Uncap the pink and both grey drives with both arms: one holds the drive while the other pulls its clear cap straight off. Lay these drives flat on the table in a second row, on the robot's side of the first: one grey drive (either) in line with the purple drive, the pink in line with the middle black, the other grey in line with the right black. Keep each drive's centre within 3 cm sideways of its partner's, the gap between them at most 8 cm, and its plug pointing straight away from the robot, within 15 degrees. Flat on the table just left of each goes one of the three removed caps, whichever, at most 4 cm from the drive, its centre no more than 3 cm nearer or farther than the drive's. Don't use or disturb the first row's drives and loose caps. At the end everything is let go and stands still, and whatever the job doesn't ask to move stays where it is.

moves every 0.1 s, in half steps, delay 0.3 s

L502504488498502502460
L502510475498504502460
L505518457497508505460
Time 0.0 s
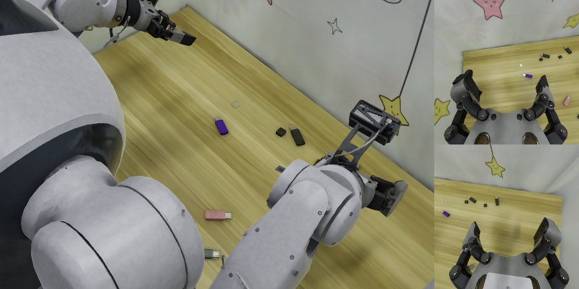C550 R558694395549559564578503437121e477688306 L480686483569557545554502416121e381684410

L507524442495510507460
L509524436495510507460
L509526436497510507470
L508526436495510507486
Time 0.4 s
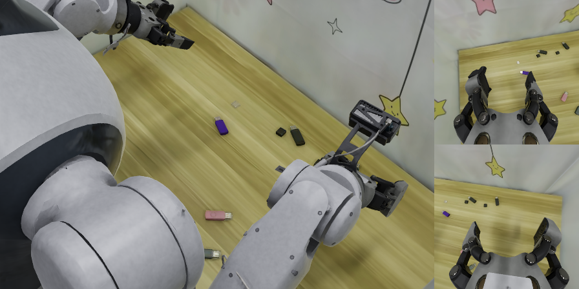C550 R558694395549559564578503437121e477688306 L480689477569559542551502414070e379683408

L508526436495510507500
L508524436497510507500
L507526434495512507500
L508526436495512507500
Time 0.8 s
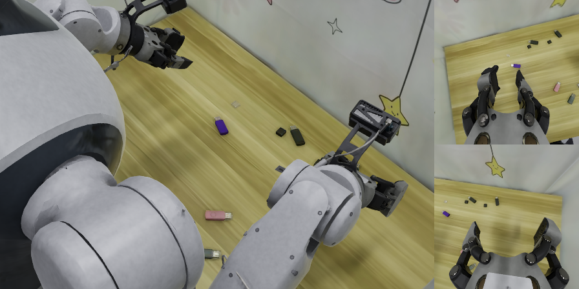C550 R558694395549559564578503437121e477688306 L482694464568564535545502411034e377683403

L508524438497510507500
L508524436495510507500
L507526434495510507500
L508526436497510507500
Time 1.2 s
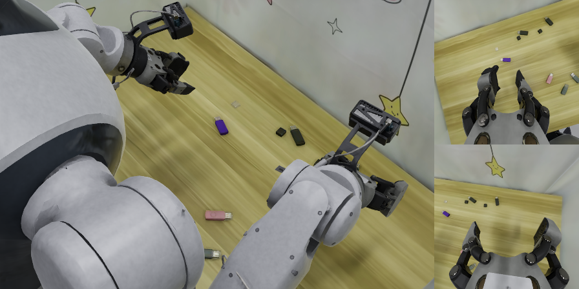C550 R558694395549559564578503437121e477688306 L483699452567568528538502407034e375682400

L509528436497512507500
L508526436495512507500
L508526436495510509500
L508528436497510509500
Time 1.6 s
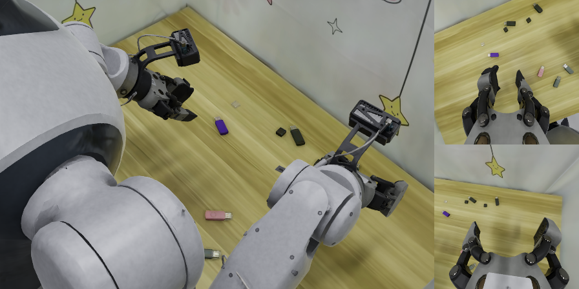C550 R558694395549559564578503437121e477688306 L485704439566572522531501405034e373682397

L509528436497510507500
L508528436497510507500
L508526436497512509500
L508526438497512509500
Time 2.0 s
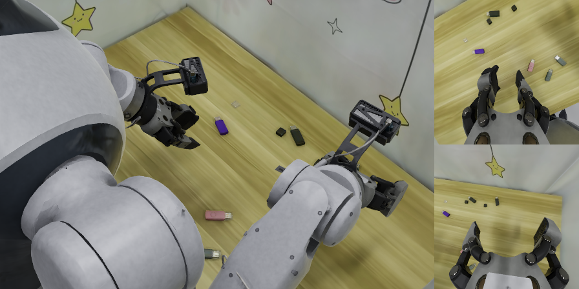C550 R558694395549559564578503437121e477688306 L486710426563576516523501403034e373681395

L508526438497510507500
L508528438499510506500
Re500500500 L506516463499506504500e505502503
Re500500500 L502504488e502504522
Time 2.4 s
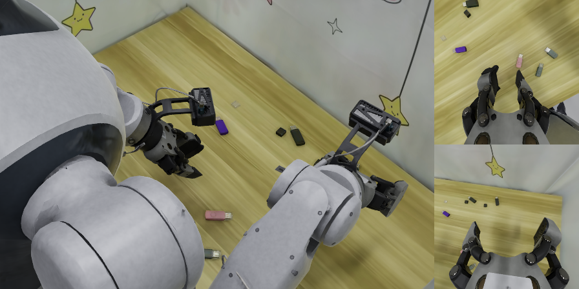C550 R558694395549559564578503437121e477688306 L487715414560580510516500401034e374681393

L504512477501504504500
Re500500500 L502512477501506504500e505504515
Re500500500 L502504488e500504526
L503512479501504504500
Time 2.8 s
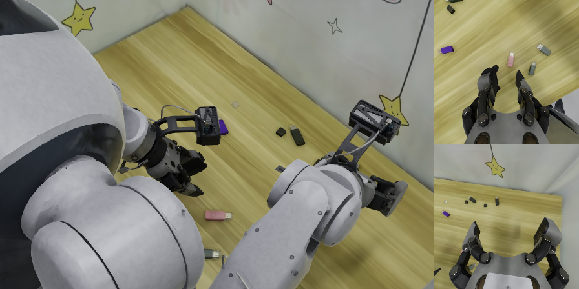C550 R558694395549559564578503437121e477688306 L488719407558581507512500401034e375682394

Re500500500 L502512477e507504515
Re500500500 L502506488e502504526
Re500500500 Le500504536
L502512477501506504500
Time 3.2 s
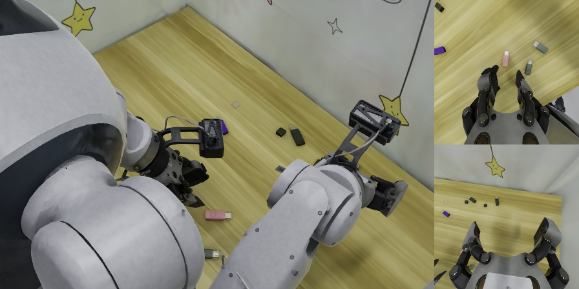C550 R558694395549559564578503437121e477688306 L489721402556583505509499400034e376682397

Re500500500 L502512477501506504500e509502515
L503516471501506504500
Re500500500 L504510485e509502515
L504514473499506504500
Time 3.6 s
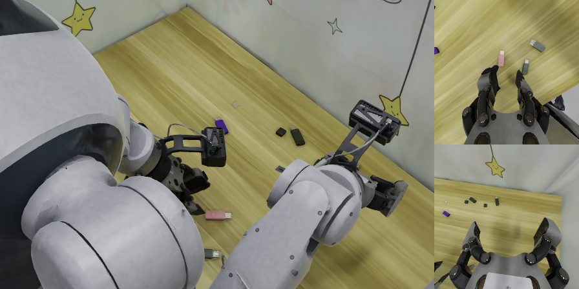C550 R558694395549559564578503437121e477688306 L489723399554584503507499400034e377683402

L503510483501506504500
Re500500500 L501504492e506502511
L504506487500504502500
L503516479501508506500
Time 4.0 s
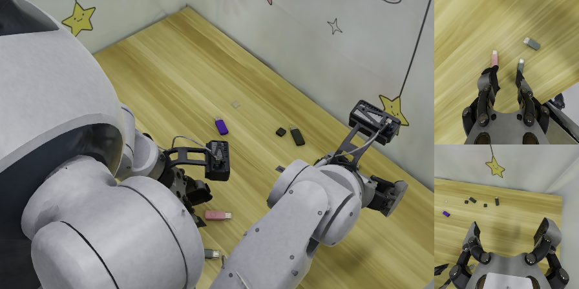C550 R558694395549559564578503437121e477688306 L489725394552585501504499400034e379683404

L501512482501506504500
L504510485499506504500
L504512485499508506500
L502510489501506504500
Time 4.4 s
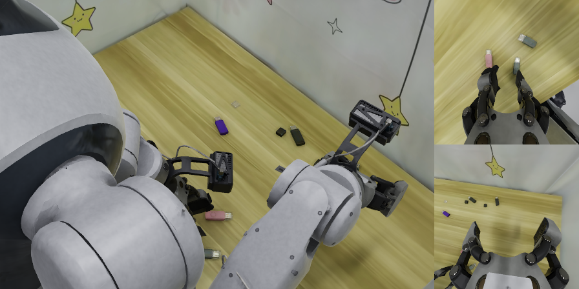C550 R558694395549559564578503437121e477688306 L489727391550587500500500400034e381684404

L503508491501506504500
L503510491501508504500
L503508493501508504500
L501510496501506504500
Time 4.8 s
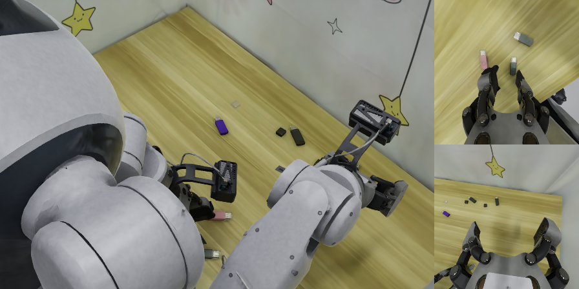C550 R558694395549559564578503437121e477688306 L490730389547588497495499400034e383684404

L502512498501504504500
L502508498
hold
hold
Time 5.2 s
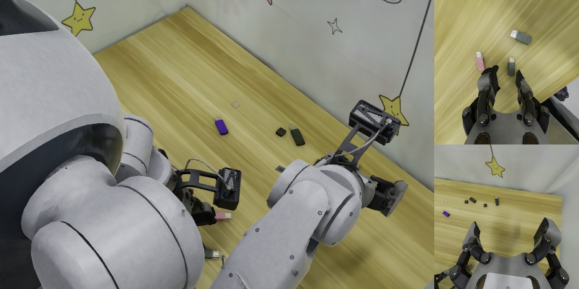C550 R558694395549559564578503437121e477688306 L490732388544590495491499400034e385684405

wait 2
L499504496
L499508494
L499508494
L497508494500496500500
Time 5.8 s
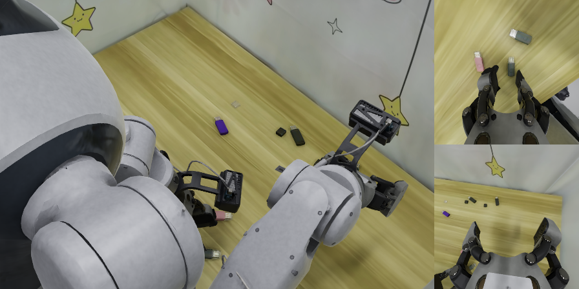C550 R558694395549559564578503437121e477688306 L490733387543590495490499400034e386684405

Re500500500 L497506496e499500506
L497508494
L500508498
L498510498
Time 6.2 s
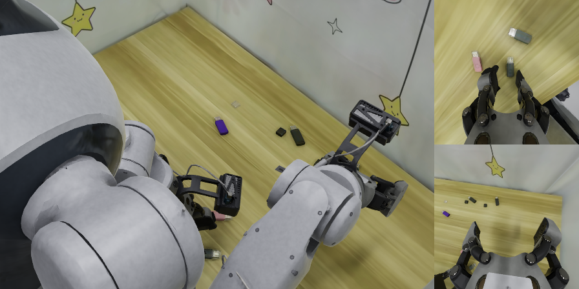C550 R558694395549559564578503437121e477688306 L490734386543590496491499400034e386684405

Re500500500 L498508500e499500508
L498510500500498500500
L498508500
L496510501
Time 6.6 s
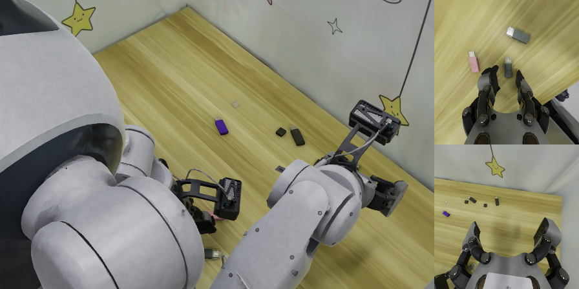C550 R558694395549559564578503437121e477688306 L489735385543590496492499400034e386684405

L496514501500498500500
L496514499
L496512501
L496514501
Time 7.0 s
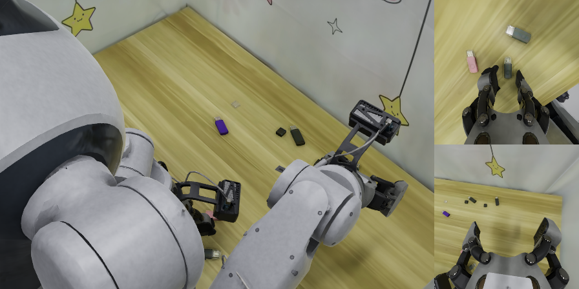C550 R558694395549559564578503437121e477688306 L489737385544590496492499400034e385684406

L496512501
L496510501
L498508500
L498510500
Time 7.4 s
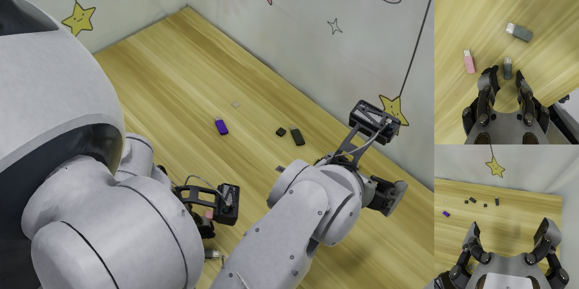C550 R558694395549559564578503437121e477688306 L489739385544590496493499400034e385684406

L498510500
L498510500
L498510500
L500500500
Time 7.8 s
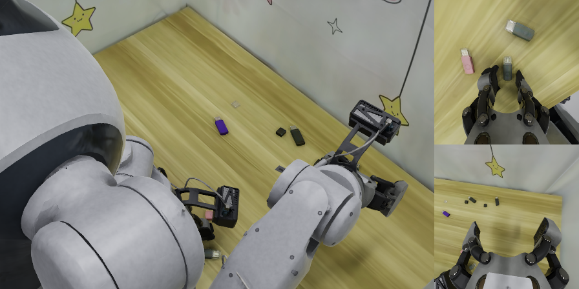C550 R558694395549559564578503437121e477688306 L489741385544590496493499400034e385684406

L500500500500500500500
hold
hold
hold
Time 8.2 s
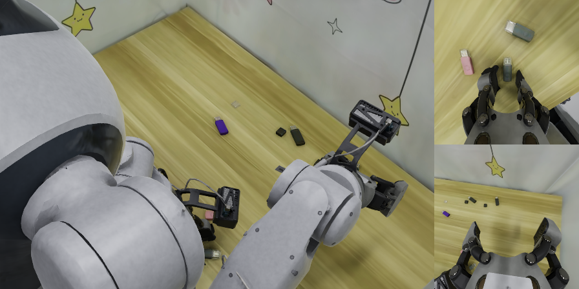C550 R558694395549559564578503437121e477688306 L489741385544590496493499400034e385684406

hold
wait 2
R492504503500500500460 L500502500500500500466
R487506506500500500460 L500502500500500500466
R470514513498492498460 L498502500500500500479
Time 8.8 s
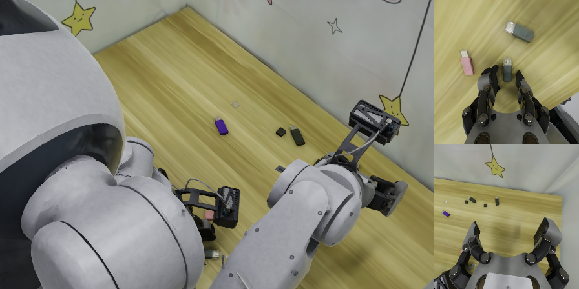C550 R558694395549559564578503437121e477688306 L489741385544590496493499400034e385684406

R461518519495484495460 L498502500500500500484
R453524522492474491460 L496492503500500500484
R451526522492466489472 L495482505500500500484
R450528518492464487487 L495464517505506493490
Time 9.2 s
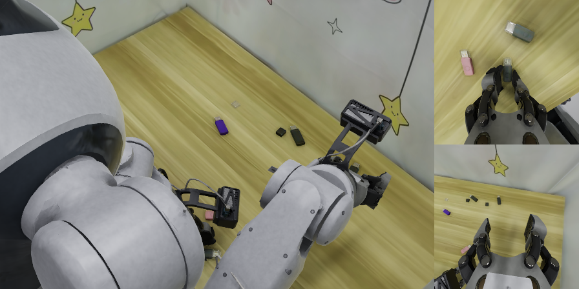C550 R554696397548559565580501440071e476688304 L490741385545589496492499400017e385684406

R452528518491466485500 L493450530508512487490
R450530518491466485500 L491456544511516482490
R451530520492464487500 L493462554513520480490
R452530518494464487500 L492476564513520480490
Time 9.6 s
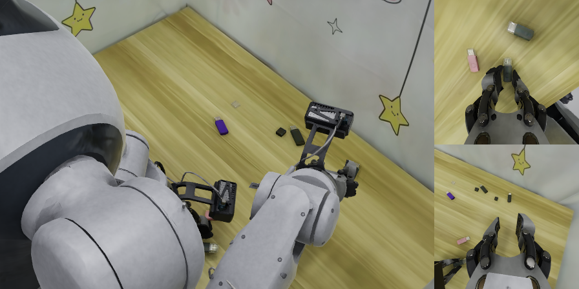C550 R545700402537558572591491461036e477687298 L488737387547588496489502401017e382684409

R455528520495466485500 L497482569513520480490
R453528520495466485500 L498488573513522480490
R451528520497464484500 L500490573513522480490
R455526522499464484500 L504494574513520482490
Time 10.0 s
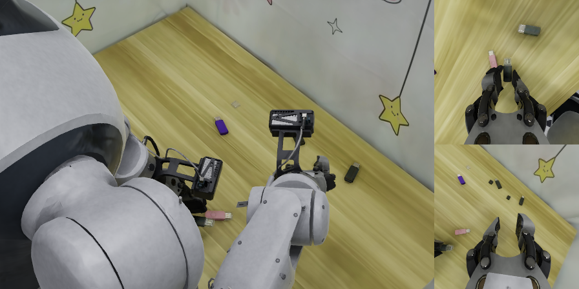C550 R536705407524558578597479486036e481685293 L486731398558581495476512404017e373681420

R455528522499466484500 L512494571511522482490
R455526522499466484500 L520494572511522482490
R453526522502464486500 L526492571513522484490
R457524523504464485500 L530492560511522484490
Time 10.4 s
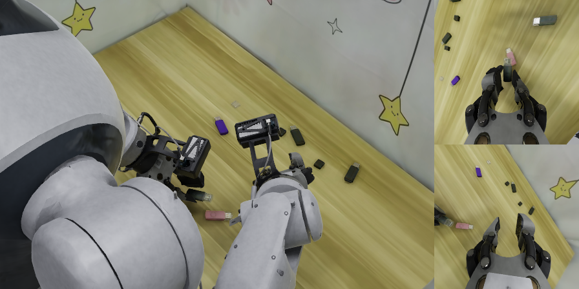C550 R526710411510557582594468511036e487683290 L487729411568572490462524410017e367675432

R457526523504466485500 L533492551511522482490
R459524523506466485500 L530494544511522484490
R461524523506464485500 L526496534510522486490
R480516513503480491500 L515496520507512491490
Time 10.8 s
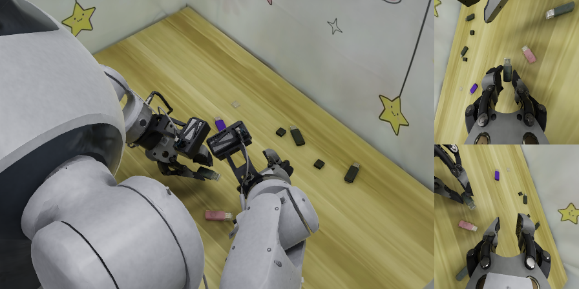C550 R516715417495554584584457533036e493681290 L492728423575564483451536420017e368670441

R486512513503480491500 L515498516507512491490
R480510515506472489500e547484516 L518496511506520487490
R489510510503480491500e540486511 L513498514507514491490
R495510507501488494500 L510498512507512493490
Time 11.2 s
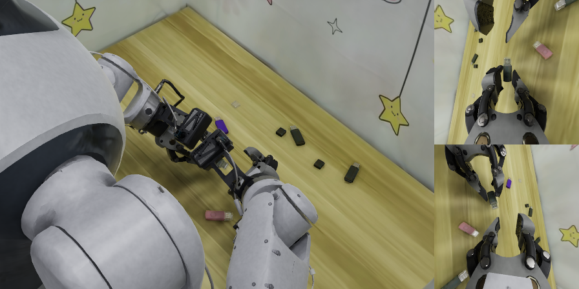C550 R510718421482552584572449547036e500680293 L496728429578558477445545429017e371668446

R488508512503488495500 L511496506507516491490
R489508510504490497500 L510496511507514491490
R494506511 L510498509503508493490
R494506511 L509498507503506495490
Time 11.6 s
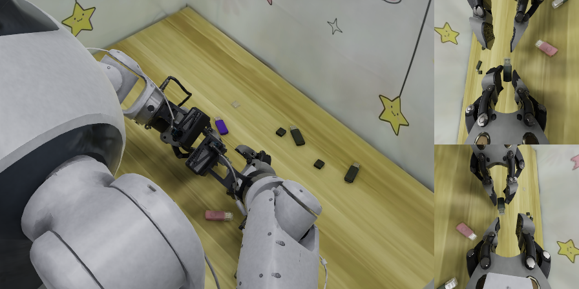C550 R507720423473551582562444555036e506678295 L499727430579554470441552438017e373667449

R492504512 L511496504503506495490
R492504512 L508494501
R494504511 L506496499
R495502507 L504496497
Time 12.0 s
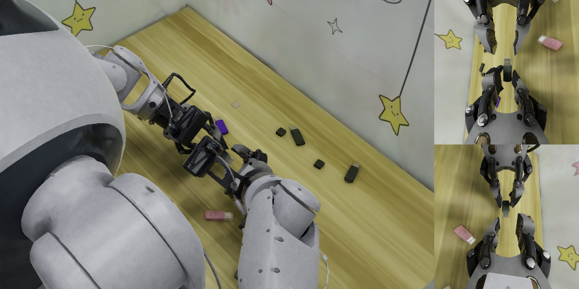C550 R505722425471550582560443556036e507679298 L500728432579552467439556443017e375666451

L504494497
L504494497
L504496497
L504496499
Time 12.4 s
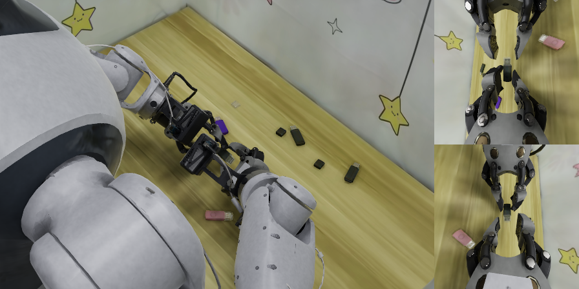C550 R504722427471550582560443556036e506679299 L500728433579551466439556444017e376666451

L502498498
L502498498
hold
hold
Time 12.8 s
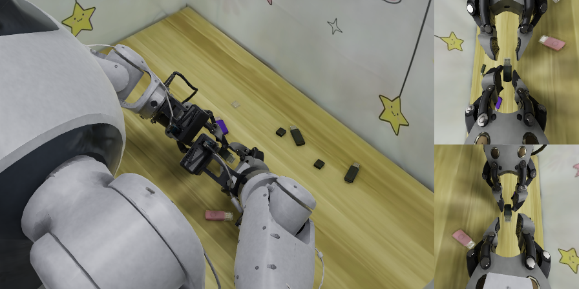C550 R504722427471550582560443556036e506679299 L501727433579551466440557444017e376666451

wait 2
R500500502500500500465
R500502502500500500465
R500502500500500500478
R502500500500500500485
R503498495500500500485
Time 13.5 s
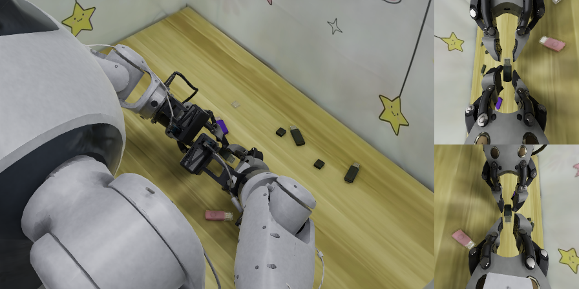C550 R504722427471550582560443556019e506679299 L501727432579551466440557444017e376666451

R505496491500500500486
R508494485
R511494480
R512492478 L499502504
R512490476
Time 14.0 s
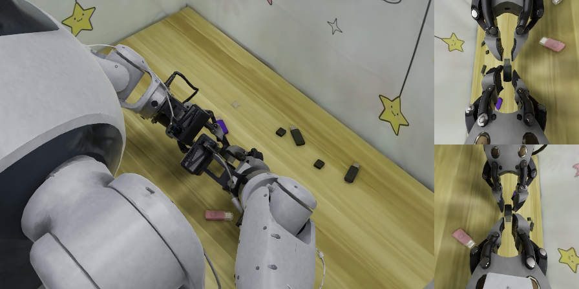C550 R505722426471550582560443556016e506679298 L501726432579551466440557444017e376666451

R509494482 L490502514498494502490
R504498489 L484502523497486505490
R497498496 L471502535495476507490
R494496501e508494499 L465500542491470510490
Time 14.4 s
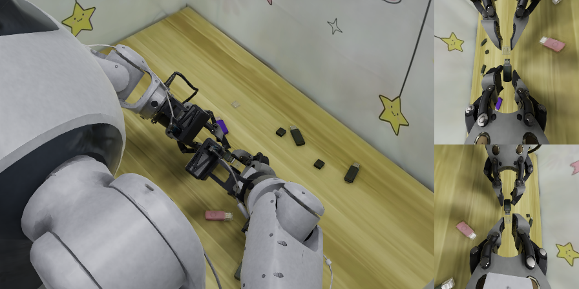C550 R507720422472550582560443556016e507677295 L501727433579551466440556443017e375666451

R491498508e507498505 L459502545490466512490
R488500512 L459500543491466510490
R485500519 L458502541491466510490
R483502521 L459502543489466510490
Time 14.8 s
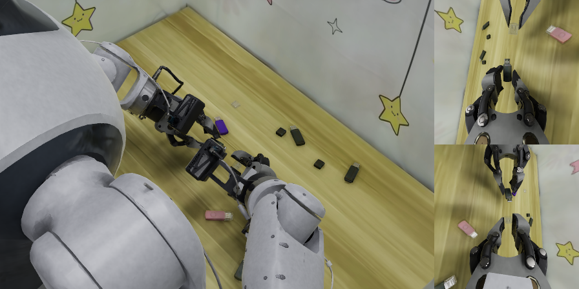C550 R507720422471550582560443556016e508677294 L495728440581555479448549430017e369665449

R482504525496502503490 L458500541489466510490
R478504528495504505490 L457502544489466510490
R473500533493506509490 L456502542488468510490
R473504535490506512490 L457502544488466510490
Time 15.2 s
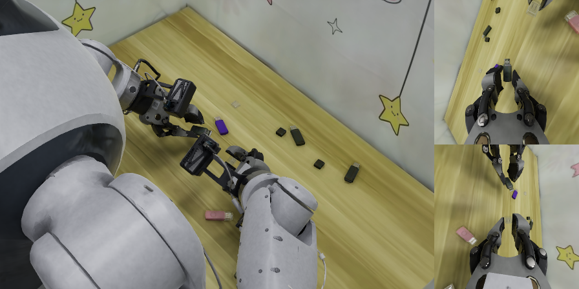C550 R504720425472551582561443556016e507678297 L486728450580560495464541416017e361663447

R472502541488508512490e490514546 L459500543489466510490
R473500543488510510490e492512550 L458502541489466510490
R467502544488506510490 L459502543488466510490e483500483
R465504544488506510490 L458502541486466511490
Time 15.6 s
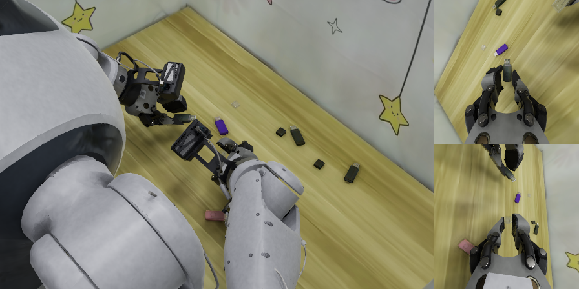C550 R500722431472555579567452557015e503682304 L478729459574566509484531406017e356661445

R467502546488508510490 L462500541485466509490
R465502546488508510490 L465500536485466509490
R465504546488510510490e486502559 L469500534485466509490
R467506546486510511490e490498559 L474498527485466507490
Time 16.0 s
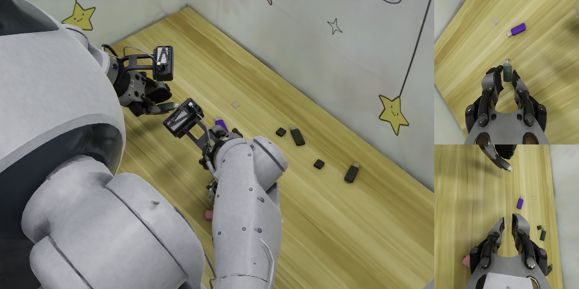C550 R494724439473561575573462557015e500684315 L469729467565574520506521402017e353660442

R468510542483506509490 L479498522483466507490
R469510544486508511490 L483498519483468507490
R467514544486508511490 L489496518483468507490
R468518540483508509490 L490496516483468505490
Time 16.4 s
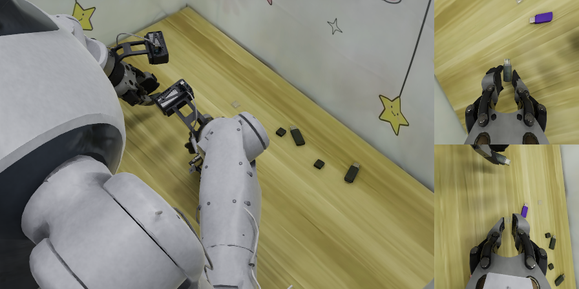C550 R488726447474568569579474555015e496685326 L462730474553581526530511405017e353662441

R480508526491504506490 L498496511490482502490
R485508521491504506490 L498498511494490501490
R489518518485506507490 L493500509492488501490
R489510516489504506490 L497498509496490501490
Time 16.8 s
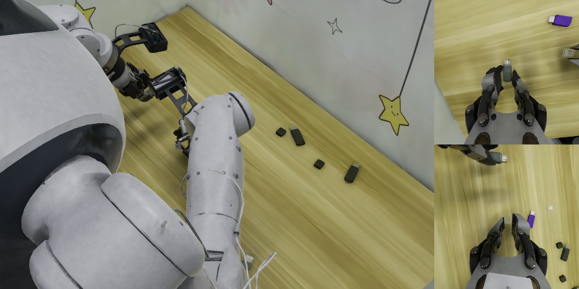C550 R483729455474573563584485553015e491684338 L459730476543586526549502413017e356665439

R494510511491504506490 L501498504
R497516507487506506490
R497512507488506504490
R497508509492504503490
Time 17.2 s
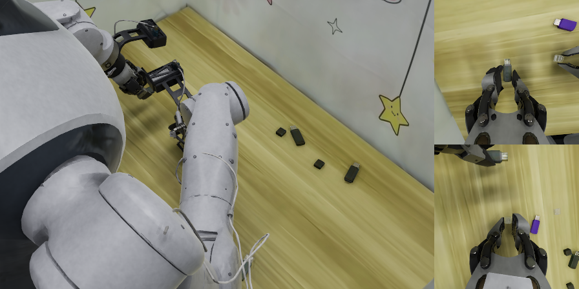C550 R480732458473577557586493551015e489682344 L458730478541588526554500416017e357665439

R497510505494502503490
R498512502494502503490
R498512502
R500512502
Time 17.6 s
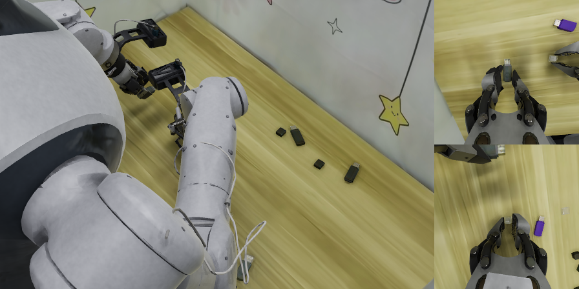C550 R480735458472581552587498549015e488680349 L458730478541587526554500416017e357666439

R500506502
Re510498500
Re510498498
R504502497
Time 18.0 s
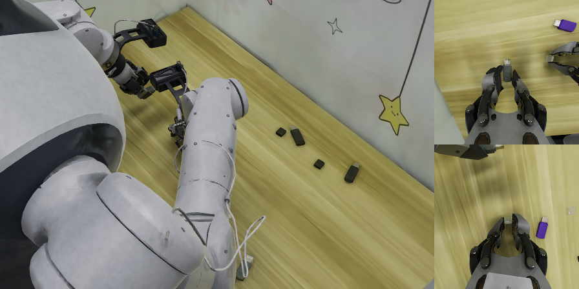C550 R480738459472581551588500548015e488679350 L458730478541587526555500416017e357666439

hold
hold
hold
R500500500500500500519
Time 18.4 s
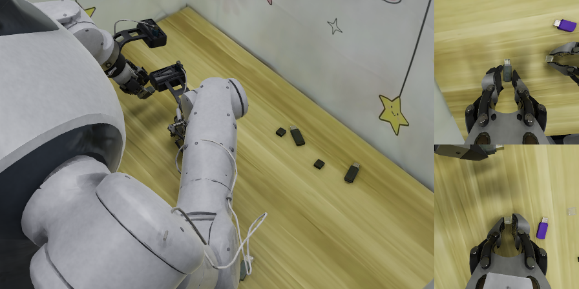C550 R480738459472581551588500548015e489679350 L458730478541587526555500416017e357666439

R500500500500500500519 L502500498
R500490500500500500515 L503500495
R500480500 L505500493
R507460493500502500500 L509500492
R514448486502504502500 L511500492
R530458473504508501500 L511500490
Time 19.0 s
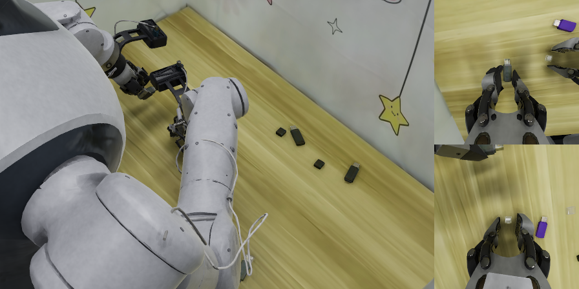C550 R480737459472582550588500548033e489679349 L458730477541588526555500416017e357666439

R542476459502510502500 L512500490
R548488447500510502500 L514500487
R548488449502510502500 L516500485
R548490449502510502500 L517500483
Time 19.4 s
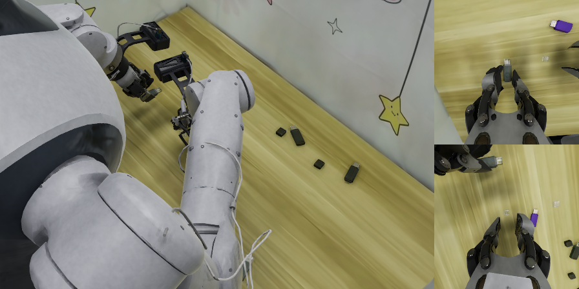C550 R484728454473581553589500545033e490681345 L460730476541588526555500416017e358667439

R548490447502510500500 L519500481
R548492447502510500500 L521500480498498500490
R546492450502510502500 L523500478498496500490
R548492449502510502500 L525500478498494500490
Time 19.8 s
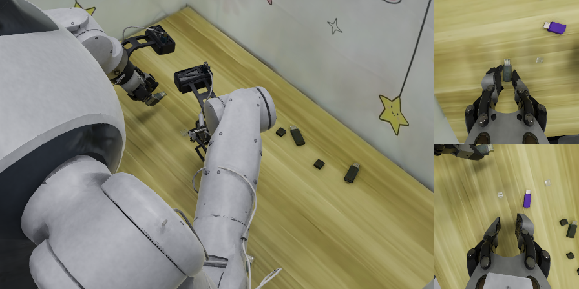C550 R493725444476580555592501539033e492684334 L463730473541588526555500416017e361668438

R550492447502510500500 L524502476
R550494447502510500500 L528502475500496502490
R548494447502510500500e519496446 L528504473500494502490
R548492447502510500500e519494446 L533504468498496500490
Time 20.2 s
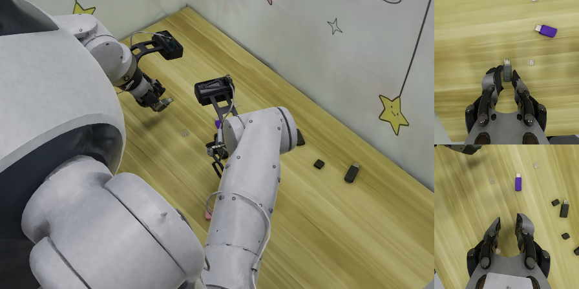C550 R502723434479578559594500533033e494686324 L467730468539588526558499418017e365671437

R550492447502510500500 L531504468498496500490
R548494449502510502500 L531506468498496500490
R546494450502510502500 L533508468498496502490
R543494454502510500500 L533510468498496502490
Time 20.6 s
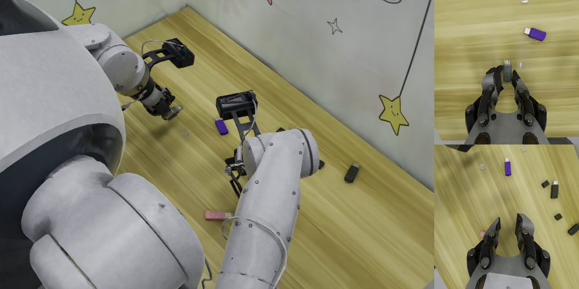C550 R512722424483577561596500526033e497685314 L473731463537589528561499421017e371674436

R538494459502510500500 L533510468498496500490
R520496476502506500500 L519508481
R519498481502506500500 L515510483500498500490
R519496481502508502500 L518514485500496502490
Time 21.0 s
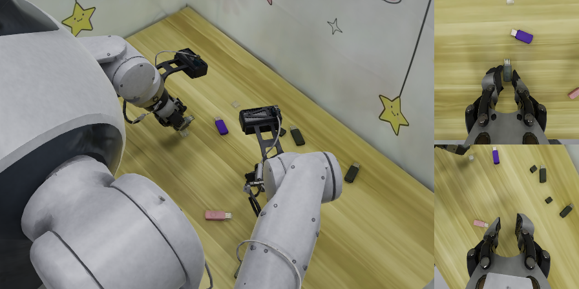C550 R521720415487576563598500520033e497684305 L479733457535589528564499423017e378677434

R517498483500508500500 L516512485
R512498486502506500500 L511512492500498500490
R512496486502506502500 L507514495500496500490
R512498486500506500500 L507514493
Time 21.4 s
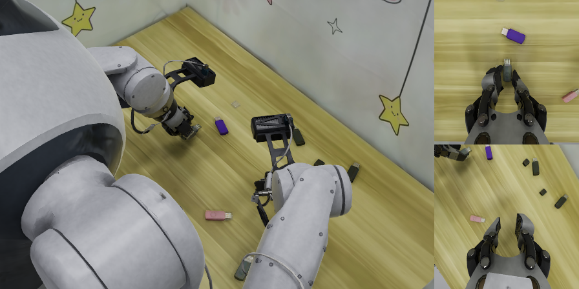C550 R524720410490576565599500515033e497683301 L483735453534590528566499425017e382679431

R511498490502506500500 L503514495500498500490
R511498490502506500500 L504514497e507508481
R511498490502508500500 L502514498500498502490e507508479
R509498490502506500500 L500514498
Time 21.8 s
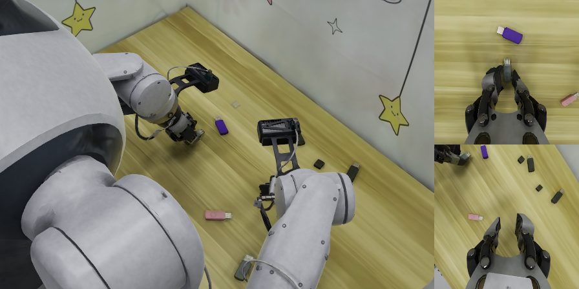C550 R527719408492575566599500511033e496683298 L484738452533590529567499426017e384680430

R508498488 L500514500
R507498493 L500510500
hold
hold
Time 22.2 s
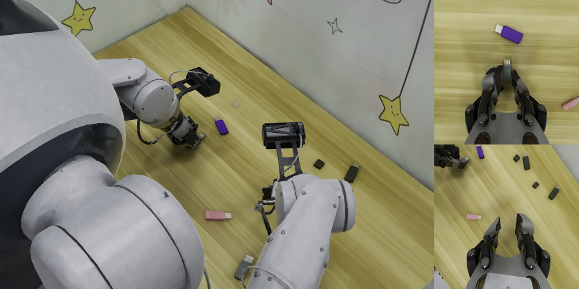C550 R528719406495574567600500507033e495683296 L485740451532590529568500427017e385681427

hold
L498502500498500500517
L498502500498500500517
L498500500500500500513
hold
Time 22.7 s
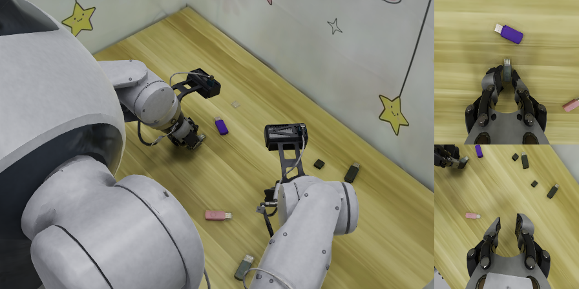C550 R529719405495574567600500507033e495683296 L485741451533590529568499427018e385681427

hold
hold
hold
L500490500
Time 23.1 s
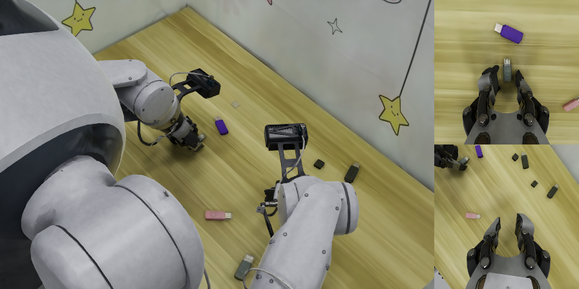C550 R529719405495574567600500507033e495683296 L485741451533590529568499427032e385681427

L500480500
L504458499502504500500
L506442499502510498500
L512454478502516498500
L515472457500520498500
L517486442500524500500
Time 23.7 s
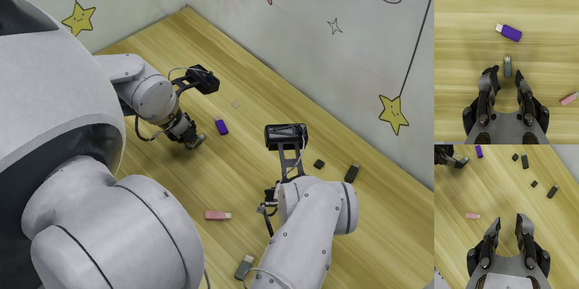C550 R529719405495574567600500507033e495683296 L484736450532590528566499425032e384681428

L517488444502524500500
L519492442500524498500
L521492442500522498500
L521494442500522498500
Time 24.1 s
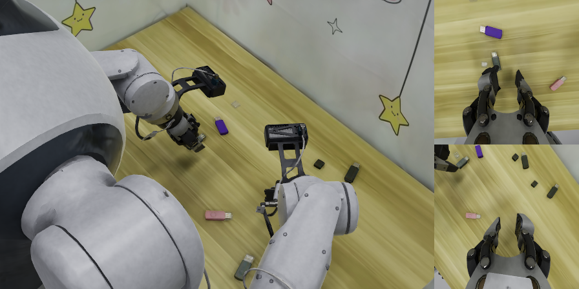C550 R529719405495574567600500507033e495683296 L486731442536590523555499416032e384680430

L520494440500524498500
L518496440500524498500
L520494440500522498500e518498509
L519496444500522500500e520496513
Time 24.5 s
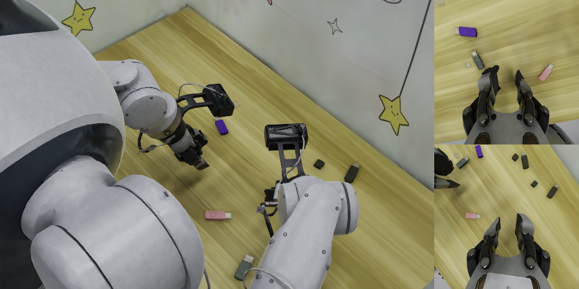C550 R529719405495574567600500507033e495683296 L489731430540590517541499409032e386680429

L518498452502522500500
L511498472502514498500
L510498474500514498500
L510500472500518500500
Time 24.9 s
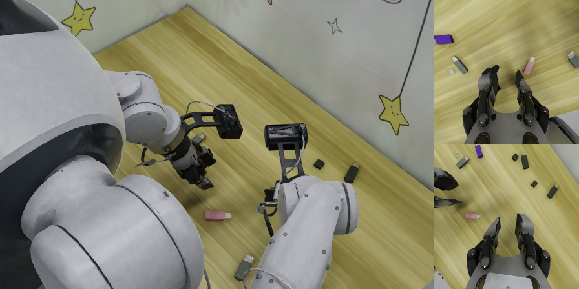C550 R529719405495574567600500507033e495683296 L492731419542590510525499403032e389680430

L509498478500514500500
L509498482500514498500
L509500482500516498500e510492521
L508502485502512498500e510492523
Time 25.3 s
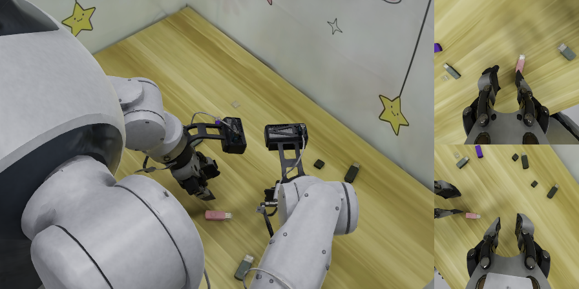C550 R529719405495574567600500507033e495683296 L493731413542590505515499401032e390680431

L507502493502512500500
L504504489500516500500
L507504493502514498500
L503506495502512500500
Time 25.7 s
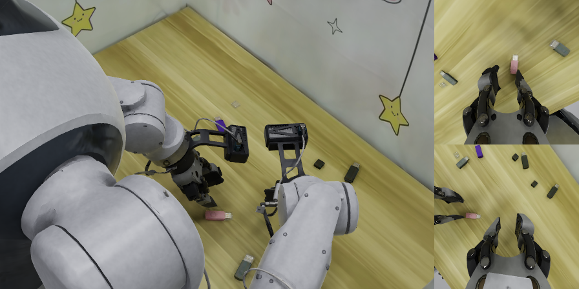C550 R529719405495574567600500507033e495683296 L494732409543590501505499400032e392679433

L504508497500510500500
L504504501
hold
hold
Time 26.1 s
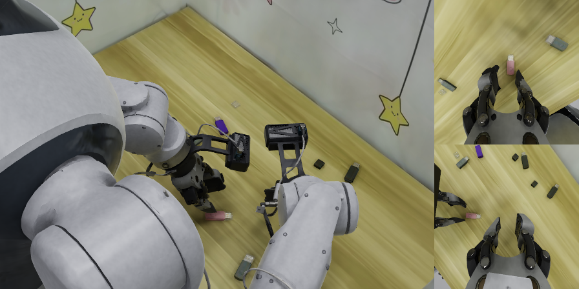C550 R529719405495574567600500507033e495683296 L494733407543590497495499400032e392678435

hold
hold
hold
hold
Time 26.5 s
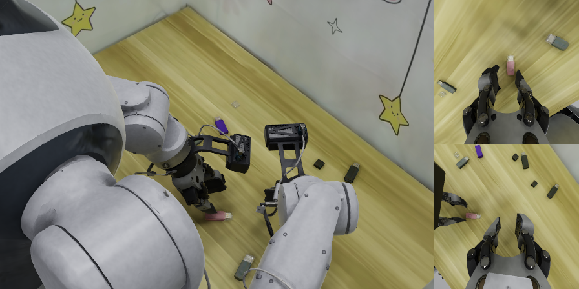C550 R529719405495574567600500507033e495683296 L494734408543590496494499400032e392678435

L501508494
L502518489
L500522488
L498522490500498500500
L499516494
L499512494
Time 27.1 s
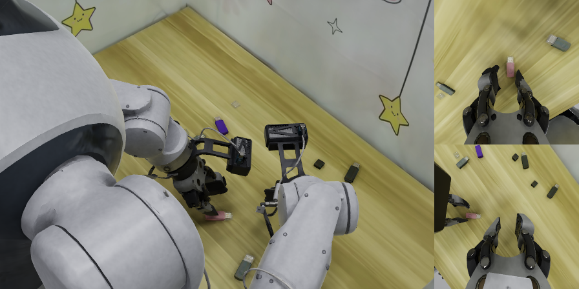C550 R529719405495574567600500507033e495683296 L495736407544590496494499400032e393678435

L501512496
L499514496
L499514496
L499514496
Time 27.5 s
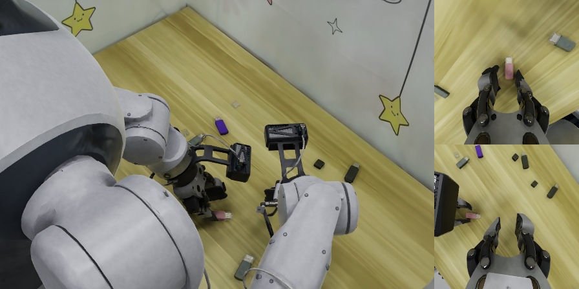C550 R529719405495574567600500507033e495683296 L495739406544590497494499400032e392679433

L499508496
L499504496
L499502496
L497502496
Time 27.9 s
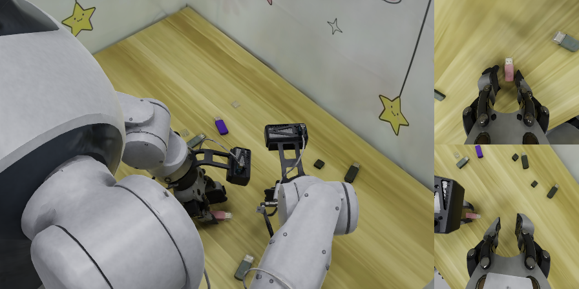C550 R529719405495574567600500507033e495683296 L495741406544590497495499400032e392679433

L497502496
L497502496
L497502496
L498502498
R502500498 L498502498500500502468
R503500493 L498502498500500502468
R508502487 L500502498500500500480
R511502482 L500502500500500500483
R512502476 L497492505500500500483
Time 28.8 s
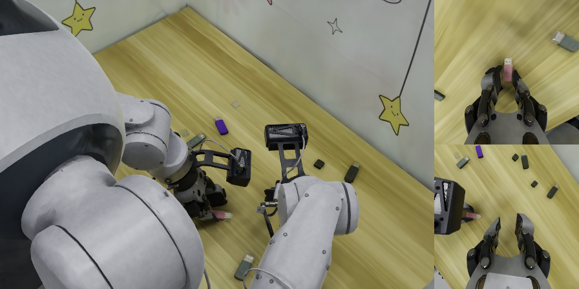C550 R529719405495574567600500507033e495683295 L495741406544590497495499400019e392679433

R513502469 L495482507500500500483
R497504480503494495500 L494468513505506493490
R479504495506488489500 L497458519510512484490
R467504510510480484500 L494460525513518480490
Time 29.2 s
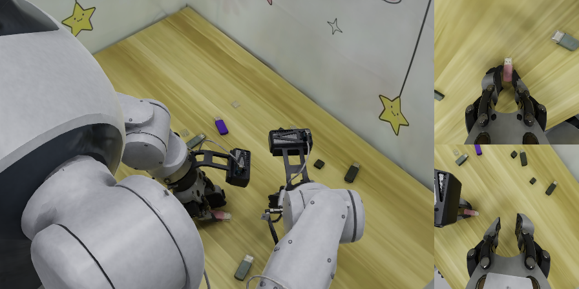C550 R531719402495574567600500507033e495682293 L494741406543590497494499400018e392679433

R463504520513474480500 L492464528514524477490
R465504524513472480500 L490472536514524477490
R464504524511472482500 L490478540514524477490
R467506524513474482500 L491486544515524479490
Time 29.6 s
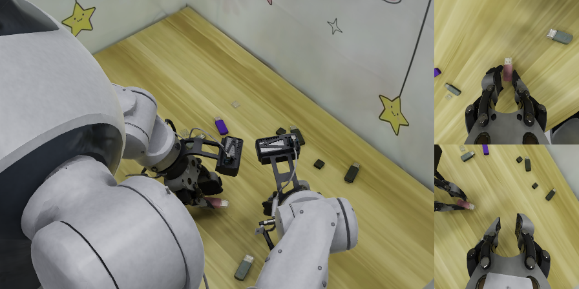C550 R527719402495569572598489517033e494681289 L493733409553585497484507402018e386676438

R468504526513472482500e535484492 L491490546513526480490
R470506525513472482500e546480496 L498492547513526480490
R476506524513472480500 L501494553513524480490
R474510525513472480500 L512492547513524480490
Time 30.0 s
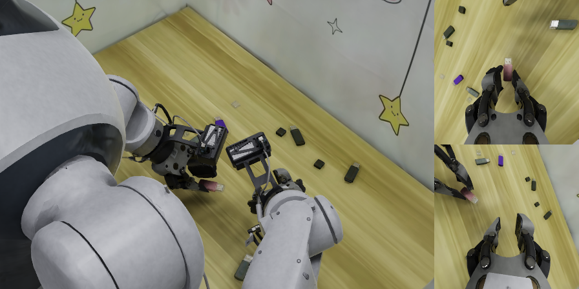C550 R520718408489562578590473534033e495680288 L492730416565576494468520407018e377670446

R472508529513472482500 L522494545513526482490
R476508528513472482500 L530492532513526482490
R482508525513474484500e541486517 L531492527511522484490
R492508513507486491500e532488511 L520494513507514491490
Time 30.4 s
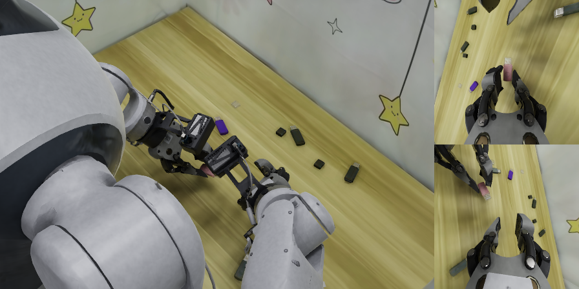C550 R514719414481555581576457548033e502677289 L493729424574566485454533417018e372664452

R496510511503490491500 L520492511506514489490
R492506513505492493500 L523492502508520487490
R494504513503494495500 L520496509508516488490
R494504511 L517494505506516489490
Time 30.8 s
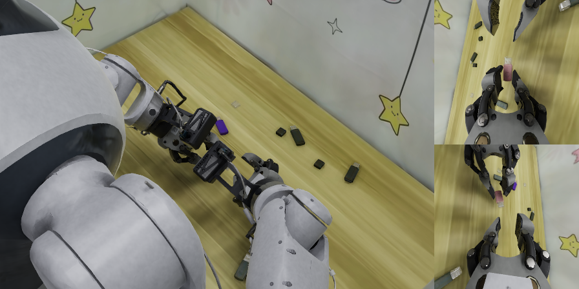C550 R510720419473551582564446554033e508676292 L498728428577560479447543427018e375662455

R496504513 L517494503506516489490
R496506511 L517494503506516489490
R496506511 L516494501507514491490
R496508511 L517494503505510493490
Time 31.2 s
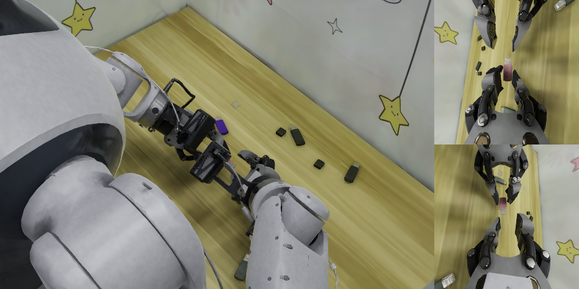C550 R509721421472550582561443556033e509676294 L501728429579554471442551436018e378662456

R499504508 L512492502503506495490
R503502504 L506494501
L504496499
L504496499
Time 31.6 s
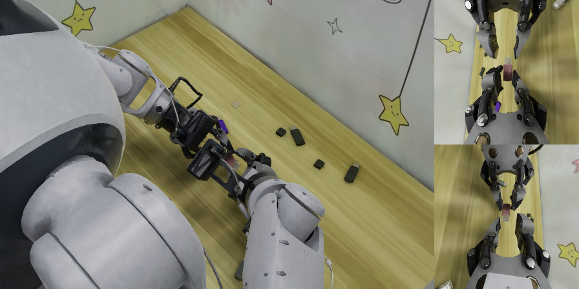C550 R507722423472550582561443556033e508677296 L503727429579551466440556443018e381661457

L504494499
L504494499
L502494500
L502496500
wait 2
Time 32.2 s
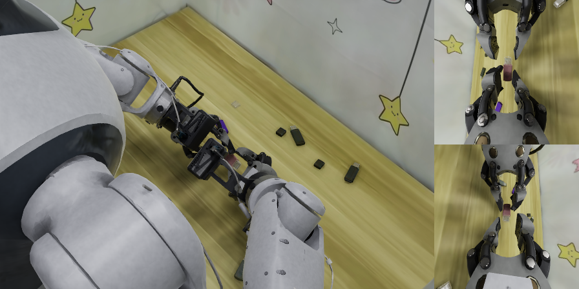C550 R508722424472550582561443556033e508677296 L504727430579551466439557444018e381661457

hold
R498502498500500500467
R496504499500500500467
R498502498500500500480
R498500500500500500486
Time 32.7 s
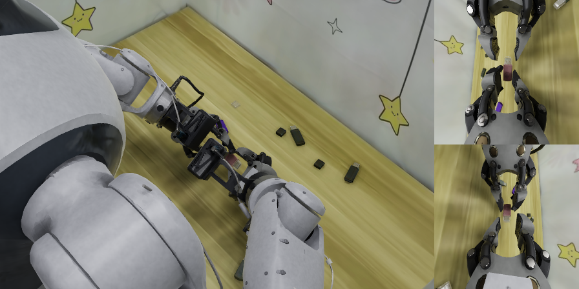C550 R508722424472550582561443556027e509677296 L504727429579551466440557444017e381661457

R501500496500500500486
R503498491500500500486
R505494483
R511492480
R512492478
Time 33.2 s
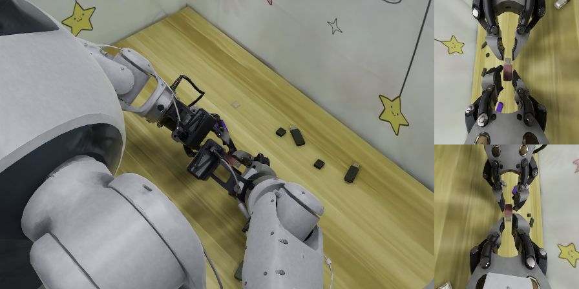C550 R507722423472550582560443556015e509677296 L504727430579551466440557444017e381661458

R512490476
R516492485498502502490 L492502513498492502490
R518496497497504505490 L486502525495486505490
R519500517493508507490 L481498534493476507490
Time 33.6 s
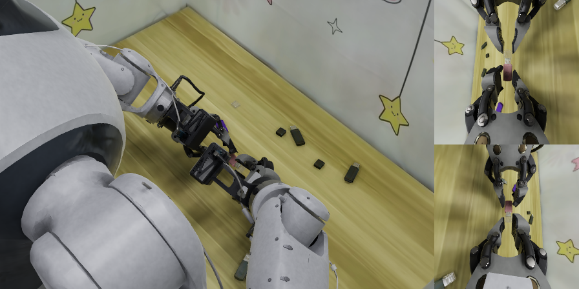C550 R509721420472550582560443556015e509675293 L504726429579551466440557444017e381661457

R519502531489510510490 L480498540493470509490
R515498540489510510490 L478498538491468510490
R515498540491510510490e512506545 L478498540489466510490
R513500540491510510490e515502544 L480498540489466510490
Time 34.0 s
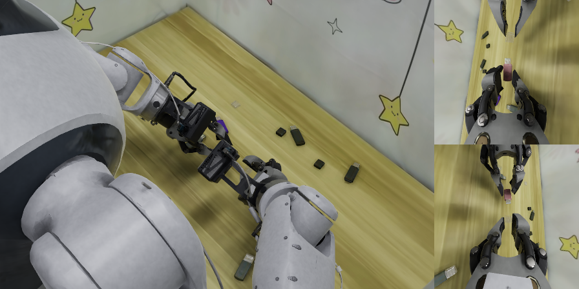C550 R512721420473553580565448556015e510676294 L501727435581554475445552434017e377661457

R514506538487508508490 L480498540489468510490
R509502541488510510490 L480498540489468510490
R509500541489510510490 L483498541489466510490
R511500541489510510490e514496546 L483498541489466510490
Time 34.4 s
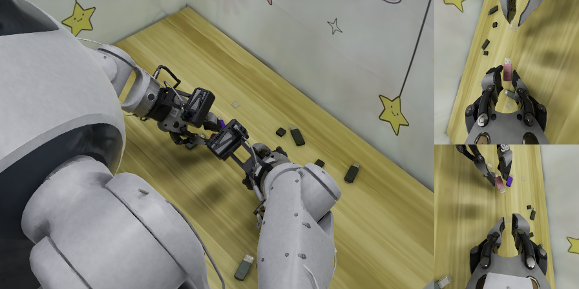C550 R515722427475558577572458555015e511678303 L497728443580559491460543419017e372660456

R513502540489512510490e520492547 L483498541489466510490
R513506538487510506490 L485498541489466508490
R508508537487510508490 L487498541487466508490e497514484
R507508539488510510490 L490498540485466509490e506518485
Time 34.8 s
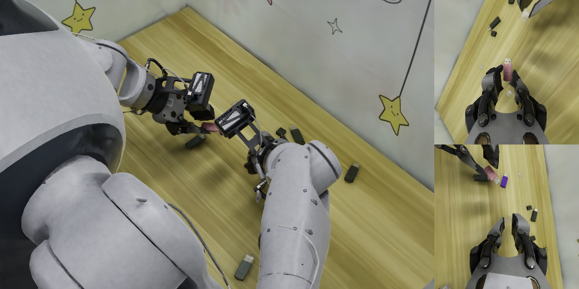C550 R517724435476564573579469552015e511679314 L492728452575566506478533408017e369661454

R510510537486510511490e509488555 L497498543485466509490
R510512537485510509490e513482555 L509500541487466508490
R512516535485508507490 L519498541487466506490
R507520529485508509490 L529496530485468507490
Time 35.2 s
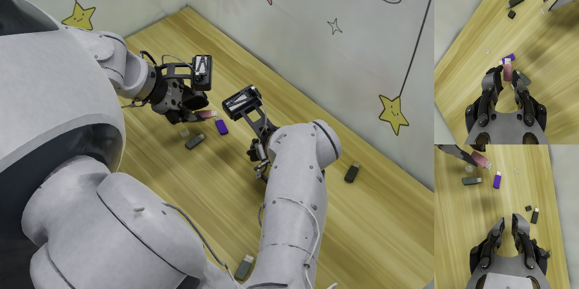C550 R519727442477570568585480549015e512678324 L489729461567572518500523403017e370663452

R504522526485508509490 L532496521485468507490
R501514516491506506490 L528494508490480502490
R500510510493506505490 L523496504490482504490
R501516506489506506490 L521500505487476506490
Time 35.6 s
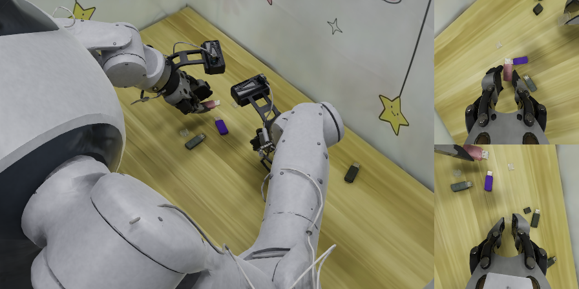C550 R521731447477576561589490545015e513675335 L492730468556579525523514404017e377667450

R503514506491506506490e506486523 L525494502490480502490
R501508508495504505490e509488517 L518494501490482502490
R502512502494502501490 L514498502487480504490
R502512502494502501490 L519496503488480504490
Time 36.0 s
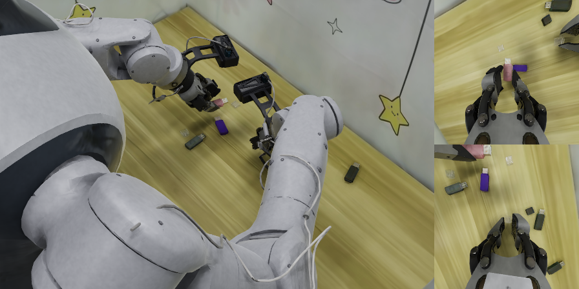C550 R521734449477580556591497542015e512674340 L496730469549583527538508408017e386670448

R498510502 L519496503490482502490
R498510502 L518496501492486501490
R498508500 L510496500496492501490
L506494501
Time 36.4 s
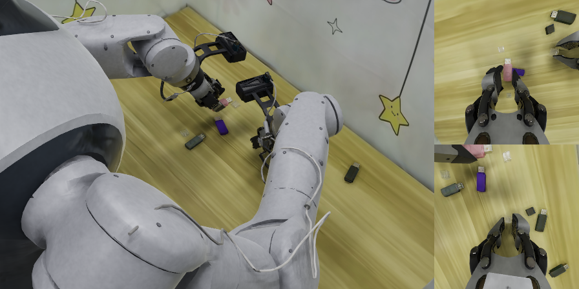C550 R522737449477582553592500540015e512672343 L498730469542587526550502413017e392671447

L502496502
L502496502
L502496502
L502498502
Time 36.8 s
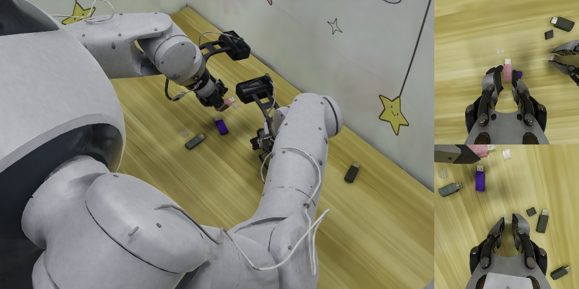C550 R522738450477582553592500540015e512672344 L500730469540588526554500416017e395672446

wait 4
R500500500500500502519 L502500500
R500500500500500502519 L502500498
R502490500500502500515 L503500495
R502476502 L505500495
R509458492500504500500 L507500491
R515450483500508500500 L507502491
R510460464500512500500 L510504488
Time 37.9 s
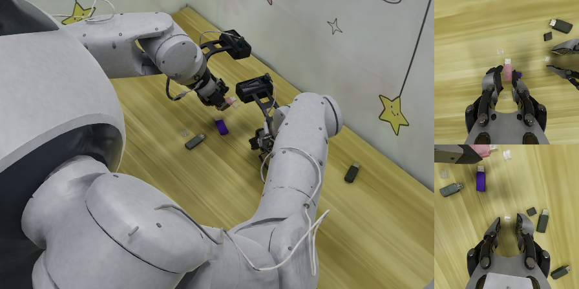C550 R521737450476582553592501540032e512672343 L500730469541588526554500416017e396672446

R499480443498516498500 L510502486
R493494432498518498500 L511502484
R489496433498518500500 L513502484
R488500431496518501500 L515504481
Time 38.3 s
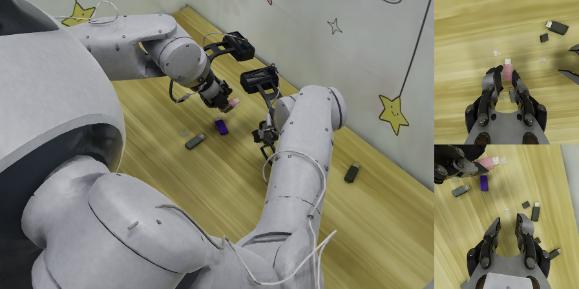C550 R523728445481582554594500533033e513674337 L502730467541587526555500416017e397672446

R487500433496516501500 L517504481
R485500434498516500500 L517504479498496502490
R487500433498518498500 L518502477
R486504431496518501500 L522502474498496500490
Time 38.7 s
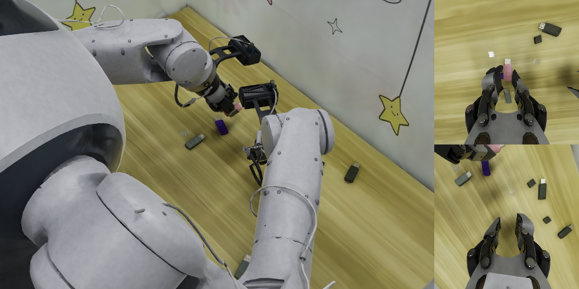C550 R521727432488583554598501520033e510679323 L505730464541587526555500416017e400673444

R485502432496516501500 L522504474
R486502431496516501500 L524504474498496502490
R485502434496516501500 L524504474
R487504433496518501500 L526504471498496502490
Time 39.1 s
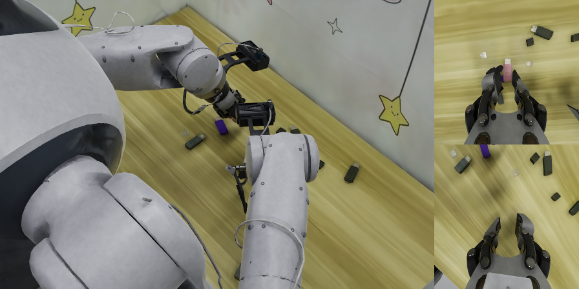C550 R518727419496584554600501507033e507681310 L509730460540588527557499418017e405673442

R485504432496518501500 L524506472
R485504432496518501500 L524506472498496502490
R485504432496516501500e490480439 L524506474
R485504432496516501500e492476440 L524506472500496502490e529506467
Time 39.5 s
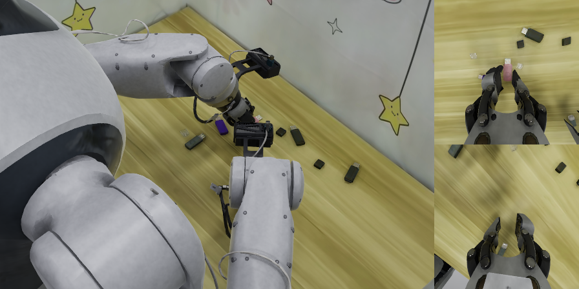C550 R515727406503585552600501494033e503680297 L514731455538589527560499420017e411673439

R485506434496516501500 L524508474500494502490e528506463
R486506440496516501500 L521514470496494501490
R487506445496516501500 L520514474
R492502467498510500500 L512508486498498500490
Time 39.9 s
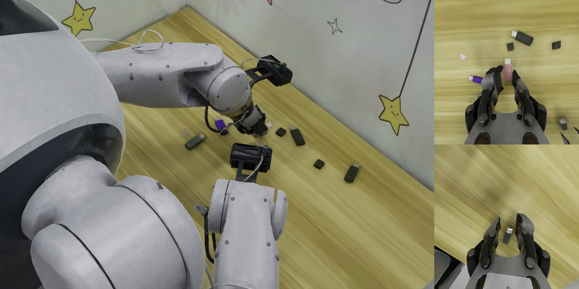C550 R512727392509587549598501481033e500677286 L520731450536589529563500422017e417673435

R493502473498510500500 L514510486498496502490
R495502472498514500500 L515514483e523502466
R492504479498510502500 L514508486e517504467
R495504481498510500500 L506516487498496500490
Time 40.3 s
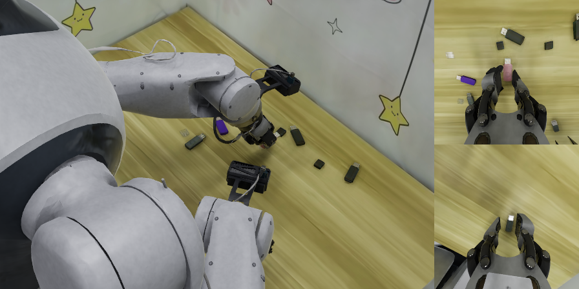C550 R510728383513588546596501471033e496674278 L523734446535589528565499424017e422673430

R499502480498512500500 L505520491
R495502485498510502500 L504516489498496502490
R498504486498510500500 L501514494
R498506488498512500500 L503512495
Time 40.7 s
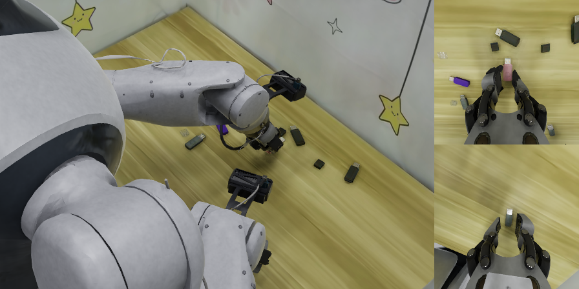C550 R509729379517588544593500463033e494673275 L526736444534589529567499425017e425673425

R494506489498512502500 L501514496
R492508491498508502500 L501514496
R493510493498506502500 L500514498
R495508497 L497510496e502504486
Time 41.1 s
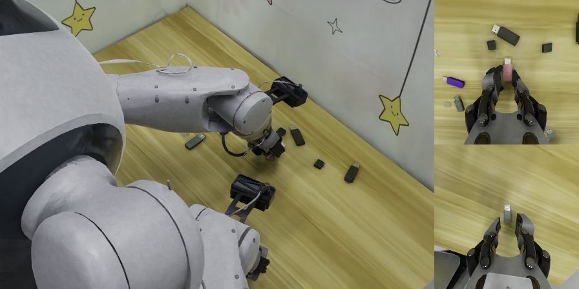C550 R509730376521589541589500455033e492673274 L526739443533590530568500427017e427673423

R498504498 L497506496e500504486
L497504494
L497504496
L497504496
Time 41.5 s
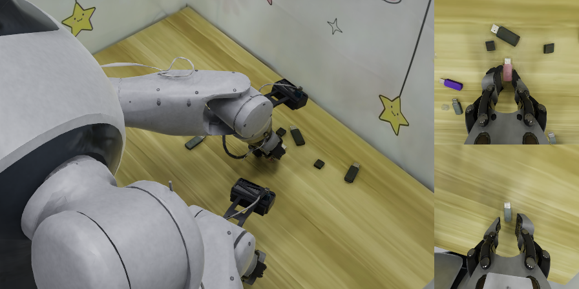C550 R508731375521589540588501452033e490673274 L527740443533590530568500427017e427673422

hold
hold
hold
hold
R500510500
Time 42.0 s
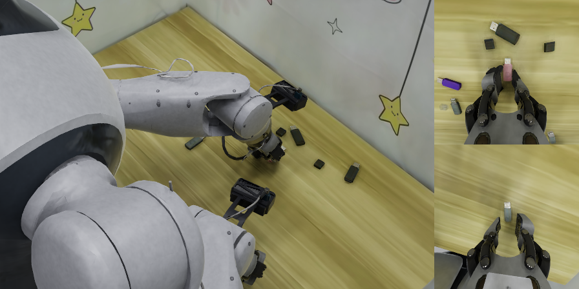C550 R508731375521589539588501452033e490673274 L526741442533590529568499427017e427674421

R498520500500498500500
R498524500500496500500
R496520501500494500500
R498514498
R498512498
R500514498
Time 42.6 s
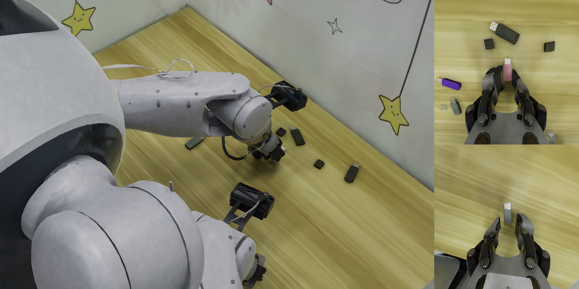C550 R508734375521589540588501453033e490673274 L526741442533590529568499427017e427674421

R500512500
R498512500
R498512502
R498508500
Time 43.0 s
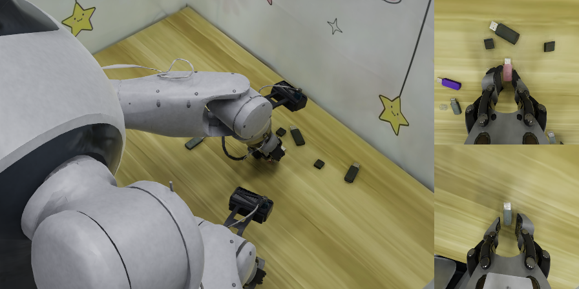C550 R508737375520589540589500454033e490673274 L526741442533590529568499427017e427674421

hold
hold
hold
R498504502
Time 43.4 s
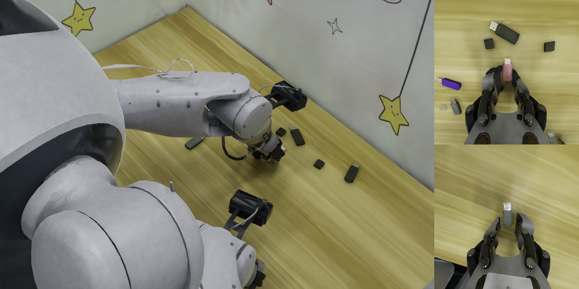C550 R508739375520589540589500454033e489673274 L526741442533590529568499427017e427674421

R498506500
R500500500
R500500500
R500498500
hold
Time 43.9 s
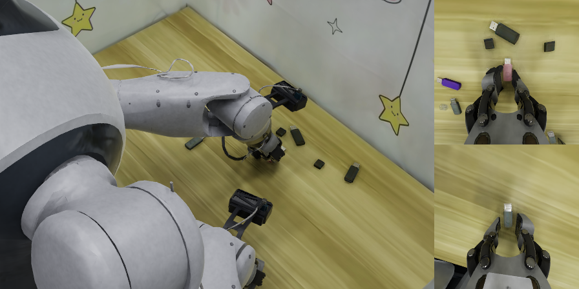C550 R508739376520589541589501454033e489673274 L526741442533590529568499427017e427674421

hold
hold
R500500502502500500467 L500500500500500500519
R500500502502500500467 L500500500500500500519
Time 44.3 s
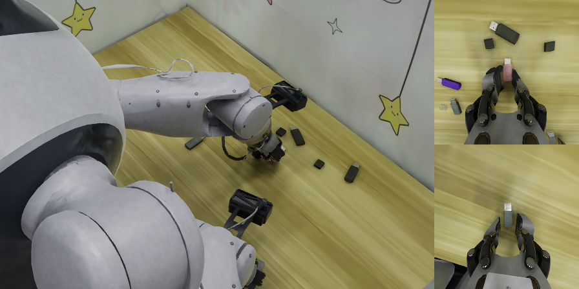C550 R508739375520589540589501454033e489674275 L526741442533590529568499427017e427674421

R500502498500500500480 L500488502500500500515
R500502498500500500483 L500478502
R500492500500500500483 L501470506506506497500
R500480502500500500483 L501468508510514496500
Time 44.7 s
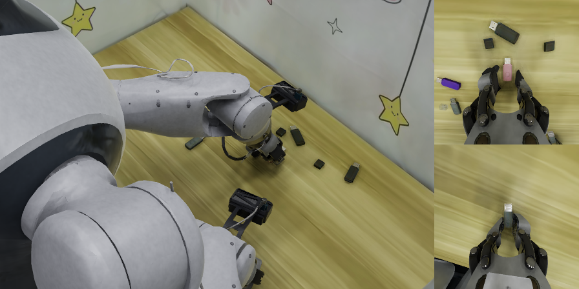C550 R508739376520589541589501454018e489674274 L526741442532590529568499426033e427674421

R502472514 L495472509516524497500
R506470523 L493472509519530495500
R504472534503494495490 L487476508519532493500
R502476538505490491490 L481480507519534493500
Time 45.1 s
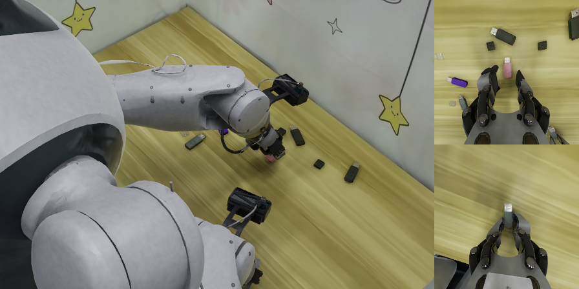C550 R507737376519590540589501454018e489674275 L526735442536588530562502422035e424674424

R500480538506482487490 L474484504519534493500
R500484538506476485490 L472488503519534493500e437512521
R502486538508474485490 L472490501517534491500e435508521
R504488538508474485490 L471492499515534491500
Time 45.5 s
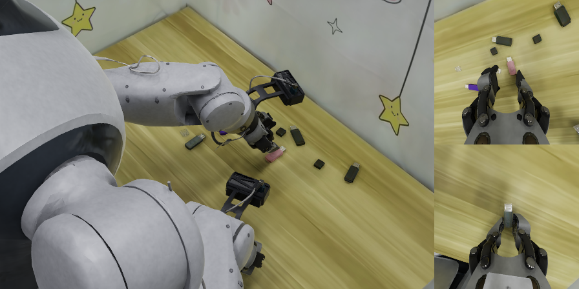C550 R508732381521588542591497459018e491675278 L523730444547582531542510410035e414677430

R504490536508474485490 L469494499517534491500
R504490536508474485490 L469494497515534491500
R504492536510472484490 L469496497515534491500
R504492536510472484490 L471494497514534489500
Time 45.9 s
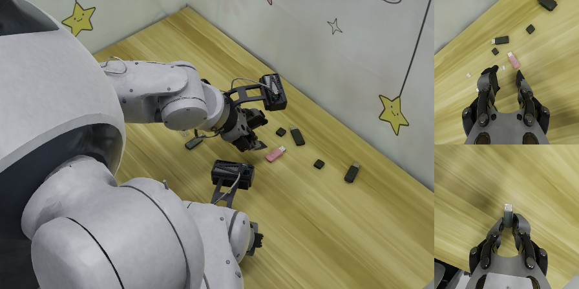C550 R508730389521584551597489477018e495676280 L518728444560575527518520404035e401677435

R506492534508474485490 L471496495513536492500
R504492538510474486490 L469494495513536492500
R504492538512472486490 L471492495512534490500
R504494536510472486490 L470494493511534490500
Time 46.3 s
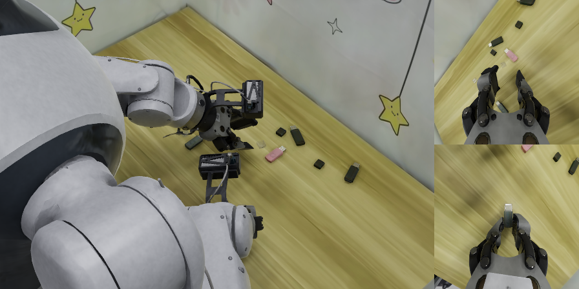C550 R508729396519578560598479496018e499675282 L513727442571568517495529405035e389675442

R506494534510472488490 L472496490511534492500
R506492536512472488490 L472494490511534492500
R506494536512472488490 L475492486511536490500
R504494536512472488490 L476492488511534490500
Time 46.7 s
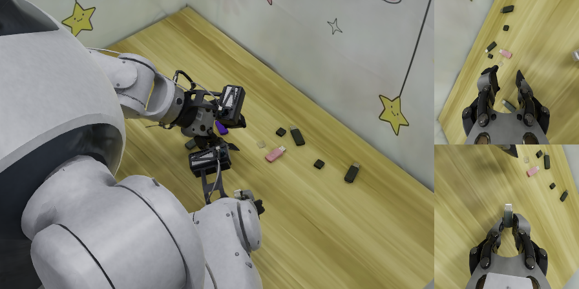C550 R508727403512572569594470514018e504674284 L507725440579562503473538412035e380669448

R506494536512472488490 L478494488511534490500
R506494536511472490490 L479494485511534490500
R506494536511472490490 L485496482511532490500
R506492536513474492490 L488498480509532490500
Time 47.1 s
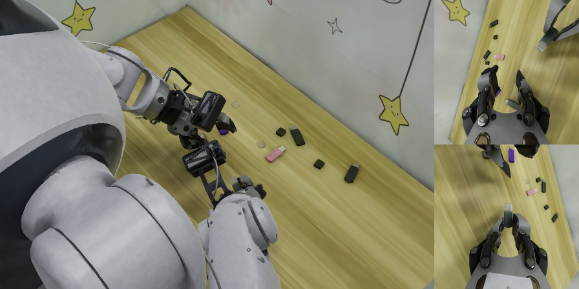C550 R508726411502564576587461531018e508673287 L502724436582556485455547424035e375664453

R504496524509484494490 L494500489505520495500
R505496519507484495490 L503504493504510497500e508506497
R498494523509480494490 L510504486504510497500e511510494
R505494519509484494490 L510502488502508498500
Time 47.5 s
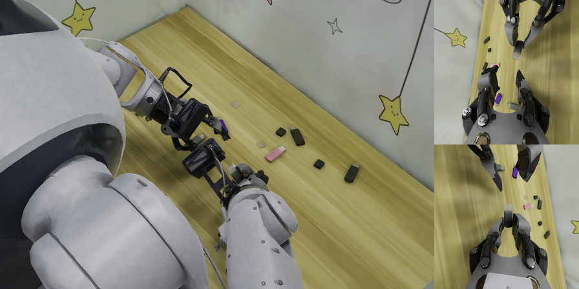C550 R509726417491559580577453543018e513672291 L499723432580552470442554439035e375660456

R501496516508482497490 L511502492
R501498516508480497490 L511502492
R505496515509482494490 L511502490
R503496516508486497490 L511504494
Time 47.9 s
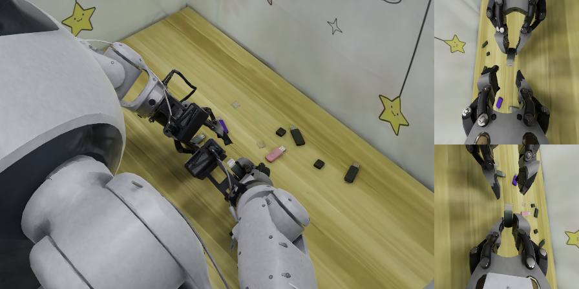C550 R508725421482554582569448550018e515672294 L501724430579551467440556444035e376661456

R501496516506488497490 L513504494
R500496512504492497490 L508502497
R501496506
R498496502
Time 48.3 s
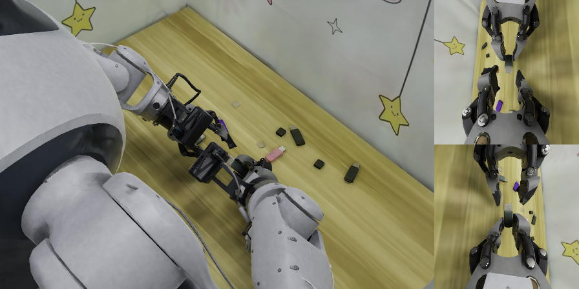C550 R509725423473551582562444555018e518671297 L503725429579551466439556444035e378663455

R498496502
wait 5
L502500500500500500465
L504498499500500500465
L504498497500500498478
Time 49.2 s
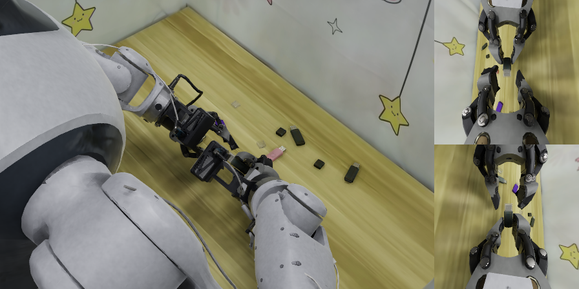C550 R509724425472550582560443556018e518671298 L503725428579551466439556444035e379663455

L504498497500500498486
L498498500498500500486
L494496501498500500486
L487492506
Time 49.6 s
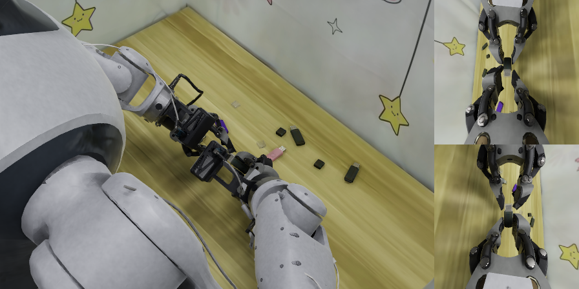C550 R509724425472550582560443556018e518671298 L503725428579551466440557444015e379663455

L483492509
R504504497 L480492512
R504504497 L478490512
R515504493498508502490 L478492516498498502490
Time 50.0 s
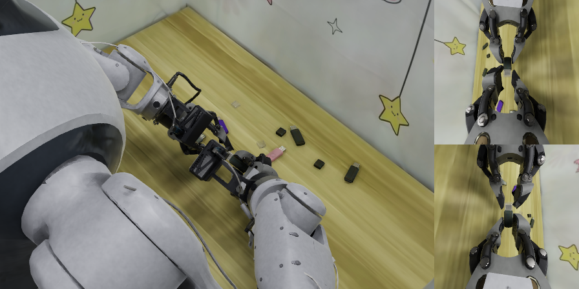C550 R508724425471550582560443556018e518671298 L502724429579551466440557444015e378662456

R527502489497516505490 L479494520497496505490
R533502488493524507490 L493496521495494507490
R533500490491530508490 L508500523493492509490
R531500493491534510490 L521502519493492509490
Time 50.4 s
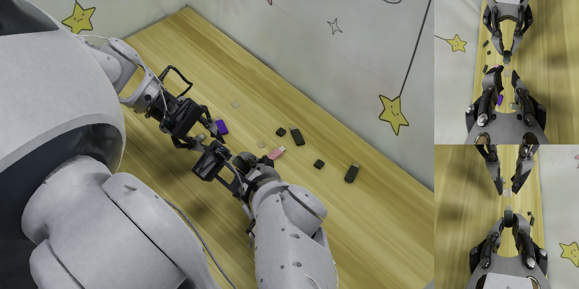C550 R510725424474550582563444554018e518671297 L498722432579551466439555443015e374660457

R529500493492534512490 L529502515493492507490
R528500495492534512490 L530502509493490507490
R528498495494534511490 L530504509493490509490
R528498497494534511490 L531502505493492509490
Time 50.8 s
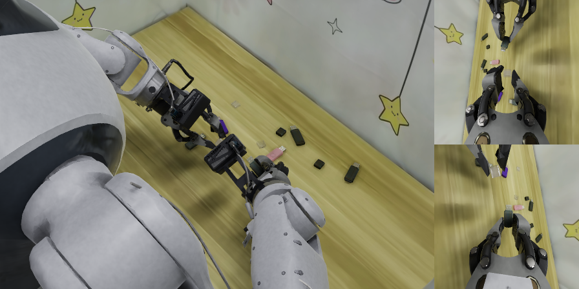C550 R518725422491555583577451541018e515672295 L499723436577555467439548437015e376660457

R528500497492534512490 L531502505493492509490
R528498497492534512490 L531502503491492510490
R528498497494536513490 L531502503491490510490
R528498499494536513490 L533500503493490509490
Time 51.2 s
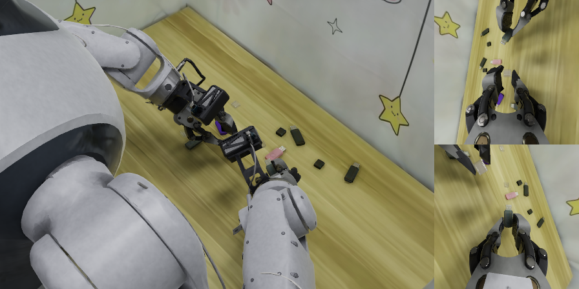C550 R525726420508561579589459523018e511675294 L505724437575559470440541431015e381662456

R528500499492534513490 L532502499493492509490
R529498501494534515490 L532502499493492509490
R533498501494536515490 L530502499493492509490
R533500501494536515490 L530500499493492509490
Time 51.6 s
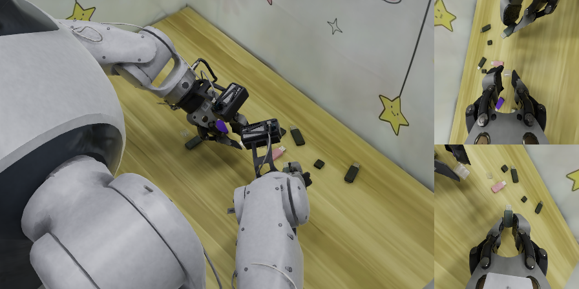C550 R532727418522567571595468501018e507678298 L511725437572563471442532425015e388665455

R533500501494534515490 L530500499494492511490
R533504501494534515490 L532500497492492512490
R533506501494534515490e479516546 L532500497491490510490
R529508501495534517490e480514548 L532502499493490509490
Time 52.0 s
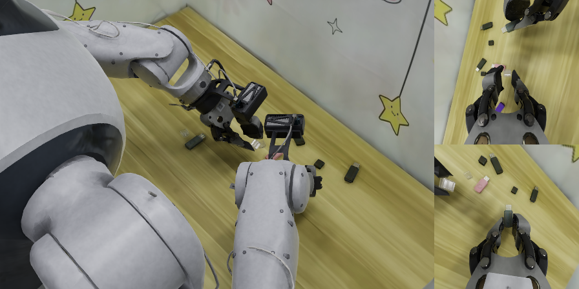C550 R538728417532574560595478477018e504682304 L516726437569567472445524420015e395667453

R529510503497536519490 L532502497494492511490
R527516504497536519490 L532500497494492511490
R523520502497532519490 L530500497493492509490
R513512504498518512490 L520500499495494507490
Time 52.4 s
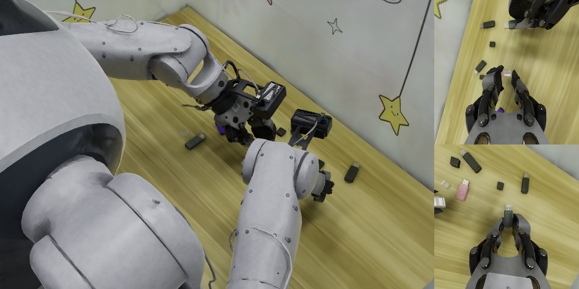C550 R544730416536581547588487454018e501684313 L522727436565571473448516416015e403667451

R509510503498518511490 L518500499495496507490
R506514501498524514490 L520500499495494507490
R503512504500520512490 L518498497497494507490e526502484
R503510504499514508490 L514500498495496507490
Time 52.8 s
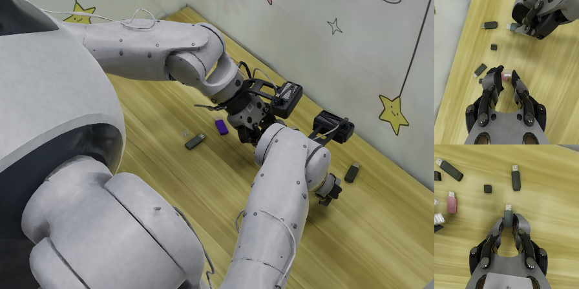C550 R548733416536586537578494438018e499684320 L527728436561574473451509413015e410667449

R501510504499510506490 L513500496493496507490
R503510504501510506490 L514500498495494509490
R500510502501506504490 L516498497497496507490
R500510502 L516500497497496505490
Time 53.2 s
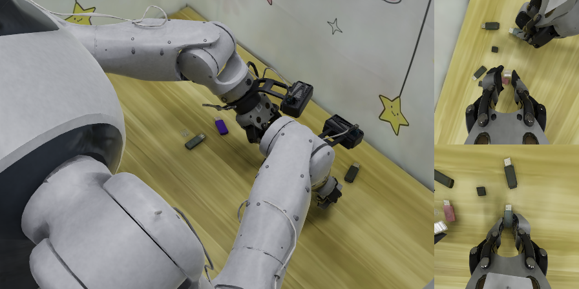C550 R548736416533589532570499429018e498684325 L530728435558577473454503411015e415667446

R501506504 L508500499
L504498499
hold
hold
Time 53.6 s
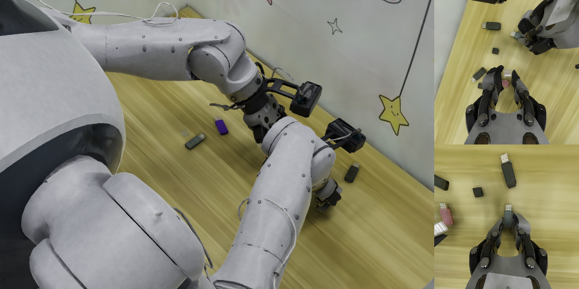C550 R548738416533590530568500426018e498684326 L532729435555579473457499410015e420666445

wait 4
R500498500500500500516 L502500498
R500500500500500500516 L504500497
R502490500500500500513 L505500495
R502478498 L509500492
R509458492 L512502488
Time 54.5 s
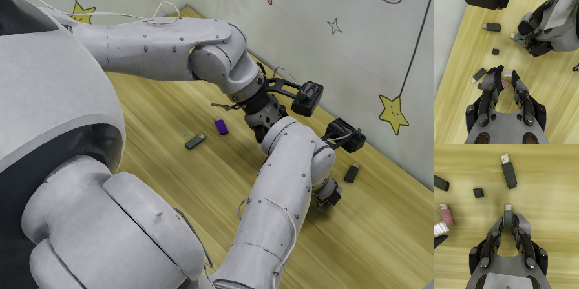C550 R548739416533589531568501426024e498684326 L533728435555579473457499410015e420666445

R515446483502500498500 L514502486
R527452469503500495500 L515504483
R531466456503500493500 L519504483
R531482444503502495500 L521506478
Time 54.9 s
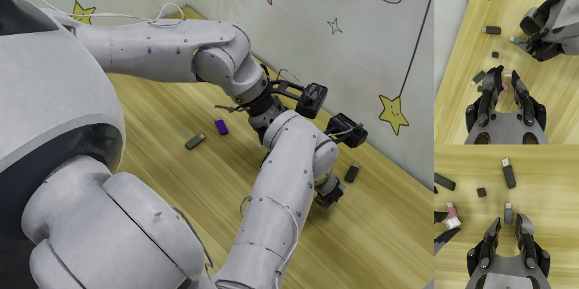C550 R549733415532590531568501427032e499684325 L535728433555579473457499410015e422666444

R529486442503500495500e516494440 L524506476
R527488445e516492440 L526510473503502504490
R526488447501500494500 L526512475
R515494467 L516508485
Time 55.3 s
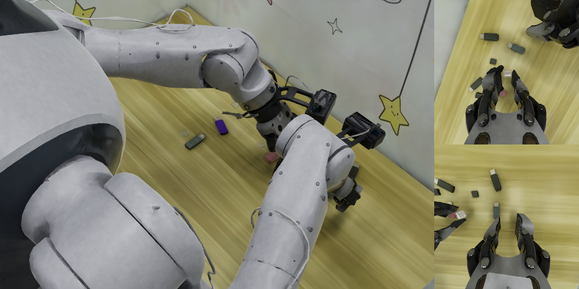C550 R554726408535587534568502427032e501684318 L538729429555579473457499410015e426665441

R505494471502502498500 L512514488500500502490
R501490471 L514520487
R502492477502500498500e509492470 L512514486502500502490
R495492485e510492472 L505516493
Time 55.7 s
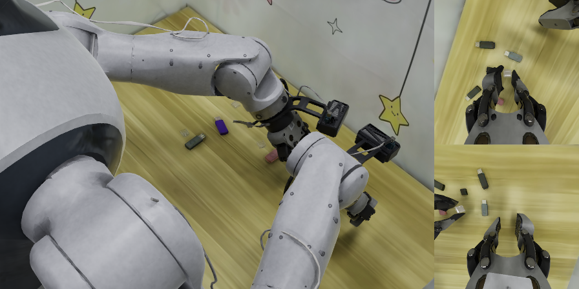C550 R559724400537586536568501427032e503683309 L543731425554580473457499410015e432663438

R491492485501500496500 L503518495501500504490
R490494488 L503518495
R490496489500500498500 L503512495
R491492493501500496500 L502514498
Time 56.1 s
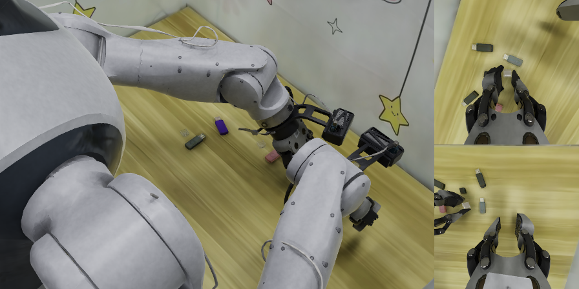C550 R559721396539584537568501426032e504682304 L545735424553581474457499410015e435662435

R487494494e505494481 L500514498502502502490
R487496494e507492483 L500514498
R489494496500498498500 L500512498
R491496497 L498508500
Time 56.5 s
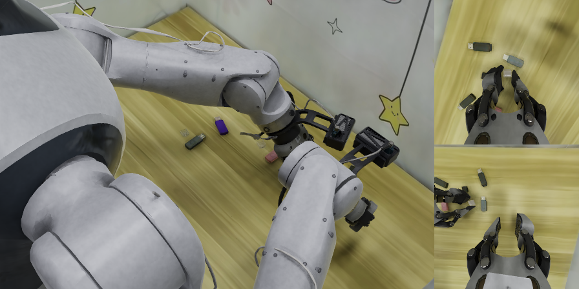C550 R557719395541583539567501426032e503682302 L545738423552582474457499410015e438661433

R493502497
R496504499
R498504498
R498504498
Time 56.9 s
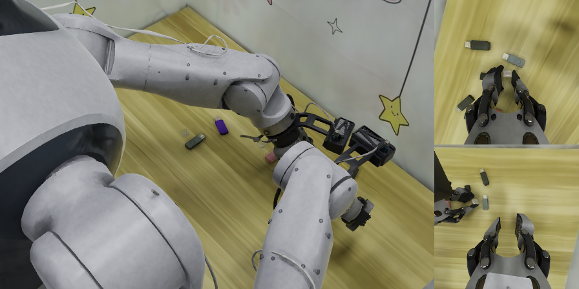C550 R555718395541582539568501427032e503681300 L545739423551582475457499410015e439660432

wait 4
L500500500500500500519
L500500500500500500519
L500500500500500500515
hold
hold
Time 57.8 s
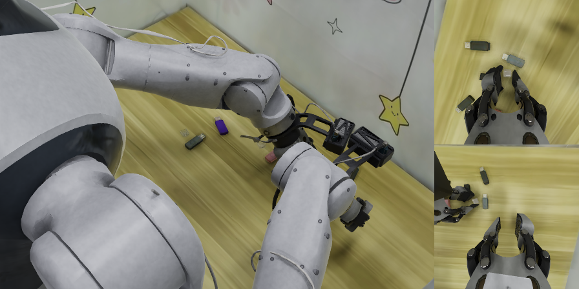C550 R555719395541582539568501427032e503681300 L545739423551582474457499410024e439660432

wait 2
L500490500
L500480500
L498462502
L492450503497498496500
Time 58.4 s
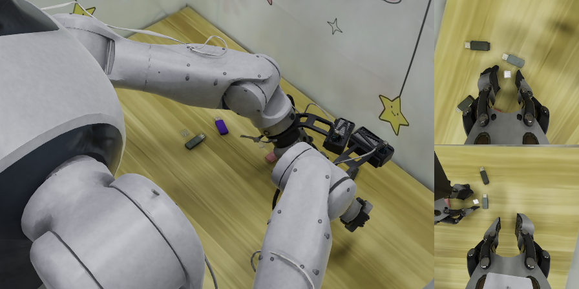C550 R555719395541582539568501427032e503681300 L545739423551582474456499410033e438660433

L490444504497498492500
L485448507497498494500
L479448506497500494500
L477446506497500494500
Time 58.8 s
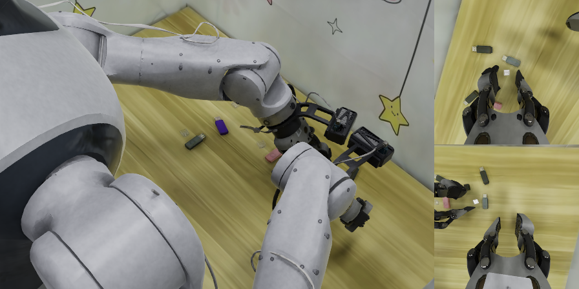C550 R555719395541582539568501427032e503681300 L545730423552581474456499410033e435662436

L479458508
L485468507497498496500
L491484506
L495498505
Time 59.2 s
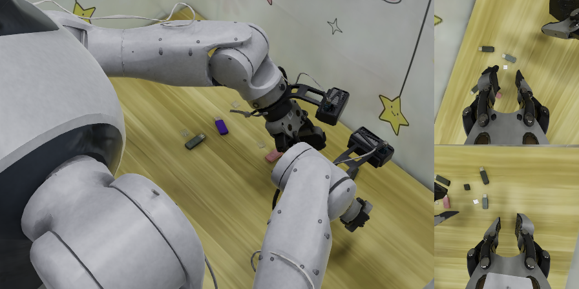C550 R555719395541582539568501427032e503681300 L541720423555579472456499410033e428665440

L496502503
hold
L498502502
L499502504
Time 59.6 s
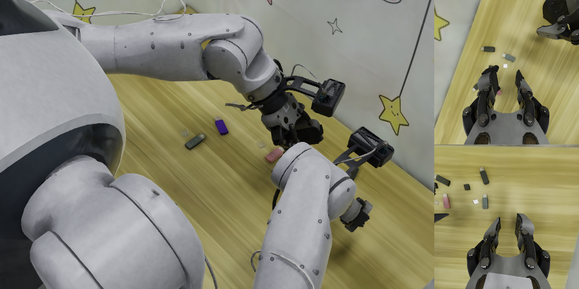C550 R555719395541582539568501427032e503681300 L539717424556578472456499410033e425665442

hold
hold
hold
hold
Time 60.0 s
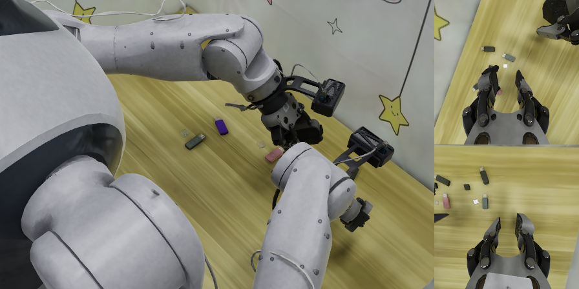C550 R555719395541582539568501427032e503681300 L539717424556578472456499410033e425665442

hold
hold
hold
hold
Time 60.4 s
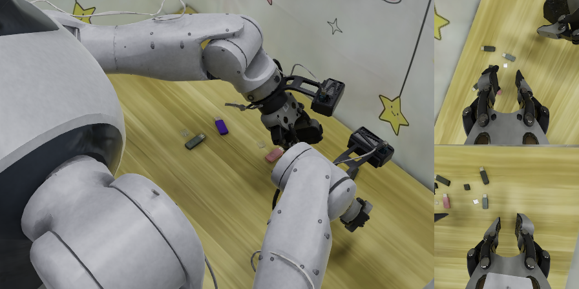C550 R555719395541582539568501427032e503681300 L539717424556578472457499410033e425665442

hold
hold
hold
hold
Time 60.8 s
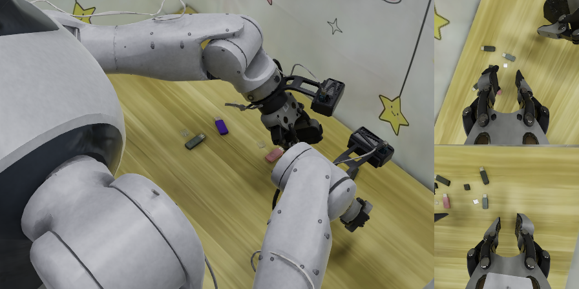C550 R555719395541582539568501427032e503681300 L539717424556578472457499410033e425665442

done
